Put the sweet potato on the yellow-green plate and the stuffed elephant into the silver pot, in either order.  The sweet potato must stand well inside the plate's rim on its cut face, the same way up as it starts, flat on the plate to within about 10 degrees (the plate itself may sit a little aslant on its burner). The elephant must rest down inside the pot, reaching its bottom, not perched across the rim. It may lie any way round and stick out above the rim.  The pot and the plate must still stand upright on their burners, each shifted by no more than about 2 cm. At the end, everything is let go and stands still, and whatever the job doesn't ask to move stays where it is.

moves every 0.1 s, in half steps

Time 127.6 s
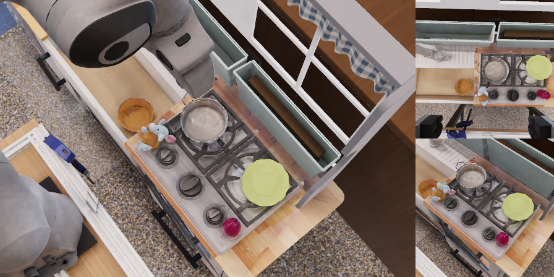C571 R481688345500600500563500423079e392605271

R490528500494492499482
R478556500487484498482
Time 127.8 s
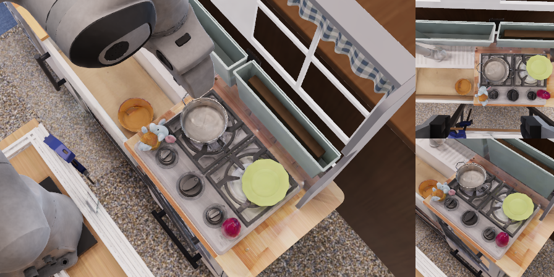C571 R481689345500600499564499423059e392604271

R476562501487482496500
R469582500485476495508
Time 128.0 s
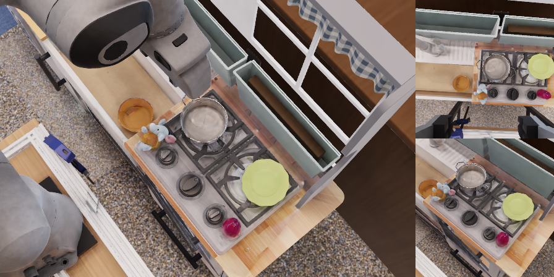C571 R479693345500600496567496426060e393604272

R469590500482474493500
R465598497480470494500
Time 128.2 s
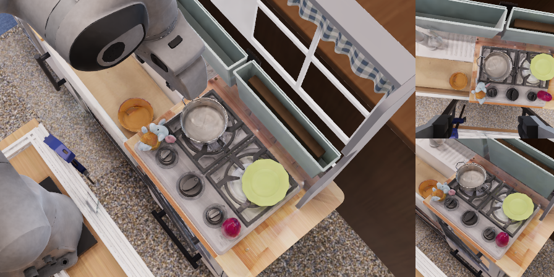C571 R477699345502600491571493430060e394603273

R473578497485476495500
R473580497485476495500
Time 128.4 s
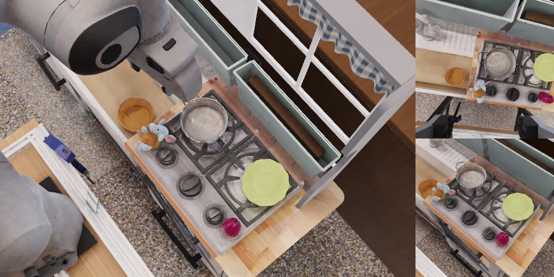C571 R475705345503599487575489435060e396602275

R475582497485474495500
R471594498483472495500
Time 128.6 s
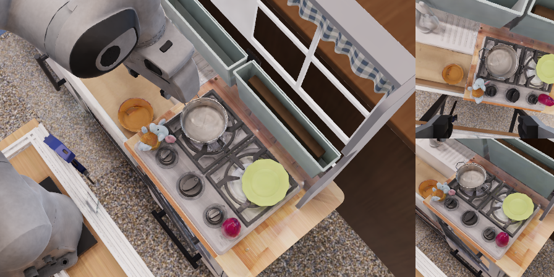C571 R473710344505599484579486440060e398601278

R475576497487478496500
R475582497485476497500
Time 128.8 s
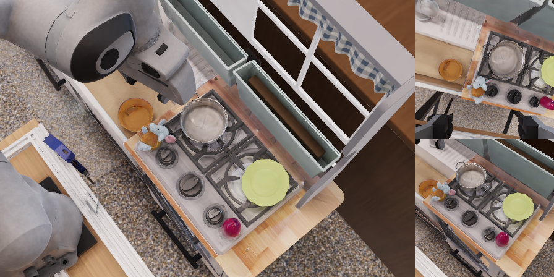C571 R471715344506598480582483445060e400600281

R476586494485476495500
R473596495482474493500
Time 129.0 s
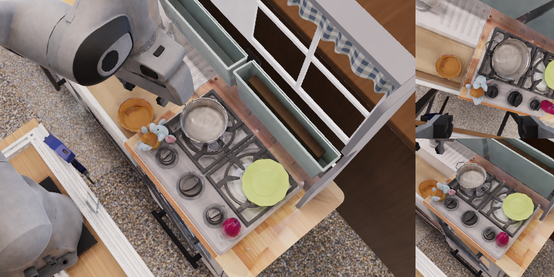C571 R470720344509597477585480451060e403599284

R476580494487480494500
R482576491487484496500
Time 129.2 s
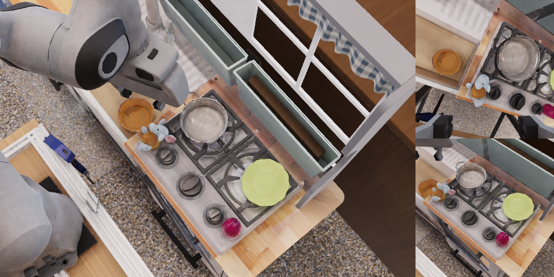C571 R468726344512596474588478457060e407598288

R490570490489486498500
R492566489489486498500
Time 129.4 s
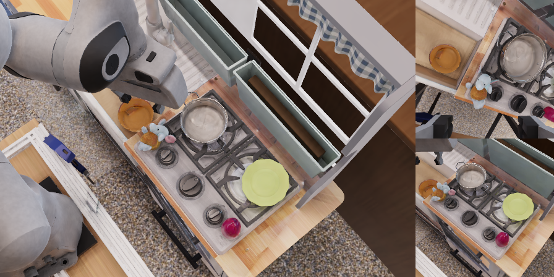C571 R468730343513595471589476462060e410598292

R492562491491488498500
R491554494494490499500
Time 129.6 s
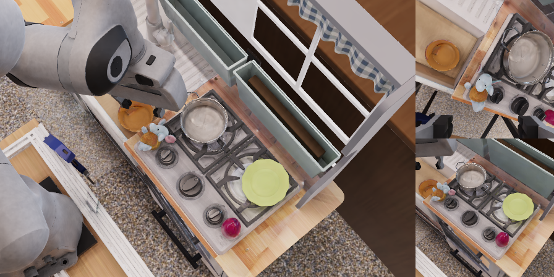C571 R467734342515594469590474465060e414598296

R493538495496494499500
R495532497
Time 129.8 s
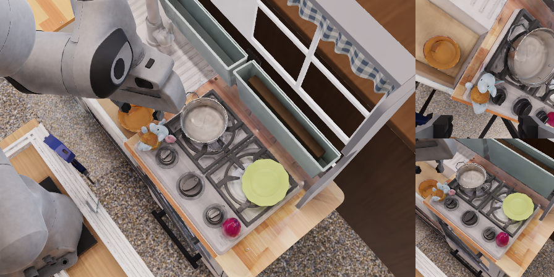C571 R467737342515594468591474467060e417598298

R500526498
R500524498
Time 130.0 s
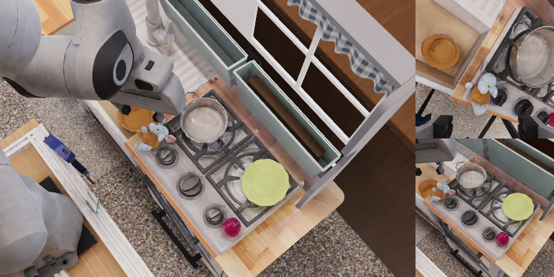C571 R467738341515593468591474468060e418598299

R500526498
R500526498
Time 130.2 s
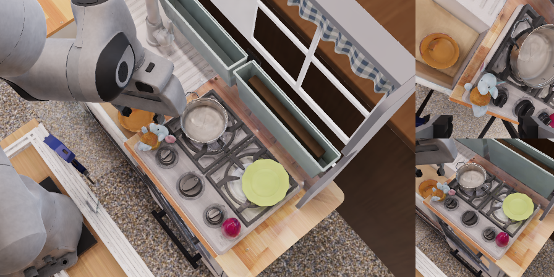C571 R467740341516593468591474468060e419598300

R500526498
R500522500
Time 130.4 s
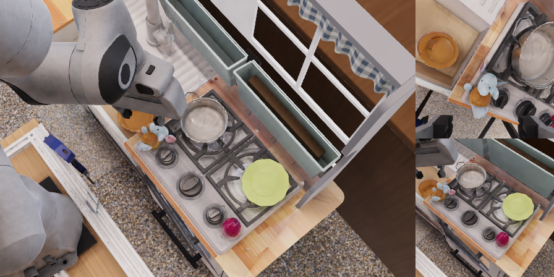C571 R467741340516593468591473468060e421598301

R500516502
R499510504
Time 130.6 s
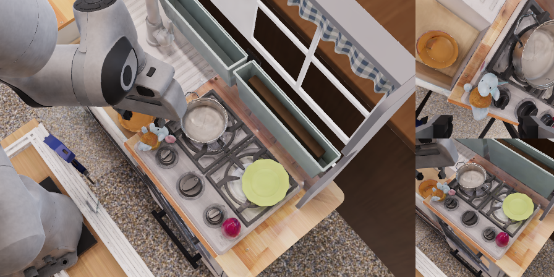C571 R467742340515593467591474468060e422598302

R499506504
R499506504
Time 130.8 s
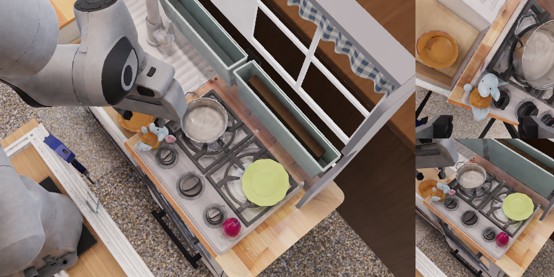C571 R467742340515593467591474468060e423598302

R499506504
R498504502
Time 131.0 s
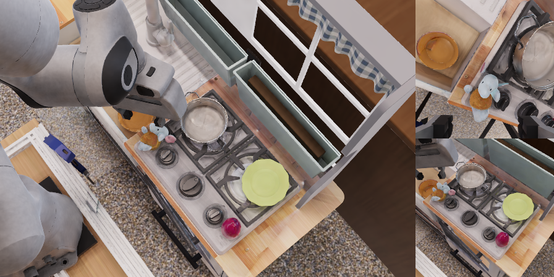C571 R467742340516593468591473468060e423598303

R498504502
hold
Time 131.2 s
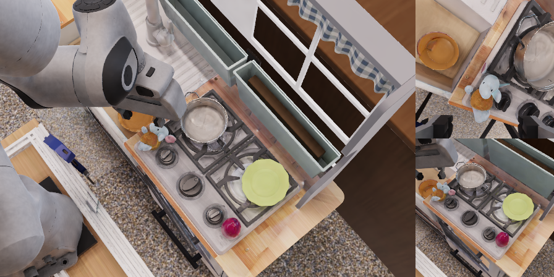C571 R467743341516593468591474468060e423598303

hold
hold
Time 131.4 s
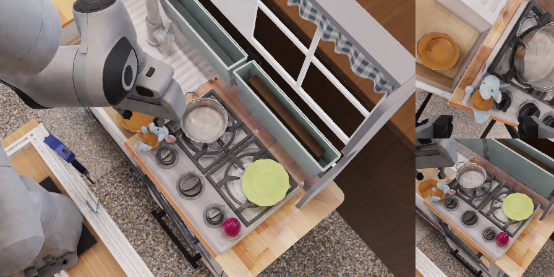C571 R467743341516593468591474467060e423598303

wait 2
R503514493
R504530487500500498500
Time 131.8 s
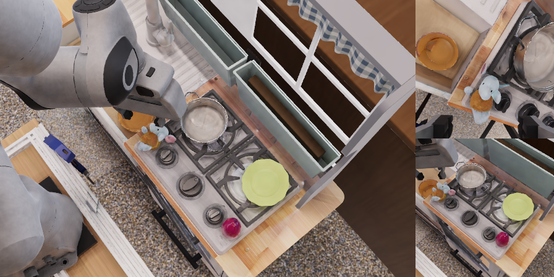C571 R467743340517593468591473468060e424598303

R504548481499502496500
R504558479
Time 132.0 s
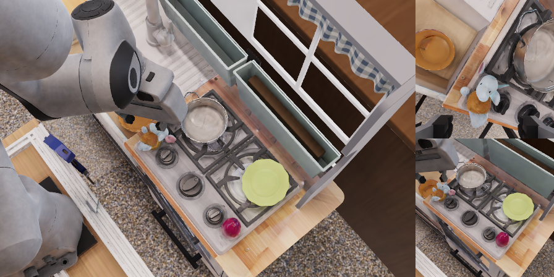C571 R468746339519593468590470468060e428599305

R501550485
R504546489
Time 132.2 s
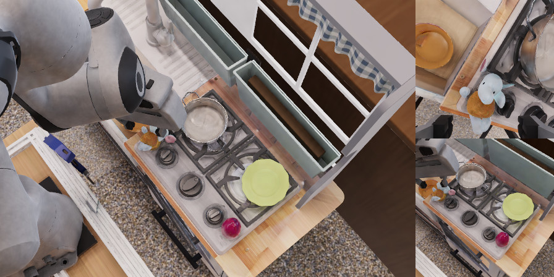C571 R467750337519593468590471468060e433600307

R509540492
R513536491
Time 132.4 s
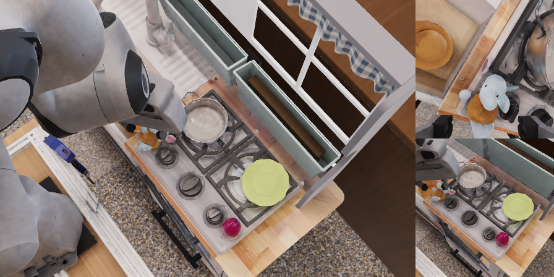C571 R467752337519593468590471468060e437602309

R511528492
R509524492
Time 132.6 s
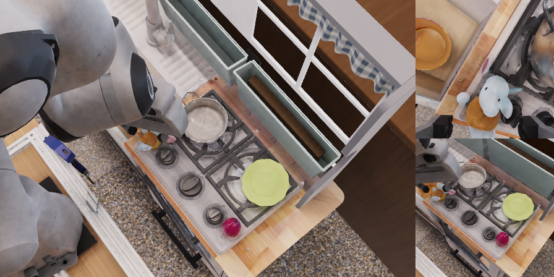C571 R468754336518593468590471468060e441603310

R509520492
R509520492
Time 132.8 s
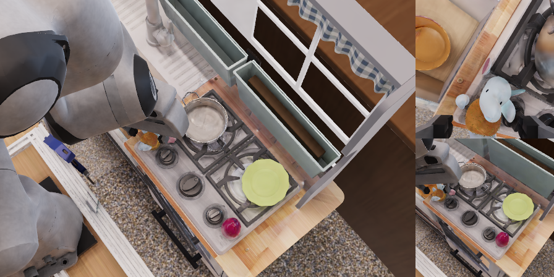C571 R468756336518593468590471468060e443604310

R509518492
R511518492
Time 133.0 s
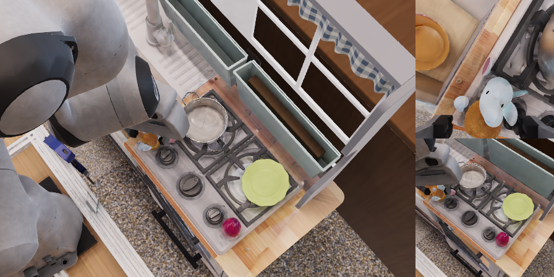C571 R468757336518593468590471468060e444604311

R511518492
R509514492
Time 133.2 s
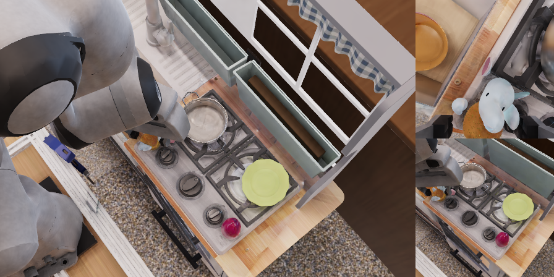C571 R468758335518593468590471468060e446605311

R507510495
R507506495500502498495
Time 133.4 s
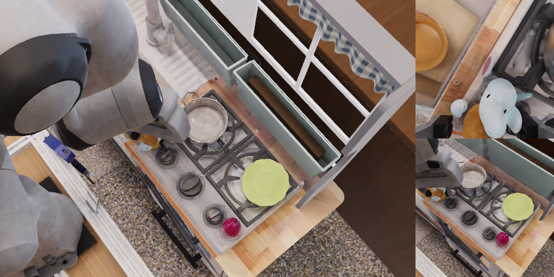C571 R468759335518593468590472467059e447606312

R507502496500502498495
R507500495500502498493
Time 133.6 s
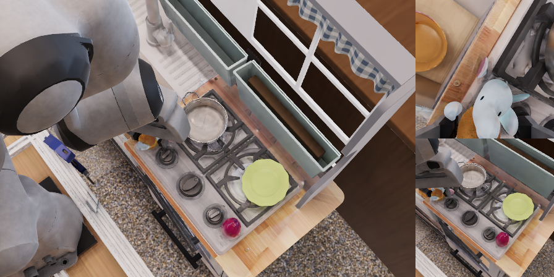C571 R468759335518593468590471467051e447606312

R507500495498500500493
R505500497498500500493
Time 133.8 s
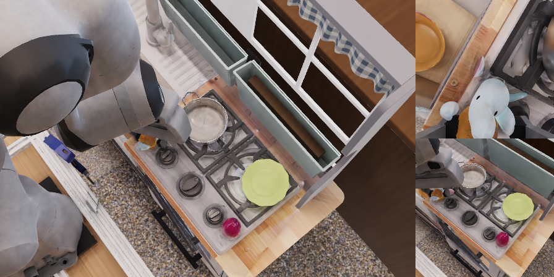C571 R469759335518593468590471466042e448606312

R504500499500498500493
R500500500500498500495
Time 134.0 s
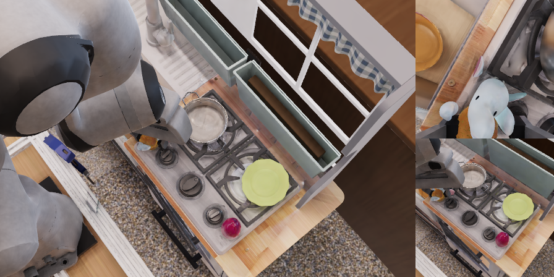C571 R469759335518593468589471466040e448606312

R498500500500498500493
R498500500498498500493
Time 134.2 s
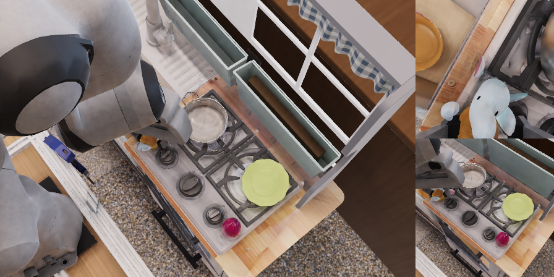C571 R469759335518593468590471466038e447606312

R498500500500498500495
R500500500500500500495
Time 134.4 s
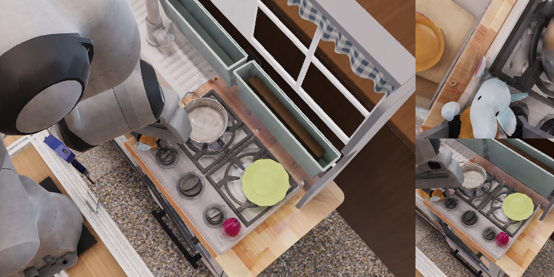C571 R469759335518593468590471467037e447606312

R500500500500500500506
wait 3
R498478498500502502500
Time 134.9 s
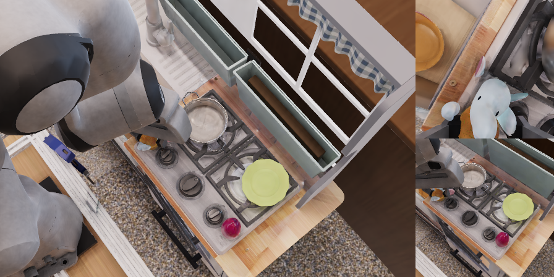C571 R469759335518593468590471467037e447606312

R496456499
R494426499507510515500
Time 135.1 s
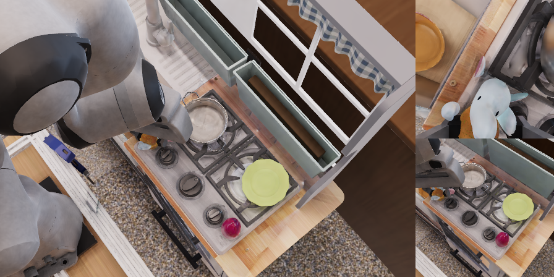C571 R469758335515593467590473466037e446605311

R489398498512518522500
R505388497518522527500e335450420
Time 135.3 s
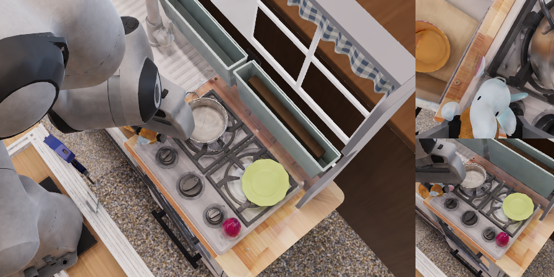C571 R469753337508595469590480461037e440602309

R523386493520526531500e350458420
R547406493518522529500e402472440
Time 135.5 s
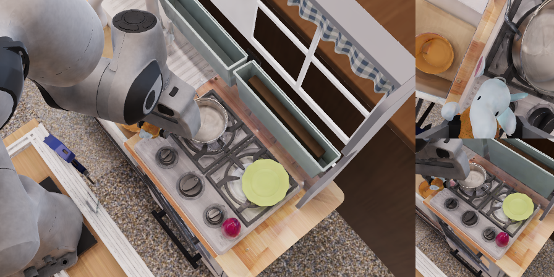C571 R472747337499596473588488455037e433600305

R565430497515518526500e454486462
R561454500512514520500
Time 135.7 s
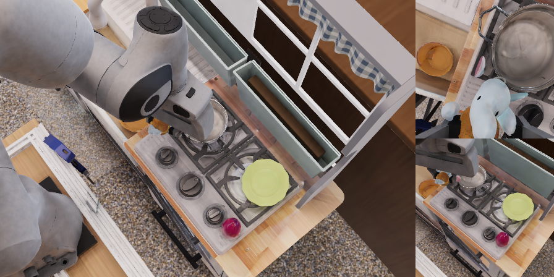C571 R478742337493597478587495450037e429599302

R556480505505508513500
R547494509500504510500
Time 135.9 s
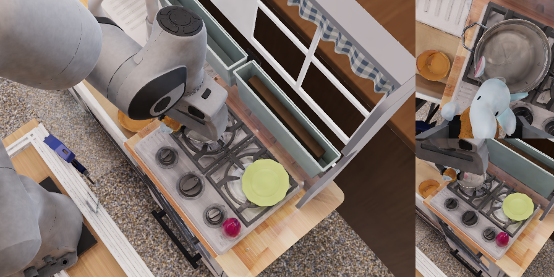C571 R483740337491598480586497449037e430599301

R539502511498502509500
R534506509498502509500
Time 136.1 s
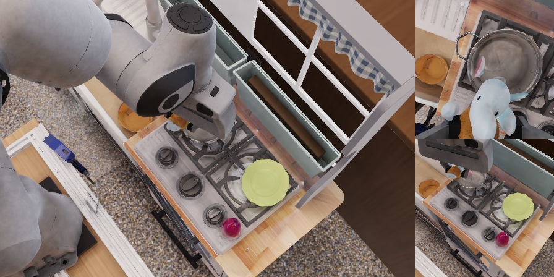C571 R486740339491598480586498449037e432599302

R529506504498502509500
R518504500497502507500
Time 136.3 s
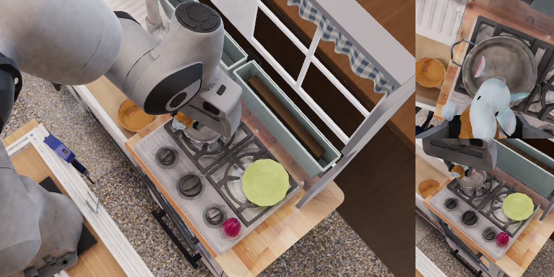C571 R488740339490598481586499448037e434600303

R516504499497502507500
R514502499497500507500
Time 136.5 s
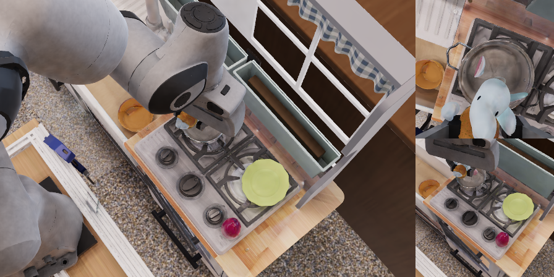C571 R490740340490598481586499448037e435600304

R514500499497500505500
R516500499497500505500
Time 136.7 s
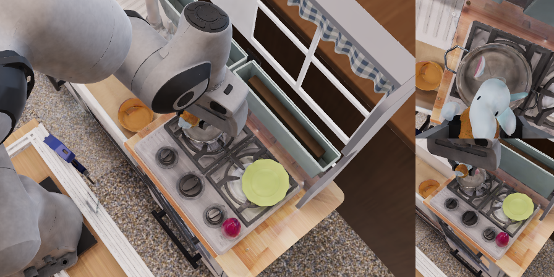C571 R491741340490598481586499448037e436601304

R518500497495500505500
R513500495495500505500
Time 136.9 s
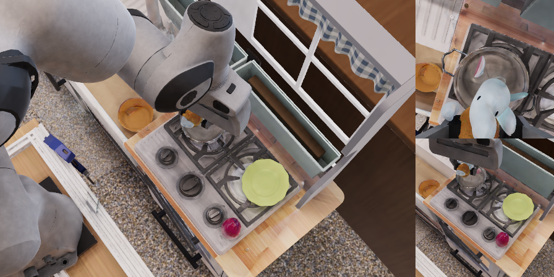C571 R492741340489598481586499448037e437601305

R509500494495500505500
R505500493495500505500
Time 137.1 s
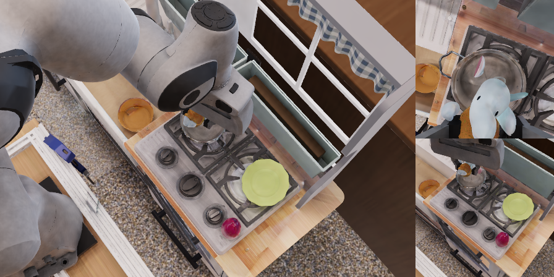C571 R493741341489598481585499448037e438601305

R500498492497500505500
R498498492
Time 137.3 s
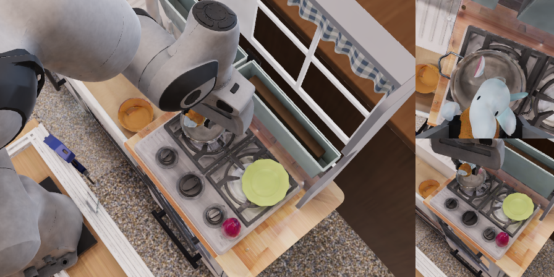C571 R493741341489597481585499448037e438601305

R498498492
R499498494
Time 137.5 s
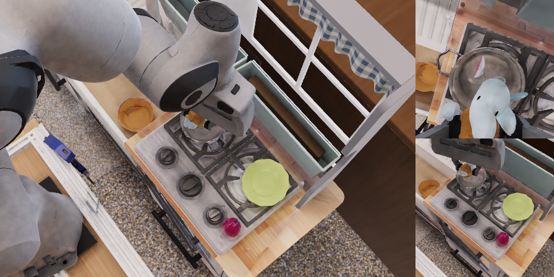C571 R493741340488597480585500448037e438601305

hold
hold
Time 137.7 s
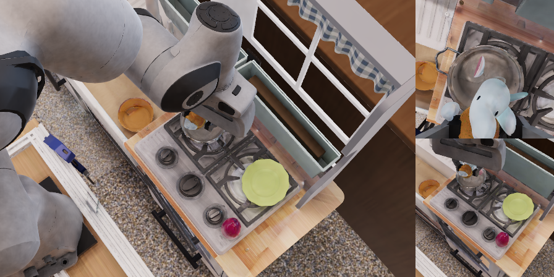C571 R493741339487597480585500448037e438601305

R496498503
R497498505
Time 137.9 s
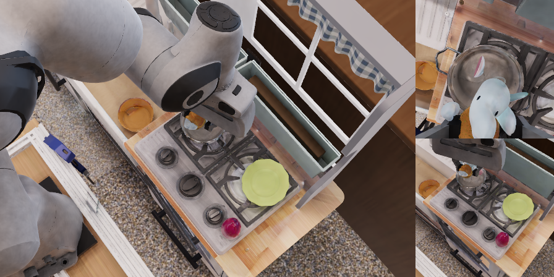C571 R493741339487597479586500448037e438601305

R496500503
hold
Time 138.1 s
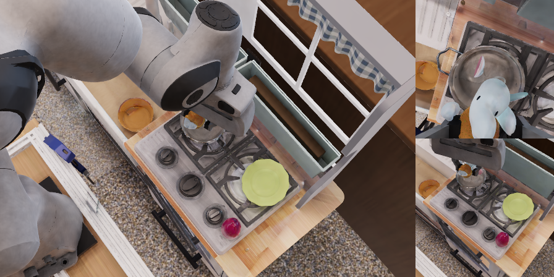C571 R493741340487597479586500448037e438601305

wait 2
R498512500
R496522501
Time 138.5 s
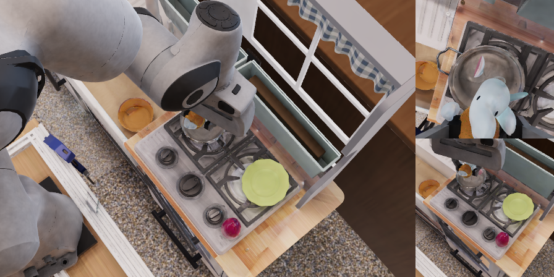C571 R493741339487597479586500448037e439601305

R496522503
R498528502
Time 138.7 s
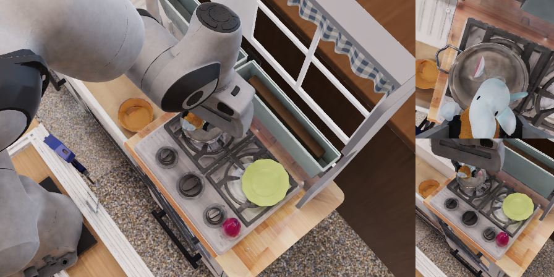C571 R492742339486597479586501448037e440602306

R503530504
R505532505
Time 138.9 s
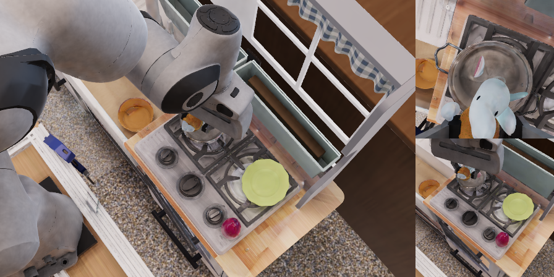C571 R492744339485597479586502448037e441602306

R507526505
R507526505
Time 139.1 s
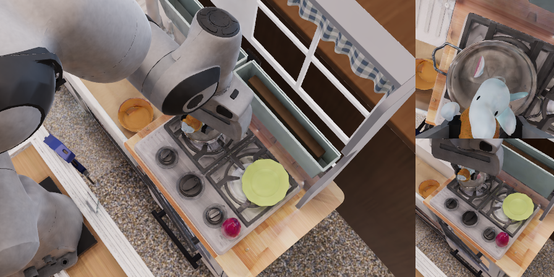C571 R492745339485597479586502449037e442603307

R509524504
R509524504501502494500
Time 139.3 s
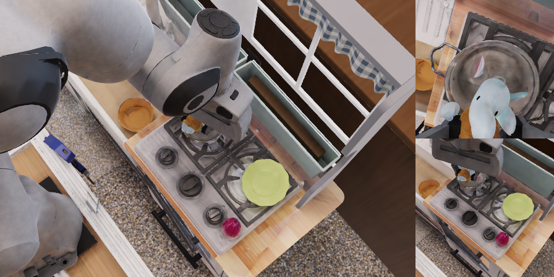C571 R492746339485597479586502449037e443603307

R509522504501502494500
R509522504
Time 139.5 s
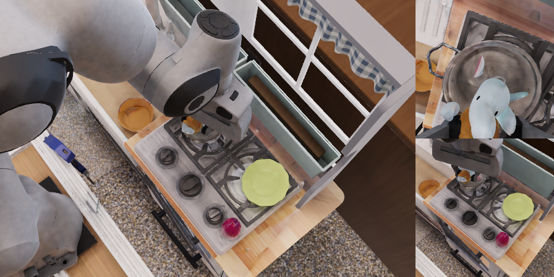C571 R492747339485596478586502448037e444603308

R509518504
R509514502
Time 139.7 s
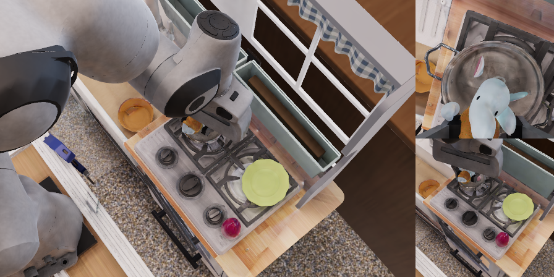C571 R492748339485596478586502448037e445604308

R509512502501502496524
R509510502501502494524
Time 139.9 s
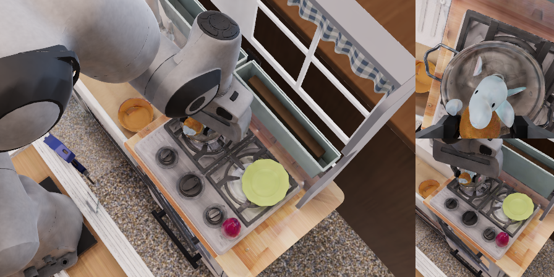C571 R492748340485596478586502448053e445604308

R509508502501502494516
R509508502503502493500
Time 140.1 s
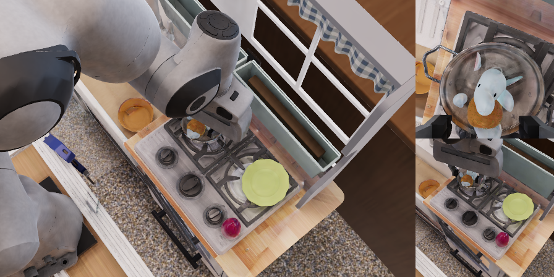C571 R492749340486597478586501448062e446604309

R506506501
R504506499
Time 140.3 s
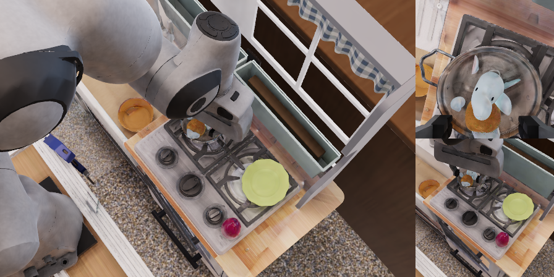C571 R493749340487597479585500448061e446604309

hold
hold
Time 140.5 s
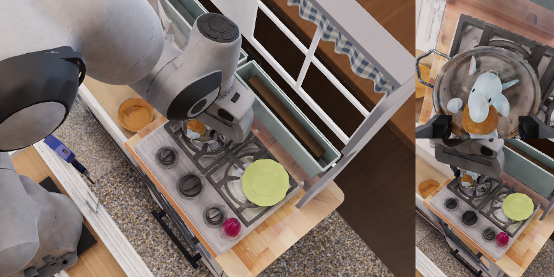C571 R493749340487597479585500447061e447605309

R496500501
R494498501
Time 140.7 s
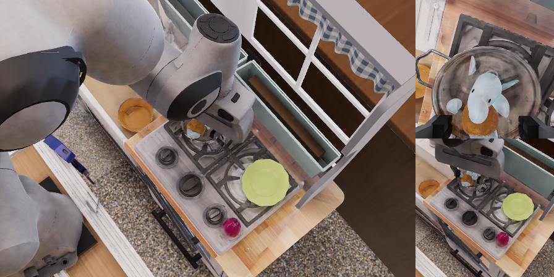C571 R493750340487597480585500447061e447605309

R496498501
R496498499
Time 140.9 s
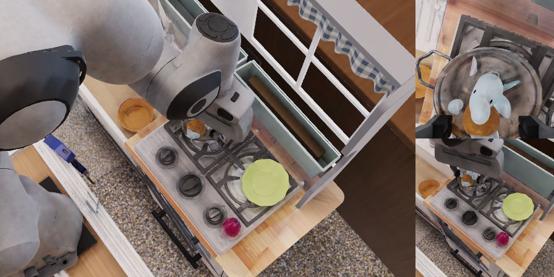C571 R493750340488597479585500448061e447605309

R498498498
R498498498
R498498498
R498496498
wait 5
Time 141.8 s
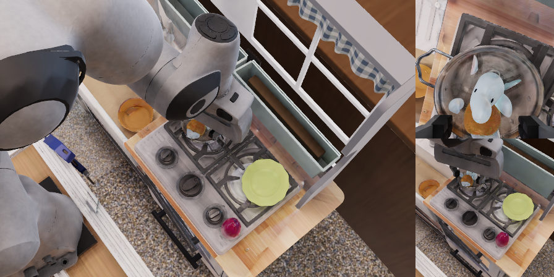C571 R493750340488597479585500448061e446605309

hold
hold
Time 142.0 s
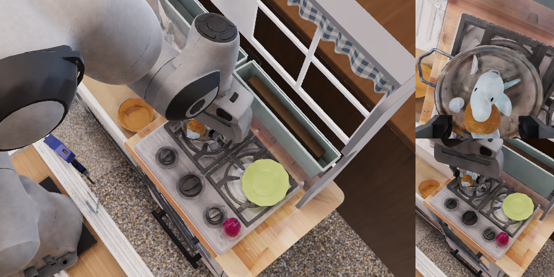C571 R493749340488597480585500448061e446604309

hold
hold
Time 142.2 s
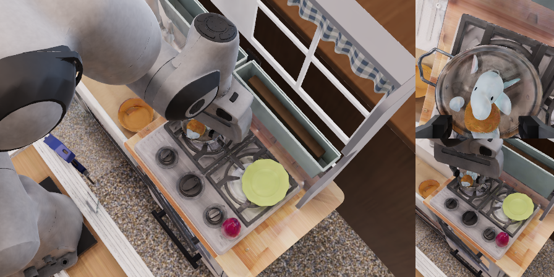C571 R493749340488597480585500448061e446604309

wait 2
R500474500
R500446498
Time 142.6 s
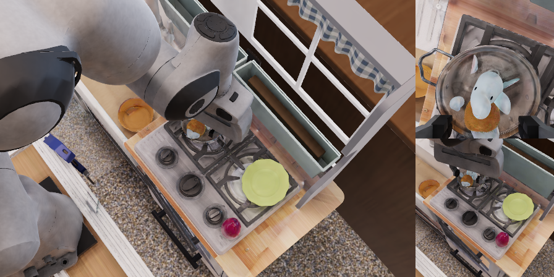C571 R493748340488597480585499447061e445604308

R508430466500494502500
R516420436502488502500
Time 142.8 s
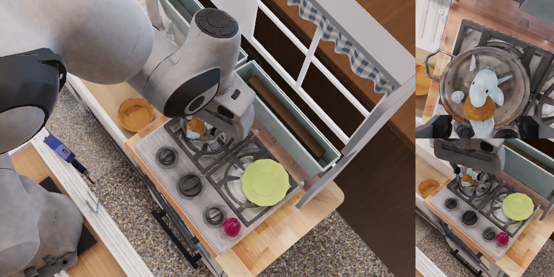C571 R494744339489597480586499448061e441602306

R521436410507476503500
R524458395511466502500
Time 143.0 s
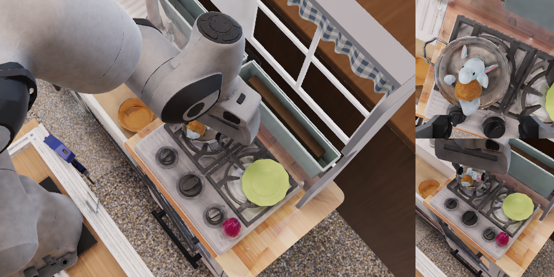C571 R496739333491598481588500453061e437600302

R517478411509470502500
R518492417510466500500
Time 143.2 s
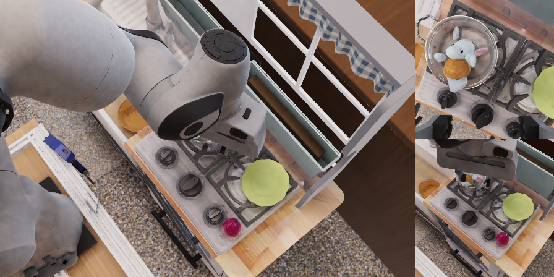C571 R498737326491598483592501460061e434599299

R523498420514460499500
R521500433512464498500
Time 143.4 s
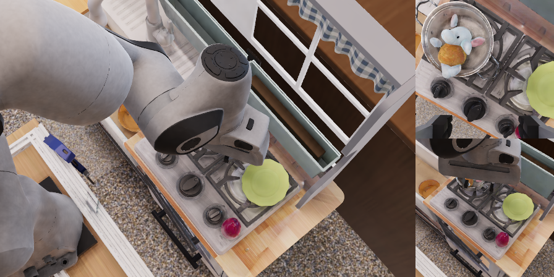C571 R499737321492599485595503468061e433599297

R526500424512462498500
R529500419513458495500
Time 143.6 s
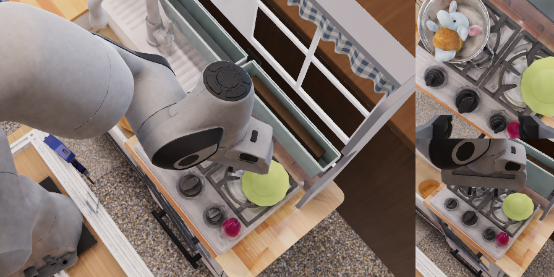C571 R501738315494599488597503476061e433599296

R525500430511464496500
R526500424512462498500
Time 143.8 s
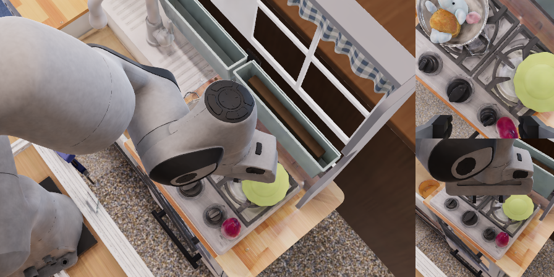C571 R503738310496599490599503486061e433599294

R527502421512460498500
R523502432512466498500
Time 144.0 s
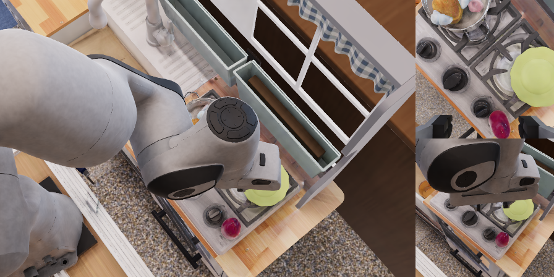C571 R505738305497600493600502495061e433599293

R524506434512468498500
R521510443510472498500
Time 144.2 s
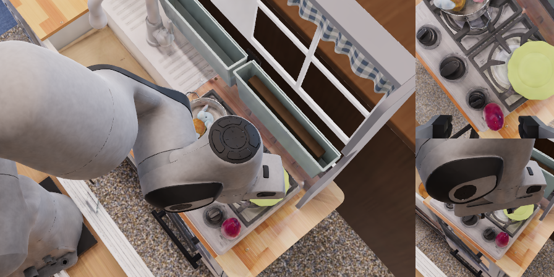C571 R506737300498600496600502502061e433599292

R521514449508474498500
R519518453506478499500
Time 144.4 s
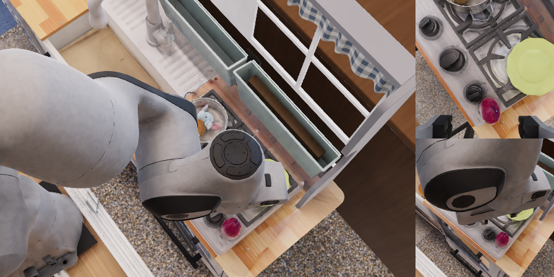C571 R507737297499600498600501508061e433599291

R517520462506482499500
R516524468502488500500
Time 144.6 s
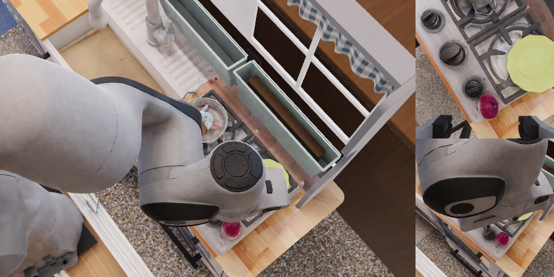C571 R507738294500600500599500512061e434599291

R515526475500492502500
R514528477
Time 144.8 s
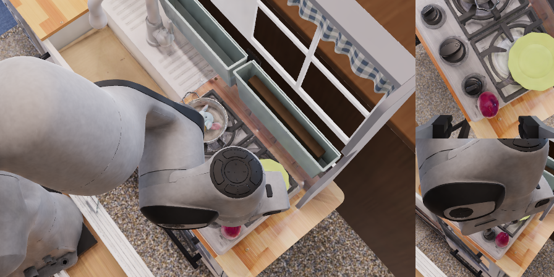C571 R507739293500600500599500514061e435599291

R516528478
R518528478
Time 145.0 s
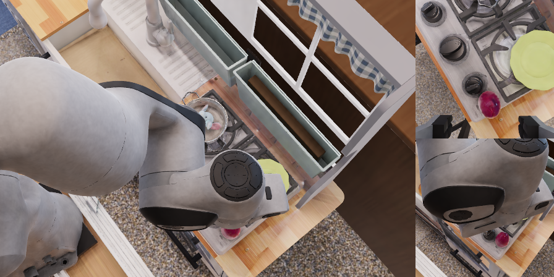C571 R507740293500600500599500514061e437600291

R520526478
R520522480
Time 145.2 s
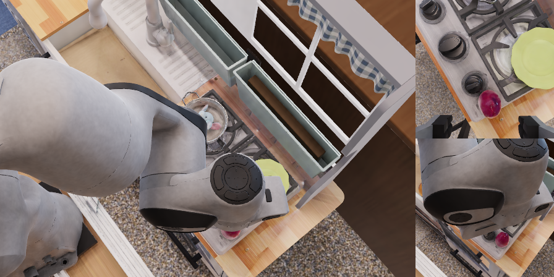C571 R507741292500600500599500514061e438600292

R519518484
R520514486
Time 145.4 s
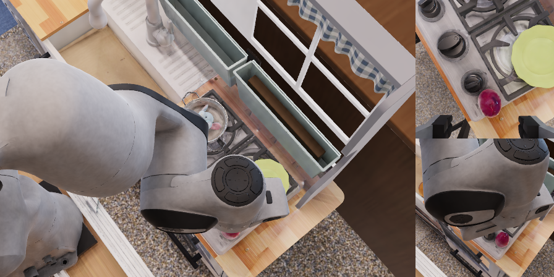C571 R507742292500600500599500514061e439600292

R518512488
R518512488
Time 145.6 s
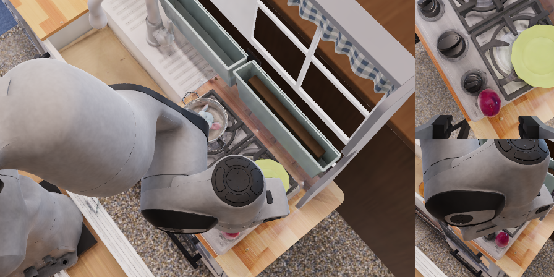C571 R508742291500600500599500514061e439600292

R516512489
R515512491
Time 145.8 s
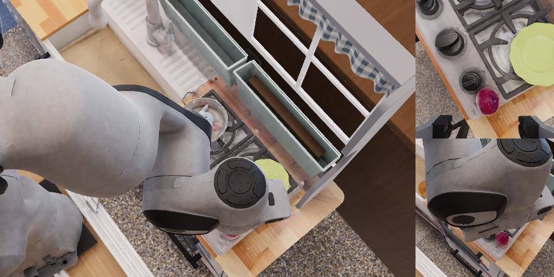C571 R509742291500600500599501515061e440601292

R511510494
R506506499
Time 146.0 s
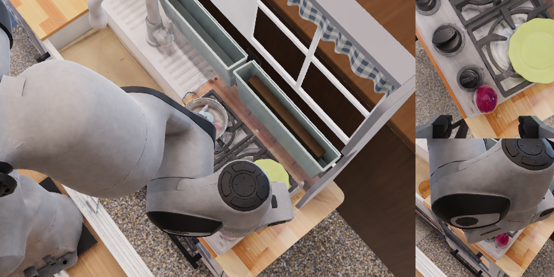C571 R510743290499600499599501515061e442601292

hold
R499498504
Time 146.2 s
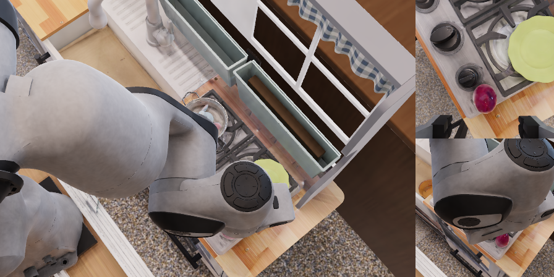C571 R510744290499600499599501515061e443601293

R499496504
R499496504
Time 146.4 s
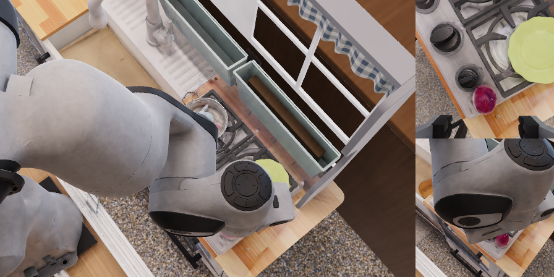C571 R510744290499600499599501515061e443601293

R498496502
R498496500
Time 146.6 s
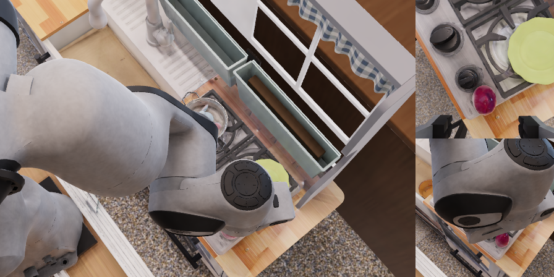C571 R510744290499600499599501515061e443601293

R498496500
R498496500
R498496500
R498496500
R498496500
R496496501
R496496501
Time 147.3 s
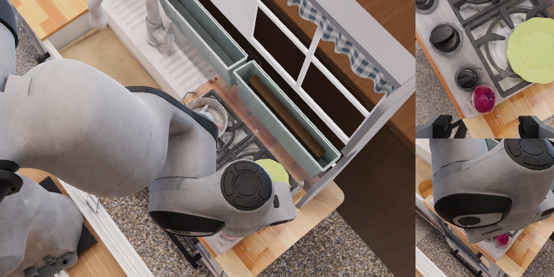C571 R510743290499600499599501515061e443601293

R496498501
R494500501
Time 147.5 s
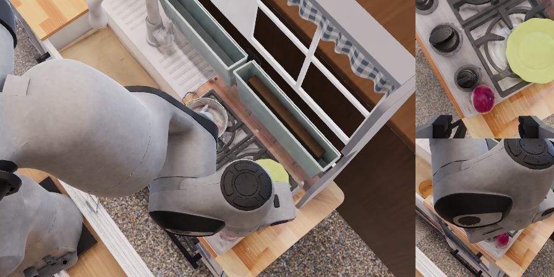C571 R510743290499600499599501515061e442601292

R494500501
R494500501
hold
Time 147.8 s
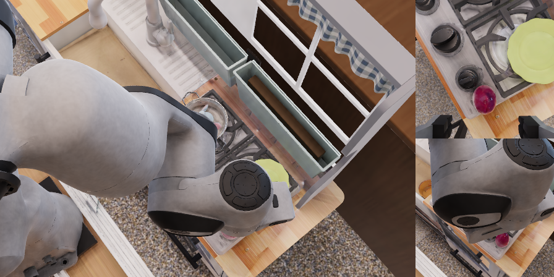C571 R510743290499600500599501515061e442601292

hold
hold
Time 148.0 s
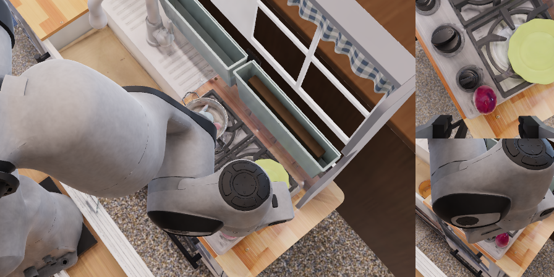C571 R510743290499600500599501515061e442601292

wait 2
R500516500
R500532500
R500550500
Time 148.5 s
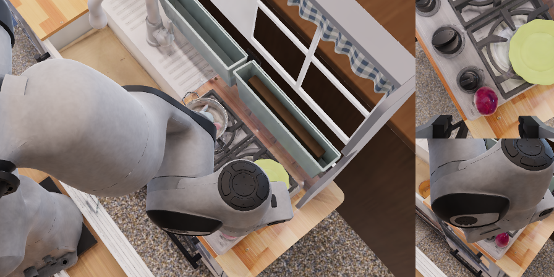C571 R509744291499600500599501514061e443601293

R504564499
R505562495
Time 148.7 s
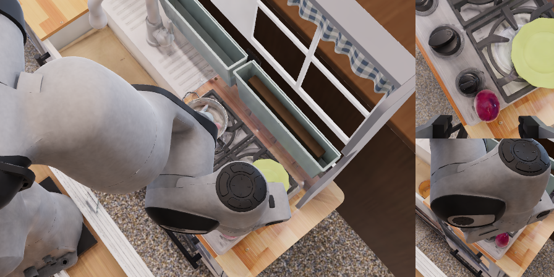C571 R509747291499600501599501514061e446602294

R507560493
R511556492
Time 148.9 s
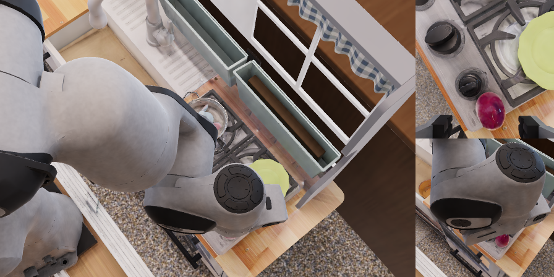C571 R508750291499600500599501514061e449604295

R515550493
R517540495
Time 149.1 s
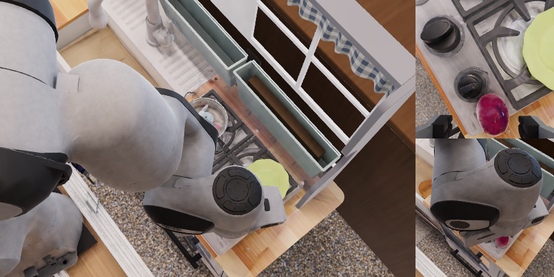C571 R507752291499600500599501514061e452605295

R519536494
R520536496
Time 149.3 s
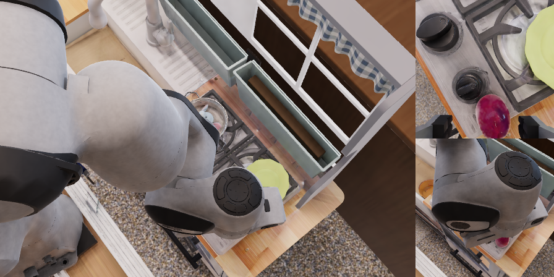C571 R507754291499600500599501514061e454606295

R518536497
R516534497
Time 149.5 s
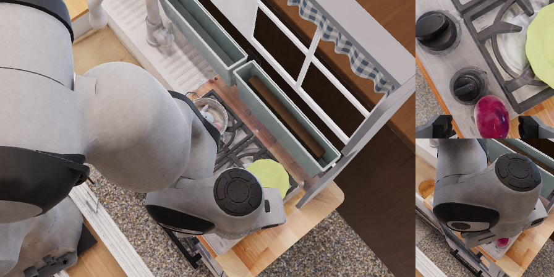C571 R508755291499600500599501514061e455606295

R515534495
R515534495
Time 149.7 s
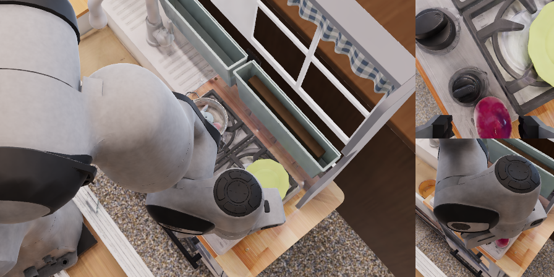C571 R508756291499600500599501514061e456607295

R515530495
R515526495
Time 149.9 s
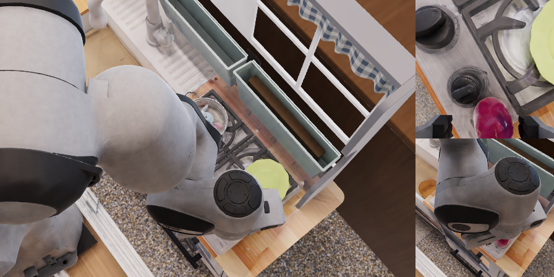C571 R508757291499600500599501514061e457608295

R516522497500498498495
R516520497500498498495
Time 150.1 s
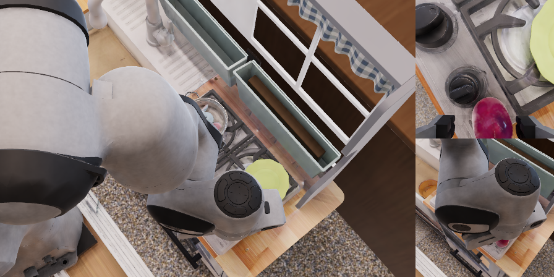C571 R508757291499600500599501514054e458608295

R514518497500498498494
R509514496500498500494
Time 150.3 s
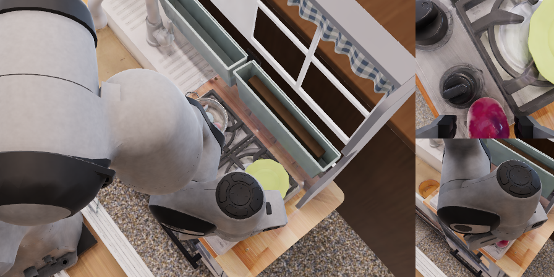C571 R509759290499600500599500515047e460609295

R504508499500500500495
R502502500500500500494
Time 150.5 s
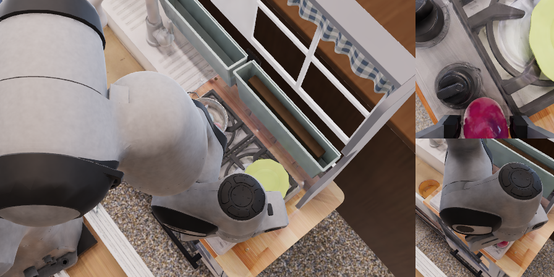C571 R510760290499600500599501515043e462610295

R500498500500500498494
R498494502500500498494
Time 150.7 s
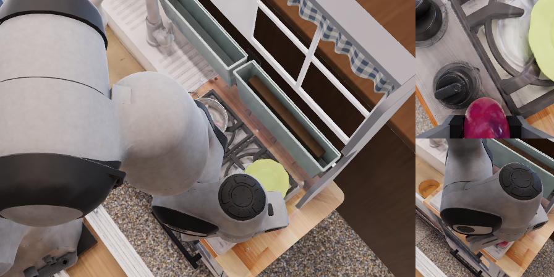C571 R510760290500600500599500515036e462610295

R498494500500500500494
R496496501500500500495
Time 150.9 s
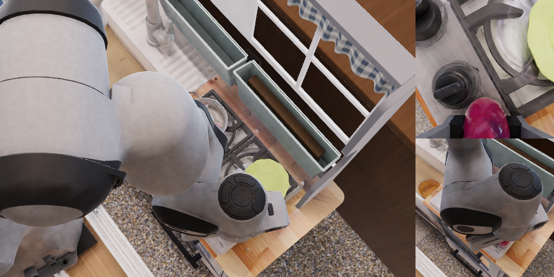C571 R510760290500600500599500515035e462610295

R496496501500500500494
R496496501500500500494
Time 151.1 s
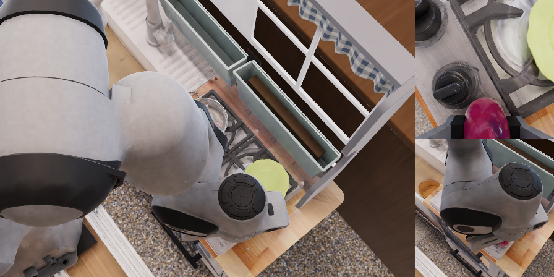C571 R510760290500600500599500515034e462610295

R496496501500500500495
R496496501500500500495
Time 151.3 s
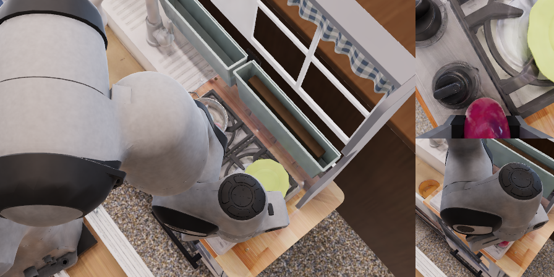C571 R510760290500600500599500515033e462610295

R496496501500500500507
R496496501
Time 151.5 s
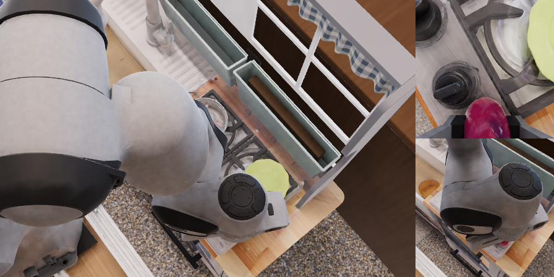C571 R510760290500600500599500515033e462610295

R496496501
R496496501
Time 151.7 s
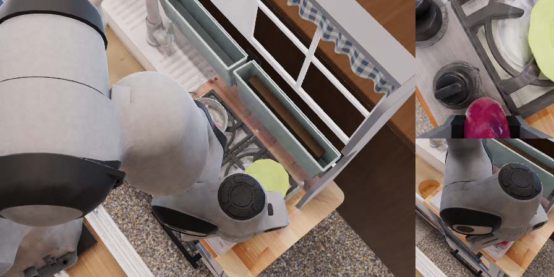C571 R510760290500600500599500515033e462610295

R496496501
R498496500
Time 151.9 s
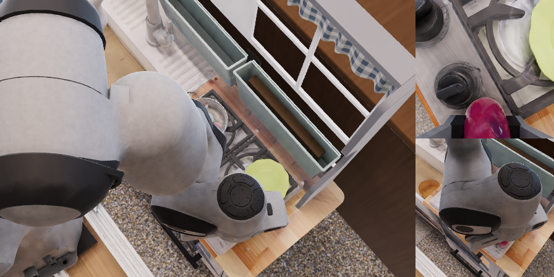C571 R510760290500600500599500515033e462610295

hold
hold
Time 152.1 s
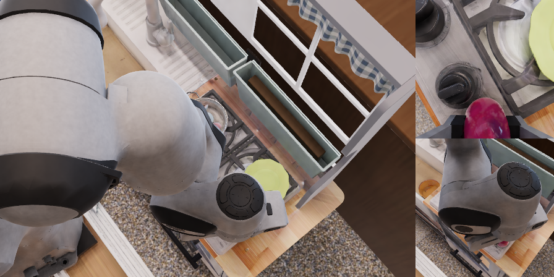C571 R510759290500600500599500515033e461610295

hold
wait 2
R500480500500502500500
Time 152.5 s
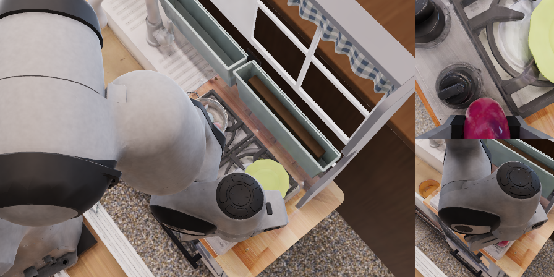C571 R510759290500600500599500515033e461610295

R500460500500504500500
R500450500500520502500
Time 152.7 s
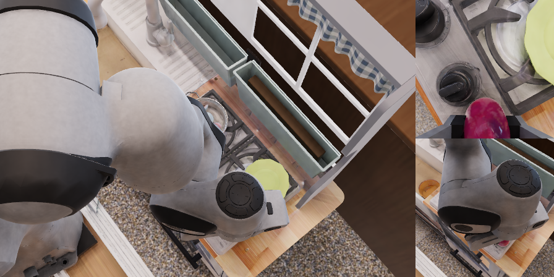C571 R510757290501600500599499514033e459609296

R498446502500536502500
R497450505500546502500
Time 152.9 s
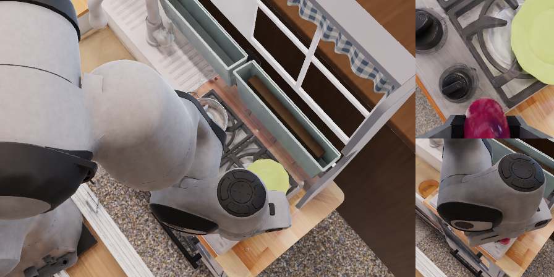C571 R511754290501600499600499505033e455607296

R497454507500550502500
R500462510501552504500
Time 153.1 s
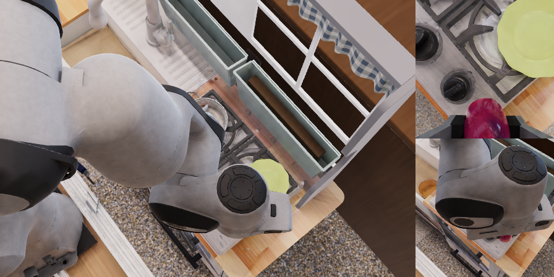C571 R511751291501600500600499492033e452605296

R505466513501554504500
R510472518501554504500
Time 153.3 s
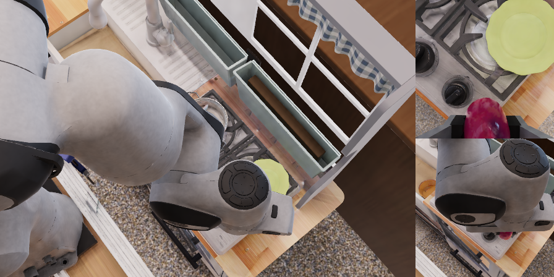C571 R511748292501600500598499479033e449604296

R514476522500554502500
R521482522500554502500
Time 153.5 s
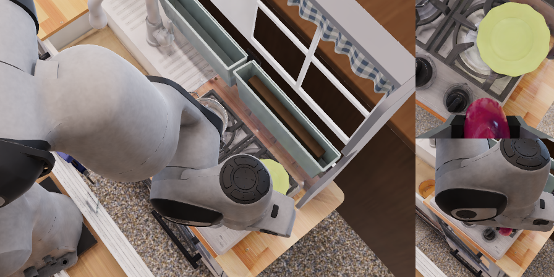C571 R512747294501600500594499466033e447603296

R525486524499554504500
R529490523499554504500
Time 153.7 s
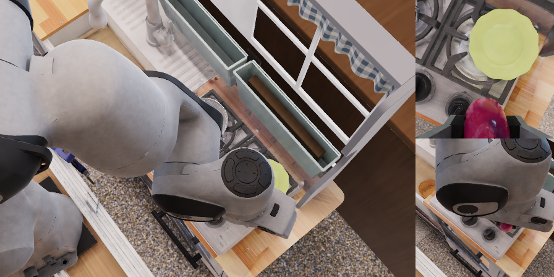C571 R513746296501600501589499454033e447603297

R531492522499554504500
R533496522499554504500
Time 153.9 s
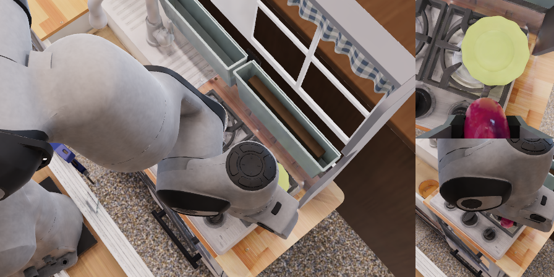C571 R514745298501600501582499442033e446603298

R533500522499556504500
R535502522499556504500
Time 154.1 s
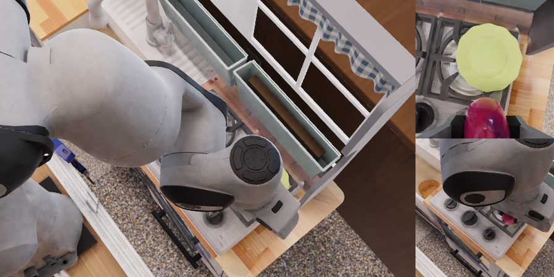C571 R515744301501600501573500432033e446603298

R535506522499556504500
R537510521497556505500
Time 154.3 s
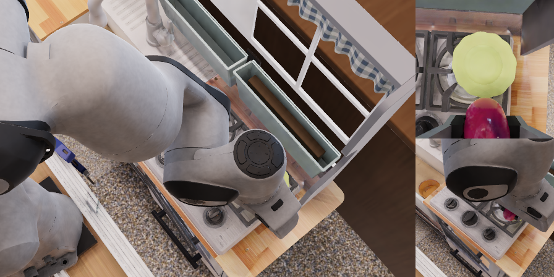C571 R517743303502600501563500423033e446603299

R537514523497556505500
R540516527497548505500
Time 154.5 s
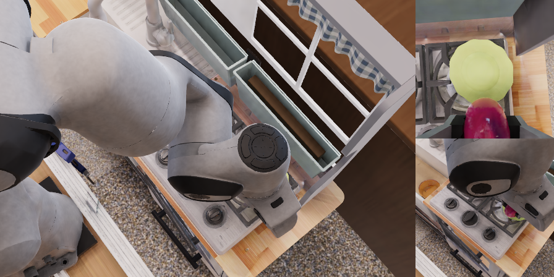C571 R519743305502600501553500415033e447603300

R542516526497538505500
R542516524497528505500
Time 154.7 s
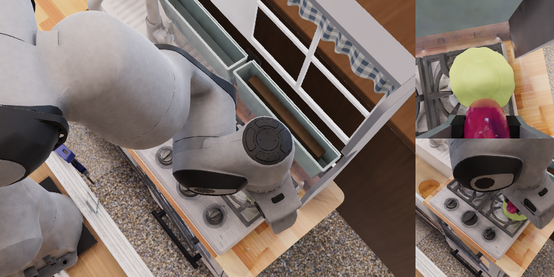C571 R520744307502600501545500411033e448604302

R536516517497520505500
R531516514497514505500
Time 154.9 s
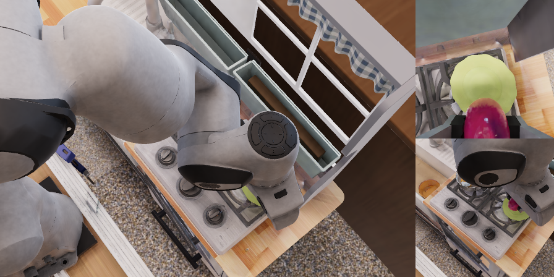C571 R522744309502600501542500409033e449604303

R529514511497508505500
R527514511497506505500
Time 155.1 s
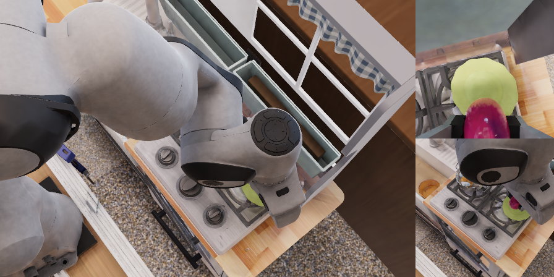C571 R523744310502600501541500409033e450605303

R527514513499506504500
R527514513499504504500
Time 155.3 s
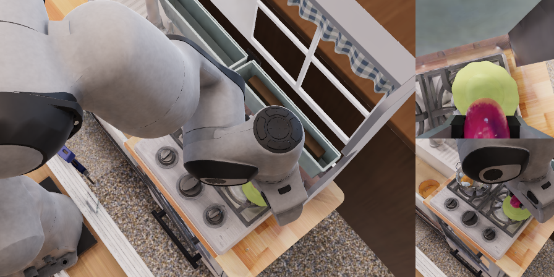C571 R524744311502600501540500408033e450605304

R525514513499504504500
R523514512497504505500
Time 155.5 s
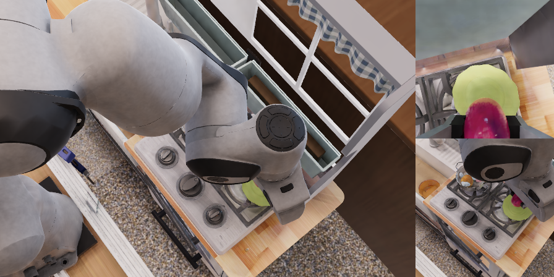C571 R525744311502600501540500408033e451605304

R518514509497504507500
R515516505497504507500
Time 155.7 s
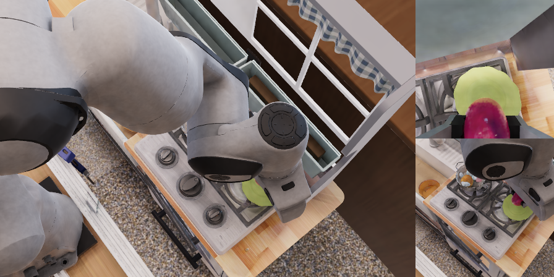C571 R525744312501600501540500408033e451606305

R515514501497502505500
R515514501
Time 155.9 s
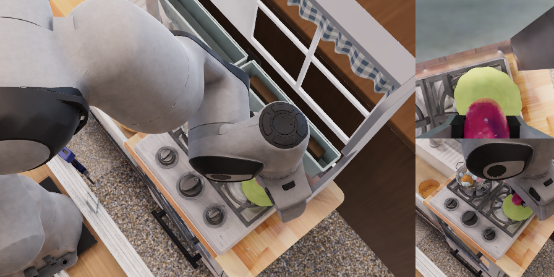C571 R525744312501600501540500408033e451606305

R515514501
R513512502
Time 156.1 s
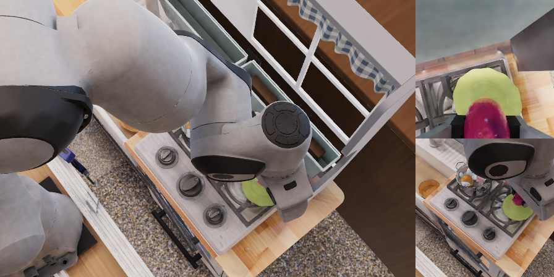C571 R526745312500600500539500408033e452606306

R510510500
R504506501
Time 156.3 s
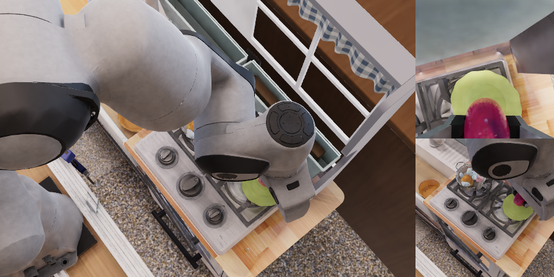C571 R527746312500600499539500408033e453607306

hold
hold
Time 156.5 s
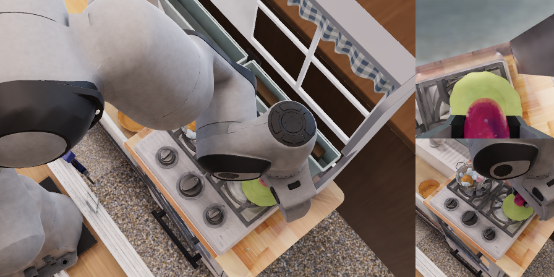C571 R527746312499600499539499408033e454607307

R498496500
R498496498
R498496498
R498496498
R498496498
R498496498
R498496498
R498496498
R498496498
R498496498
R498496498
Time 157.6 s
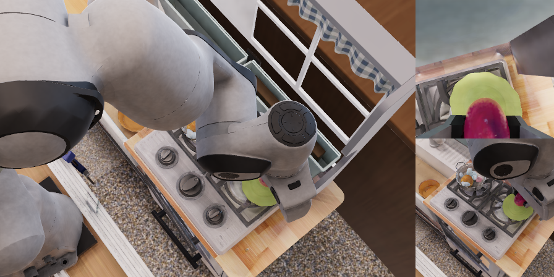C571 R527746312500600499539499408033e454607307

R496498499
R496500499
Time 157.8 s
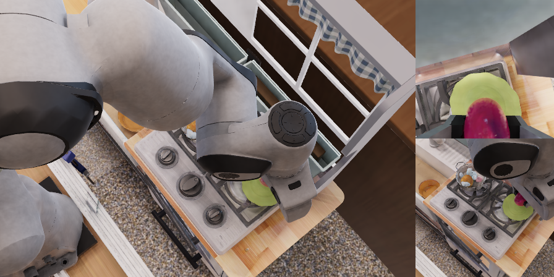C571 R528746312500600499539500408033e454607307

R494500499
R496500499
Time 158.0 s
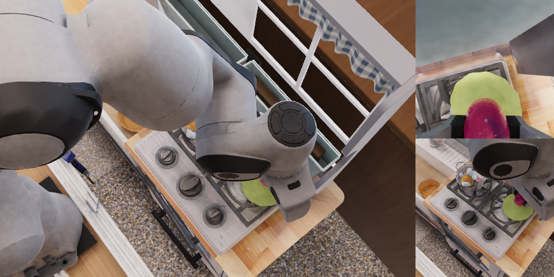C571 R527746312500600500539500408033e454607306

hold
hold
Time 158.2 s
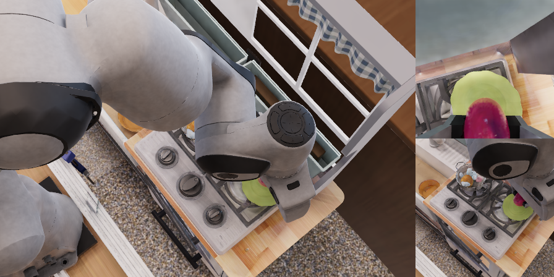C571 R527746312500600500539500408033e453607306

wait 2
R500510500
R500518502
R500520502
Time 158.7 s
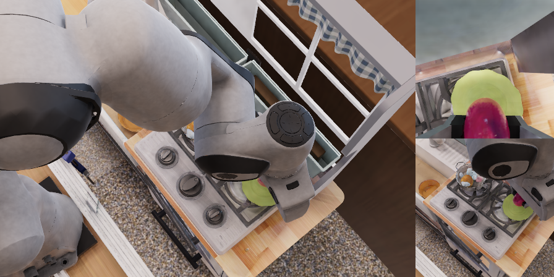C571 R526746313499600500539500408033e453607306

R502524502
R506528501
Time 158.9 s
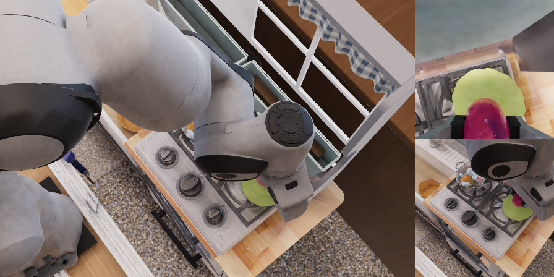C571 R526746313499600500539500408033e454607306

R508532498
R508534498
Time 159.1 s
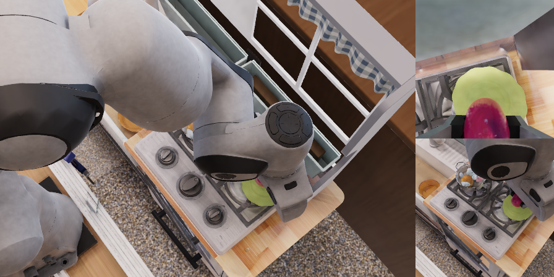C571 R525747313498600500539501408033e454607306

R512536500
R514534499
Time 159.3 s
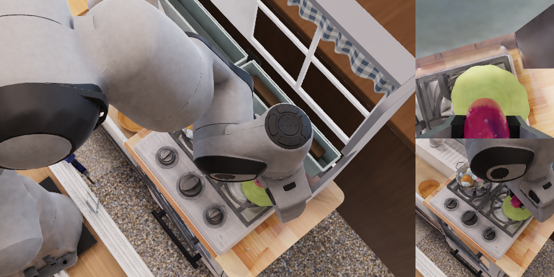C571 R525748313498600500539501408033e455608307

R515534501
R516528501
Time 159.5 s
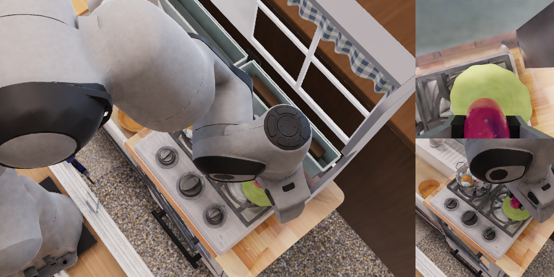C571 R525749313497600500539501408033e456608307

R516524501
R518520500501502496521
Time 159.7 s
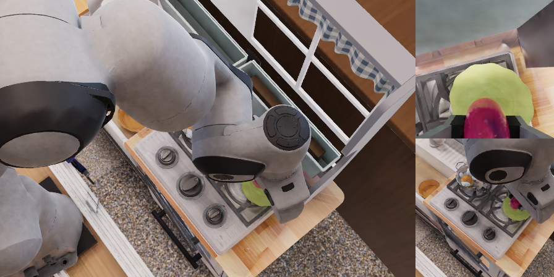C571 R524750313497600500539501408037e456609307

R518518500501502496521
R518518500501502496514
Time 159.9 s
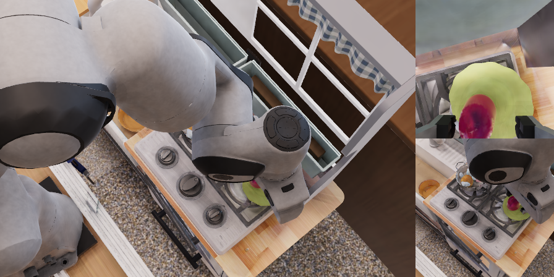C571 R525750313498600500539501408055e456609307

R520516500
R516516501
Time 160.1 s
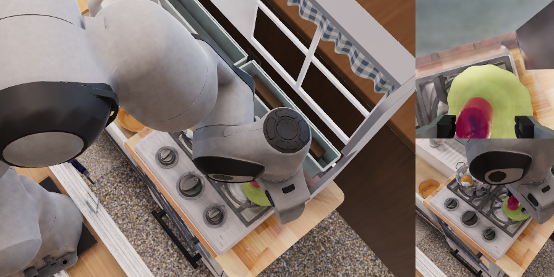C571 R526751313499600501539501408054e457609308

R513514502
R508510500
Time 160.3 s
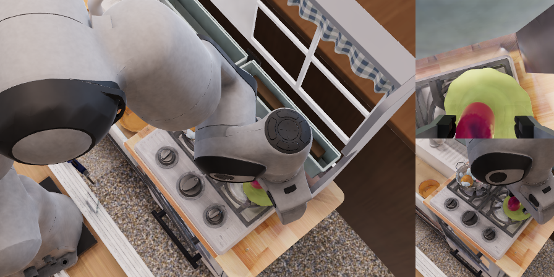C571 R527752313499600500538501408054e459610308

R504504499
hold
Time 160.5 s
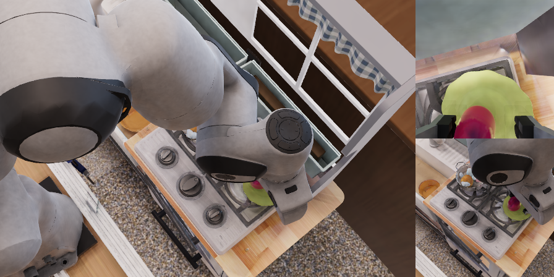C571 R527753313499600500538500408054e459611309

R500496500
R498494500
R498494500
R496494501
R496494501
R496494501
R496494501
R496494501
R496496499
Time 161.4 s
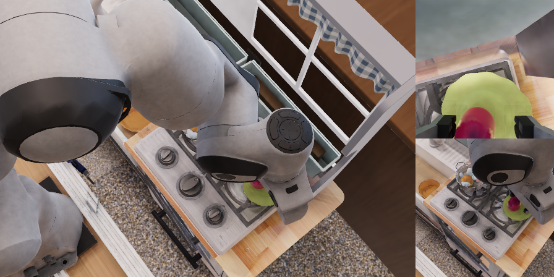C571 R527753313500600500538500408054e459611309

R496496499
R494498499
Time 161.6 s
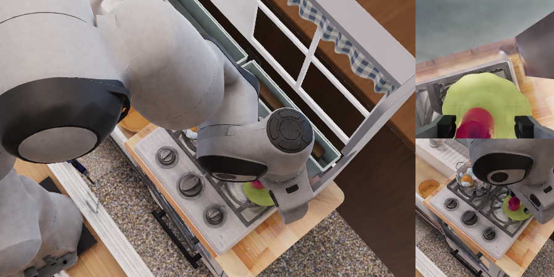C571 R528752313500600500538500408054e459611309

R494500499
R493500497
R496500499
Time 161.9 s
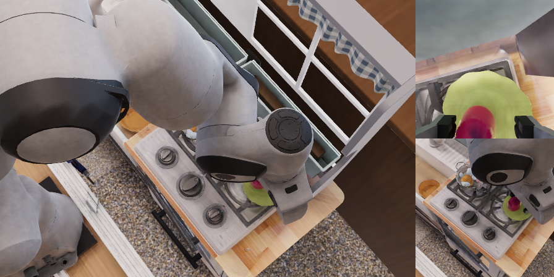C571 R527752313499600500538501408054e459611309

hold
hold
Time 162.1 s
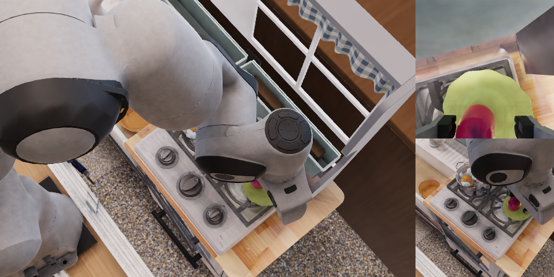C571 R527752313499600500538501408054e459610309

hold
R500478500
R500454500
R492420500498500500525
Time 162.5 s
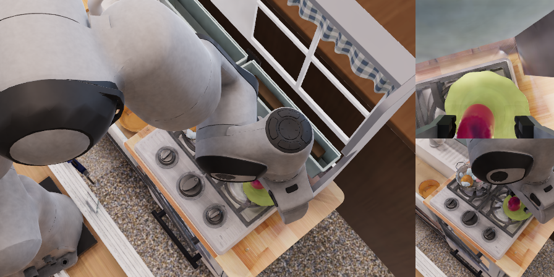C571 R527750313500600500539501408059e457609308

R484392499498500500525
R462382501500502500514
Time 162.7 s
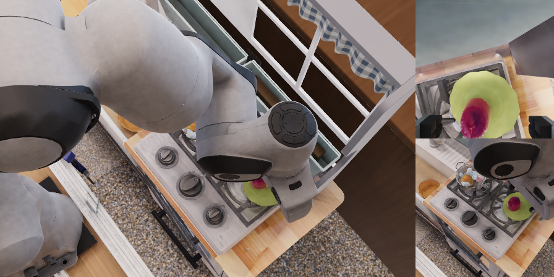C571 R527743312500600500540500408080e451606305

R441382501
R435400501
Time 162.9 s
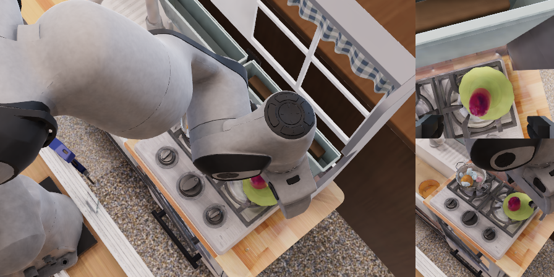C571 R524735312500600500540500408077e443602299

R437416500
R453446499
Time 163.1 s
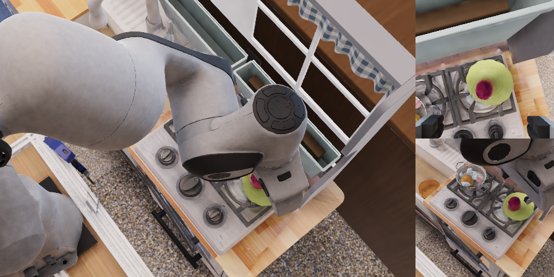C571 R520728312500600501540501408077e436599294

R471470500
R485490499
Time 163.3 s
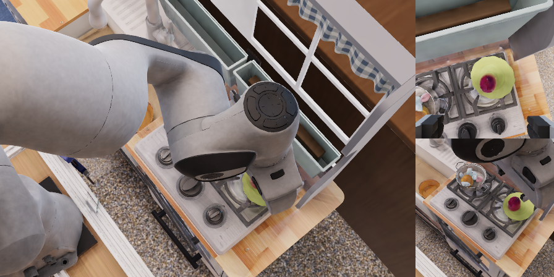C571 R518726313501600502540502408077e432599291

R495500497
R499502496
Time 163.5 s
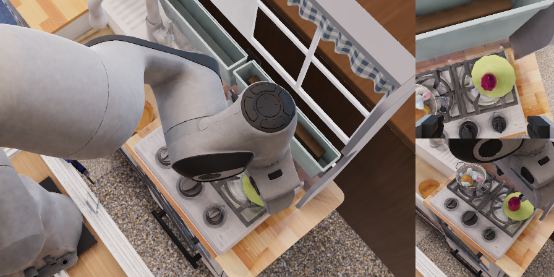C571 R517726313500600502539502408077e431598291

R501502496
hold
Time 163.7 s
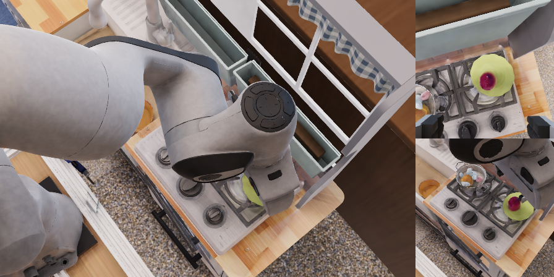C571 R517726312500600501539501408077e431598291

hold
hold
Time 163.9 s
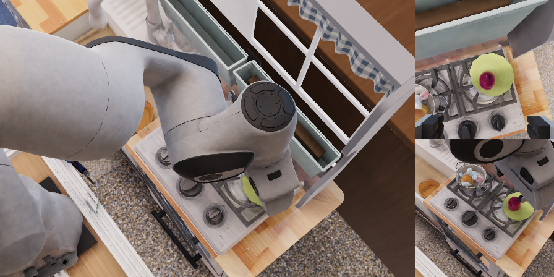C571 R517726312500600501538501408077e431598291

R504500501
R504500501
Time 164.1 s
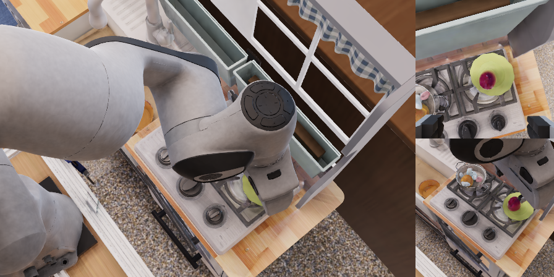C571 R517726312500600501538501408077e431598291

R504500501
R504500499
R504500499
R504500499
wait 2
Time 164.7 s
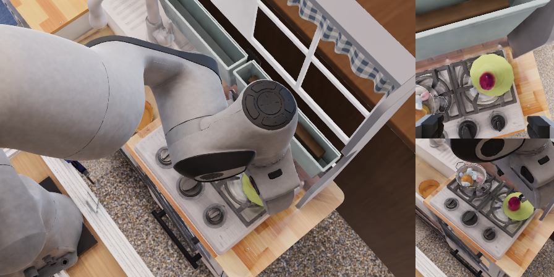C571 R517726312500600500538500408077e431599291

hold
hold
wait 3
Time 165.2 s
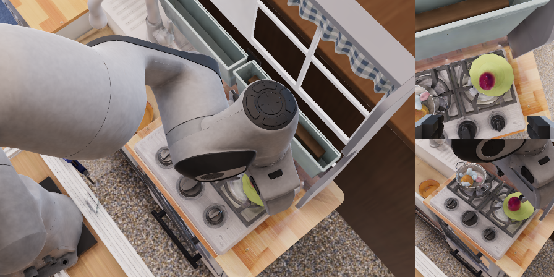C571 R518726312500600500538500408077e432599291

hold
hold
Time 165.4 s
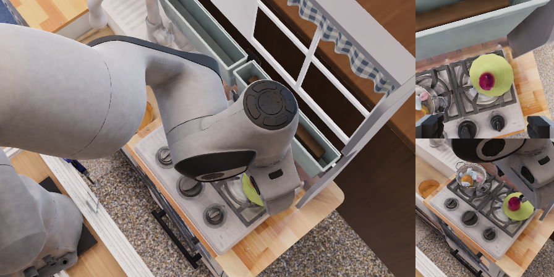C571 R518726312500600500538500408077e432599291

hold
hold
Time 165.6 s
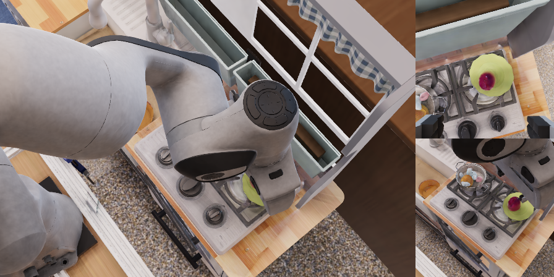C571 R518726312500600500538500408077e432599291

hold
hold
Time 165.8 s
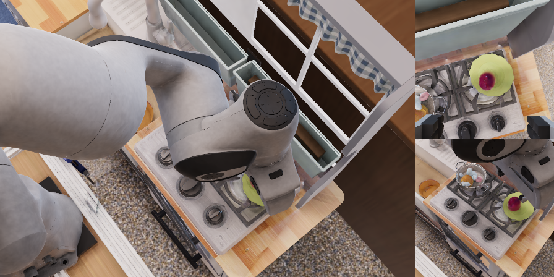C571 R518726312500600500538500408077e432599291

hold
hold
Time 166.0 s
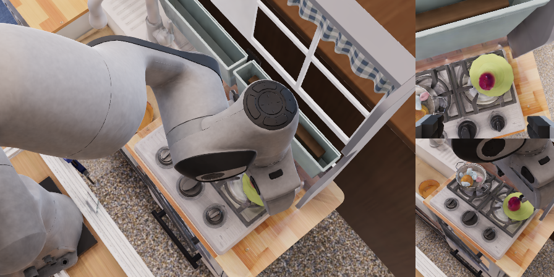C571 R518726312500600500538500408077e432599291

done
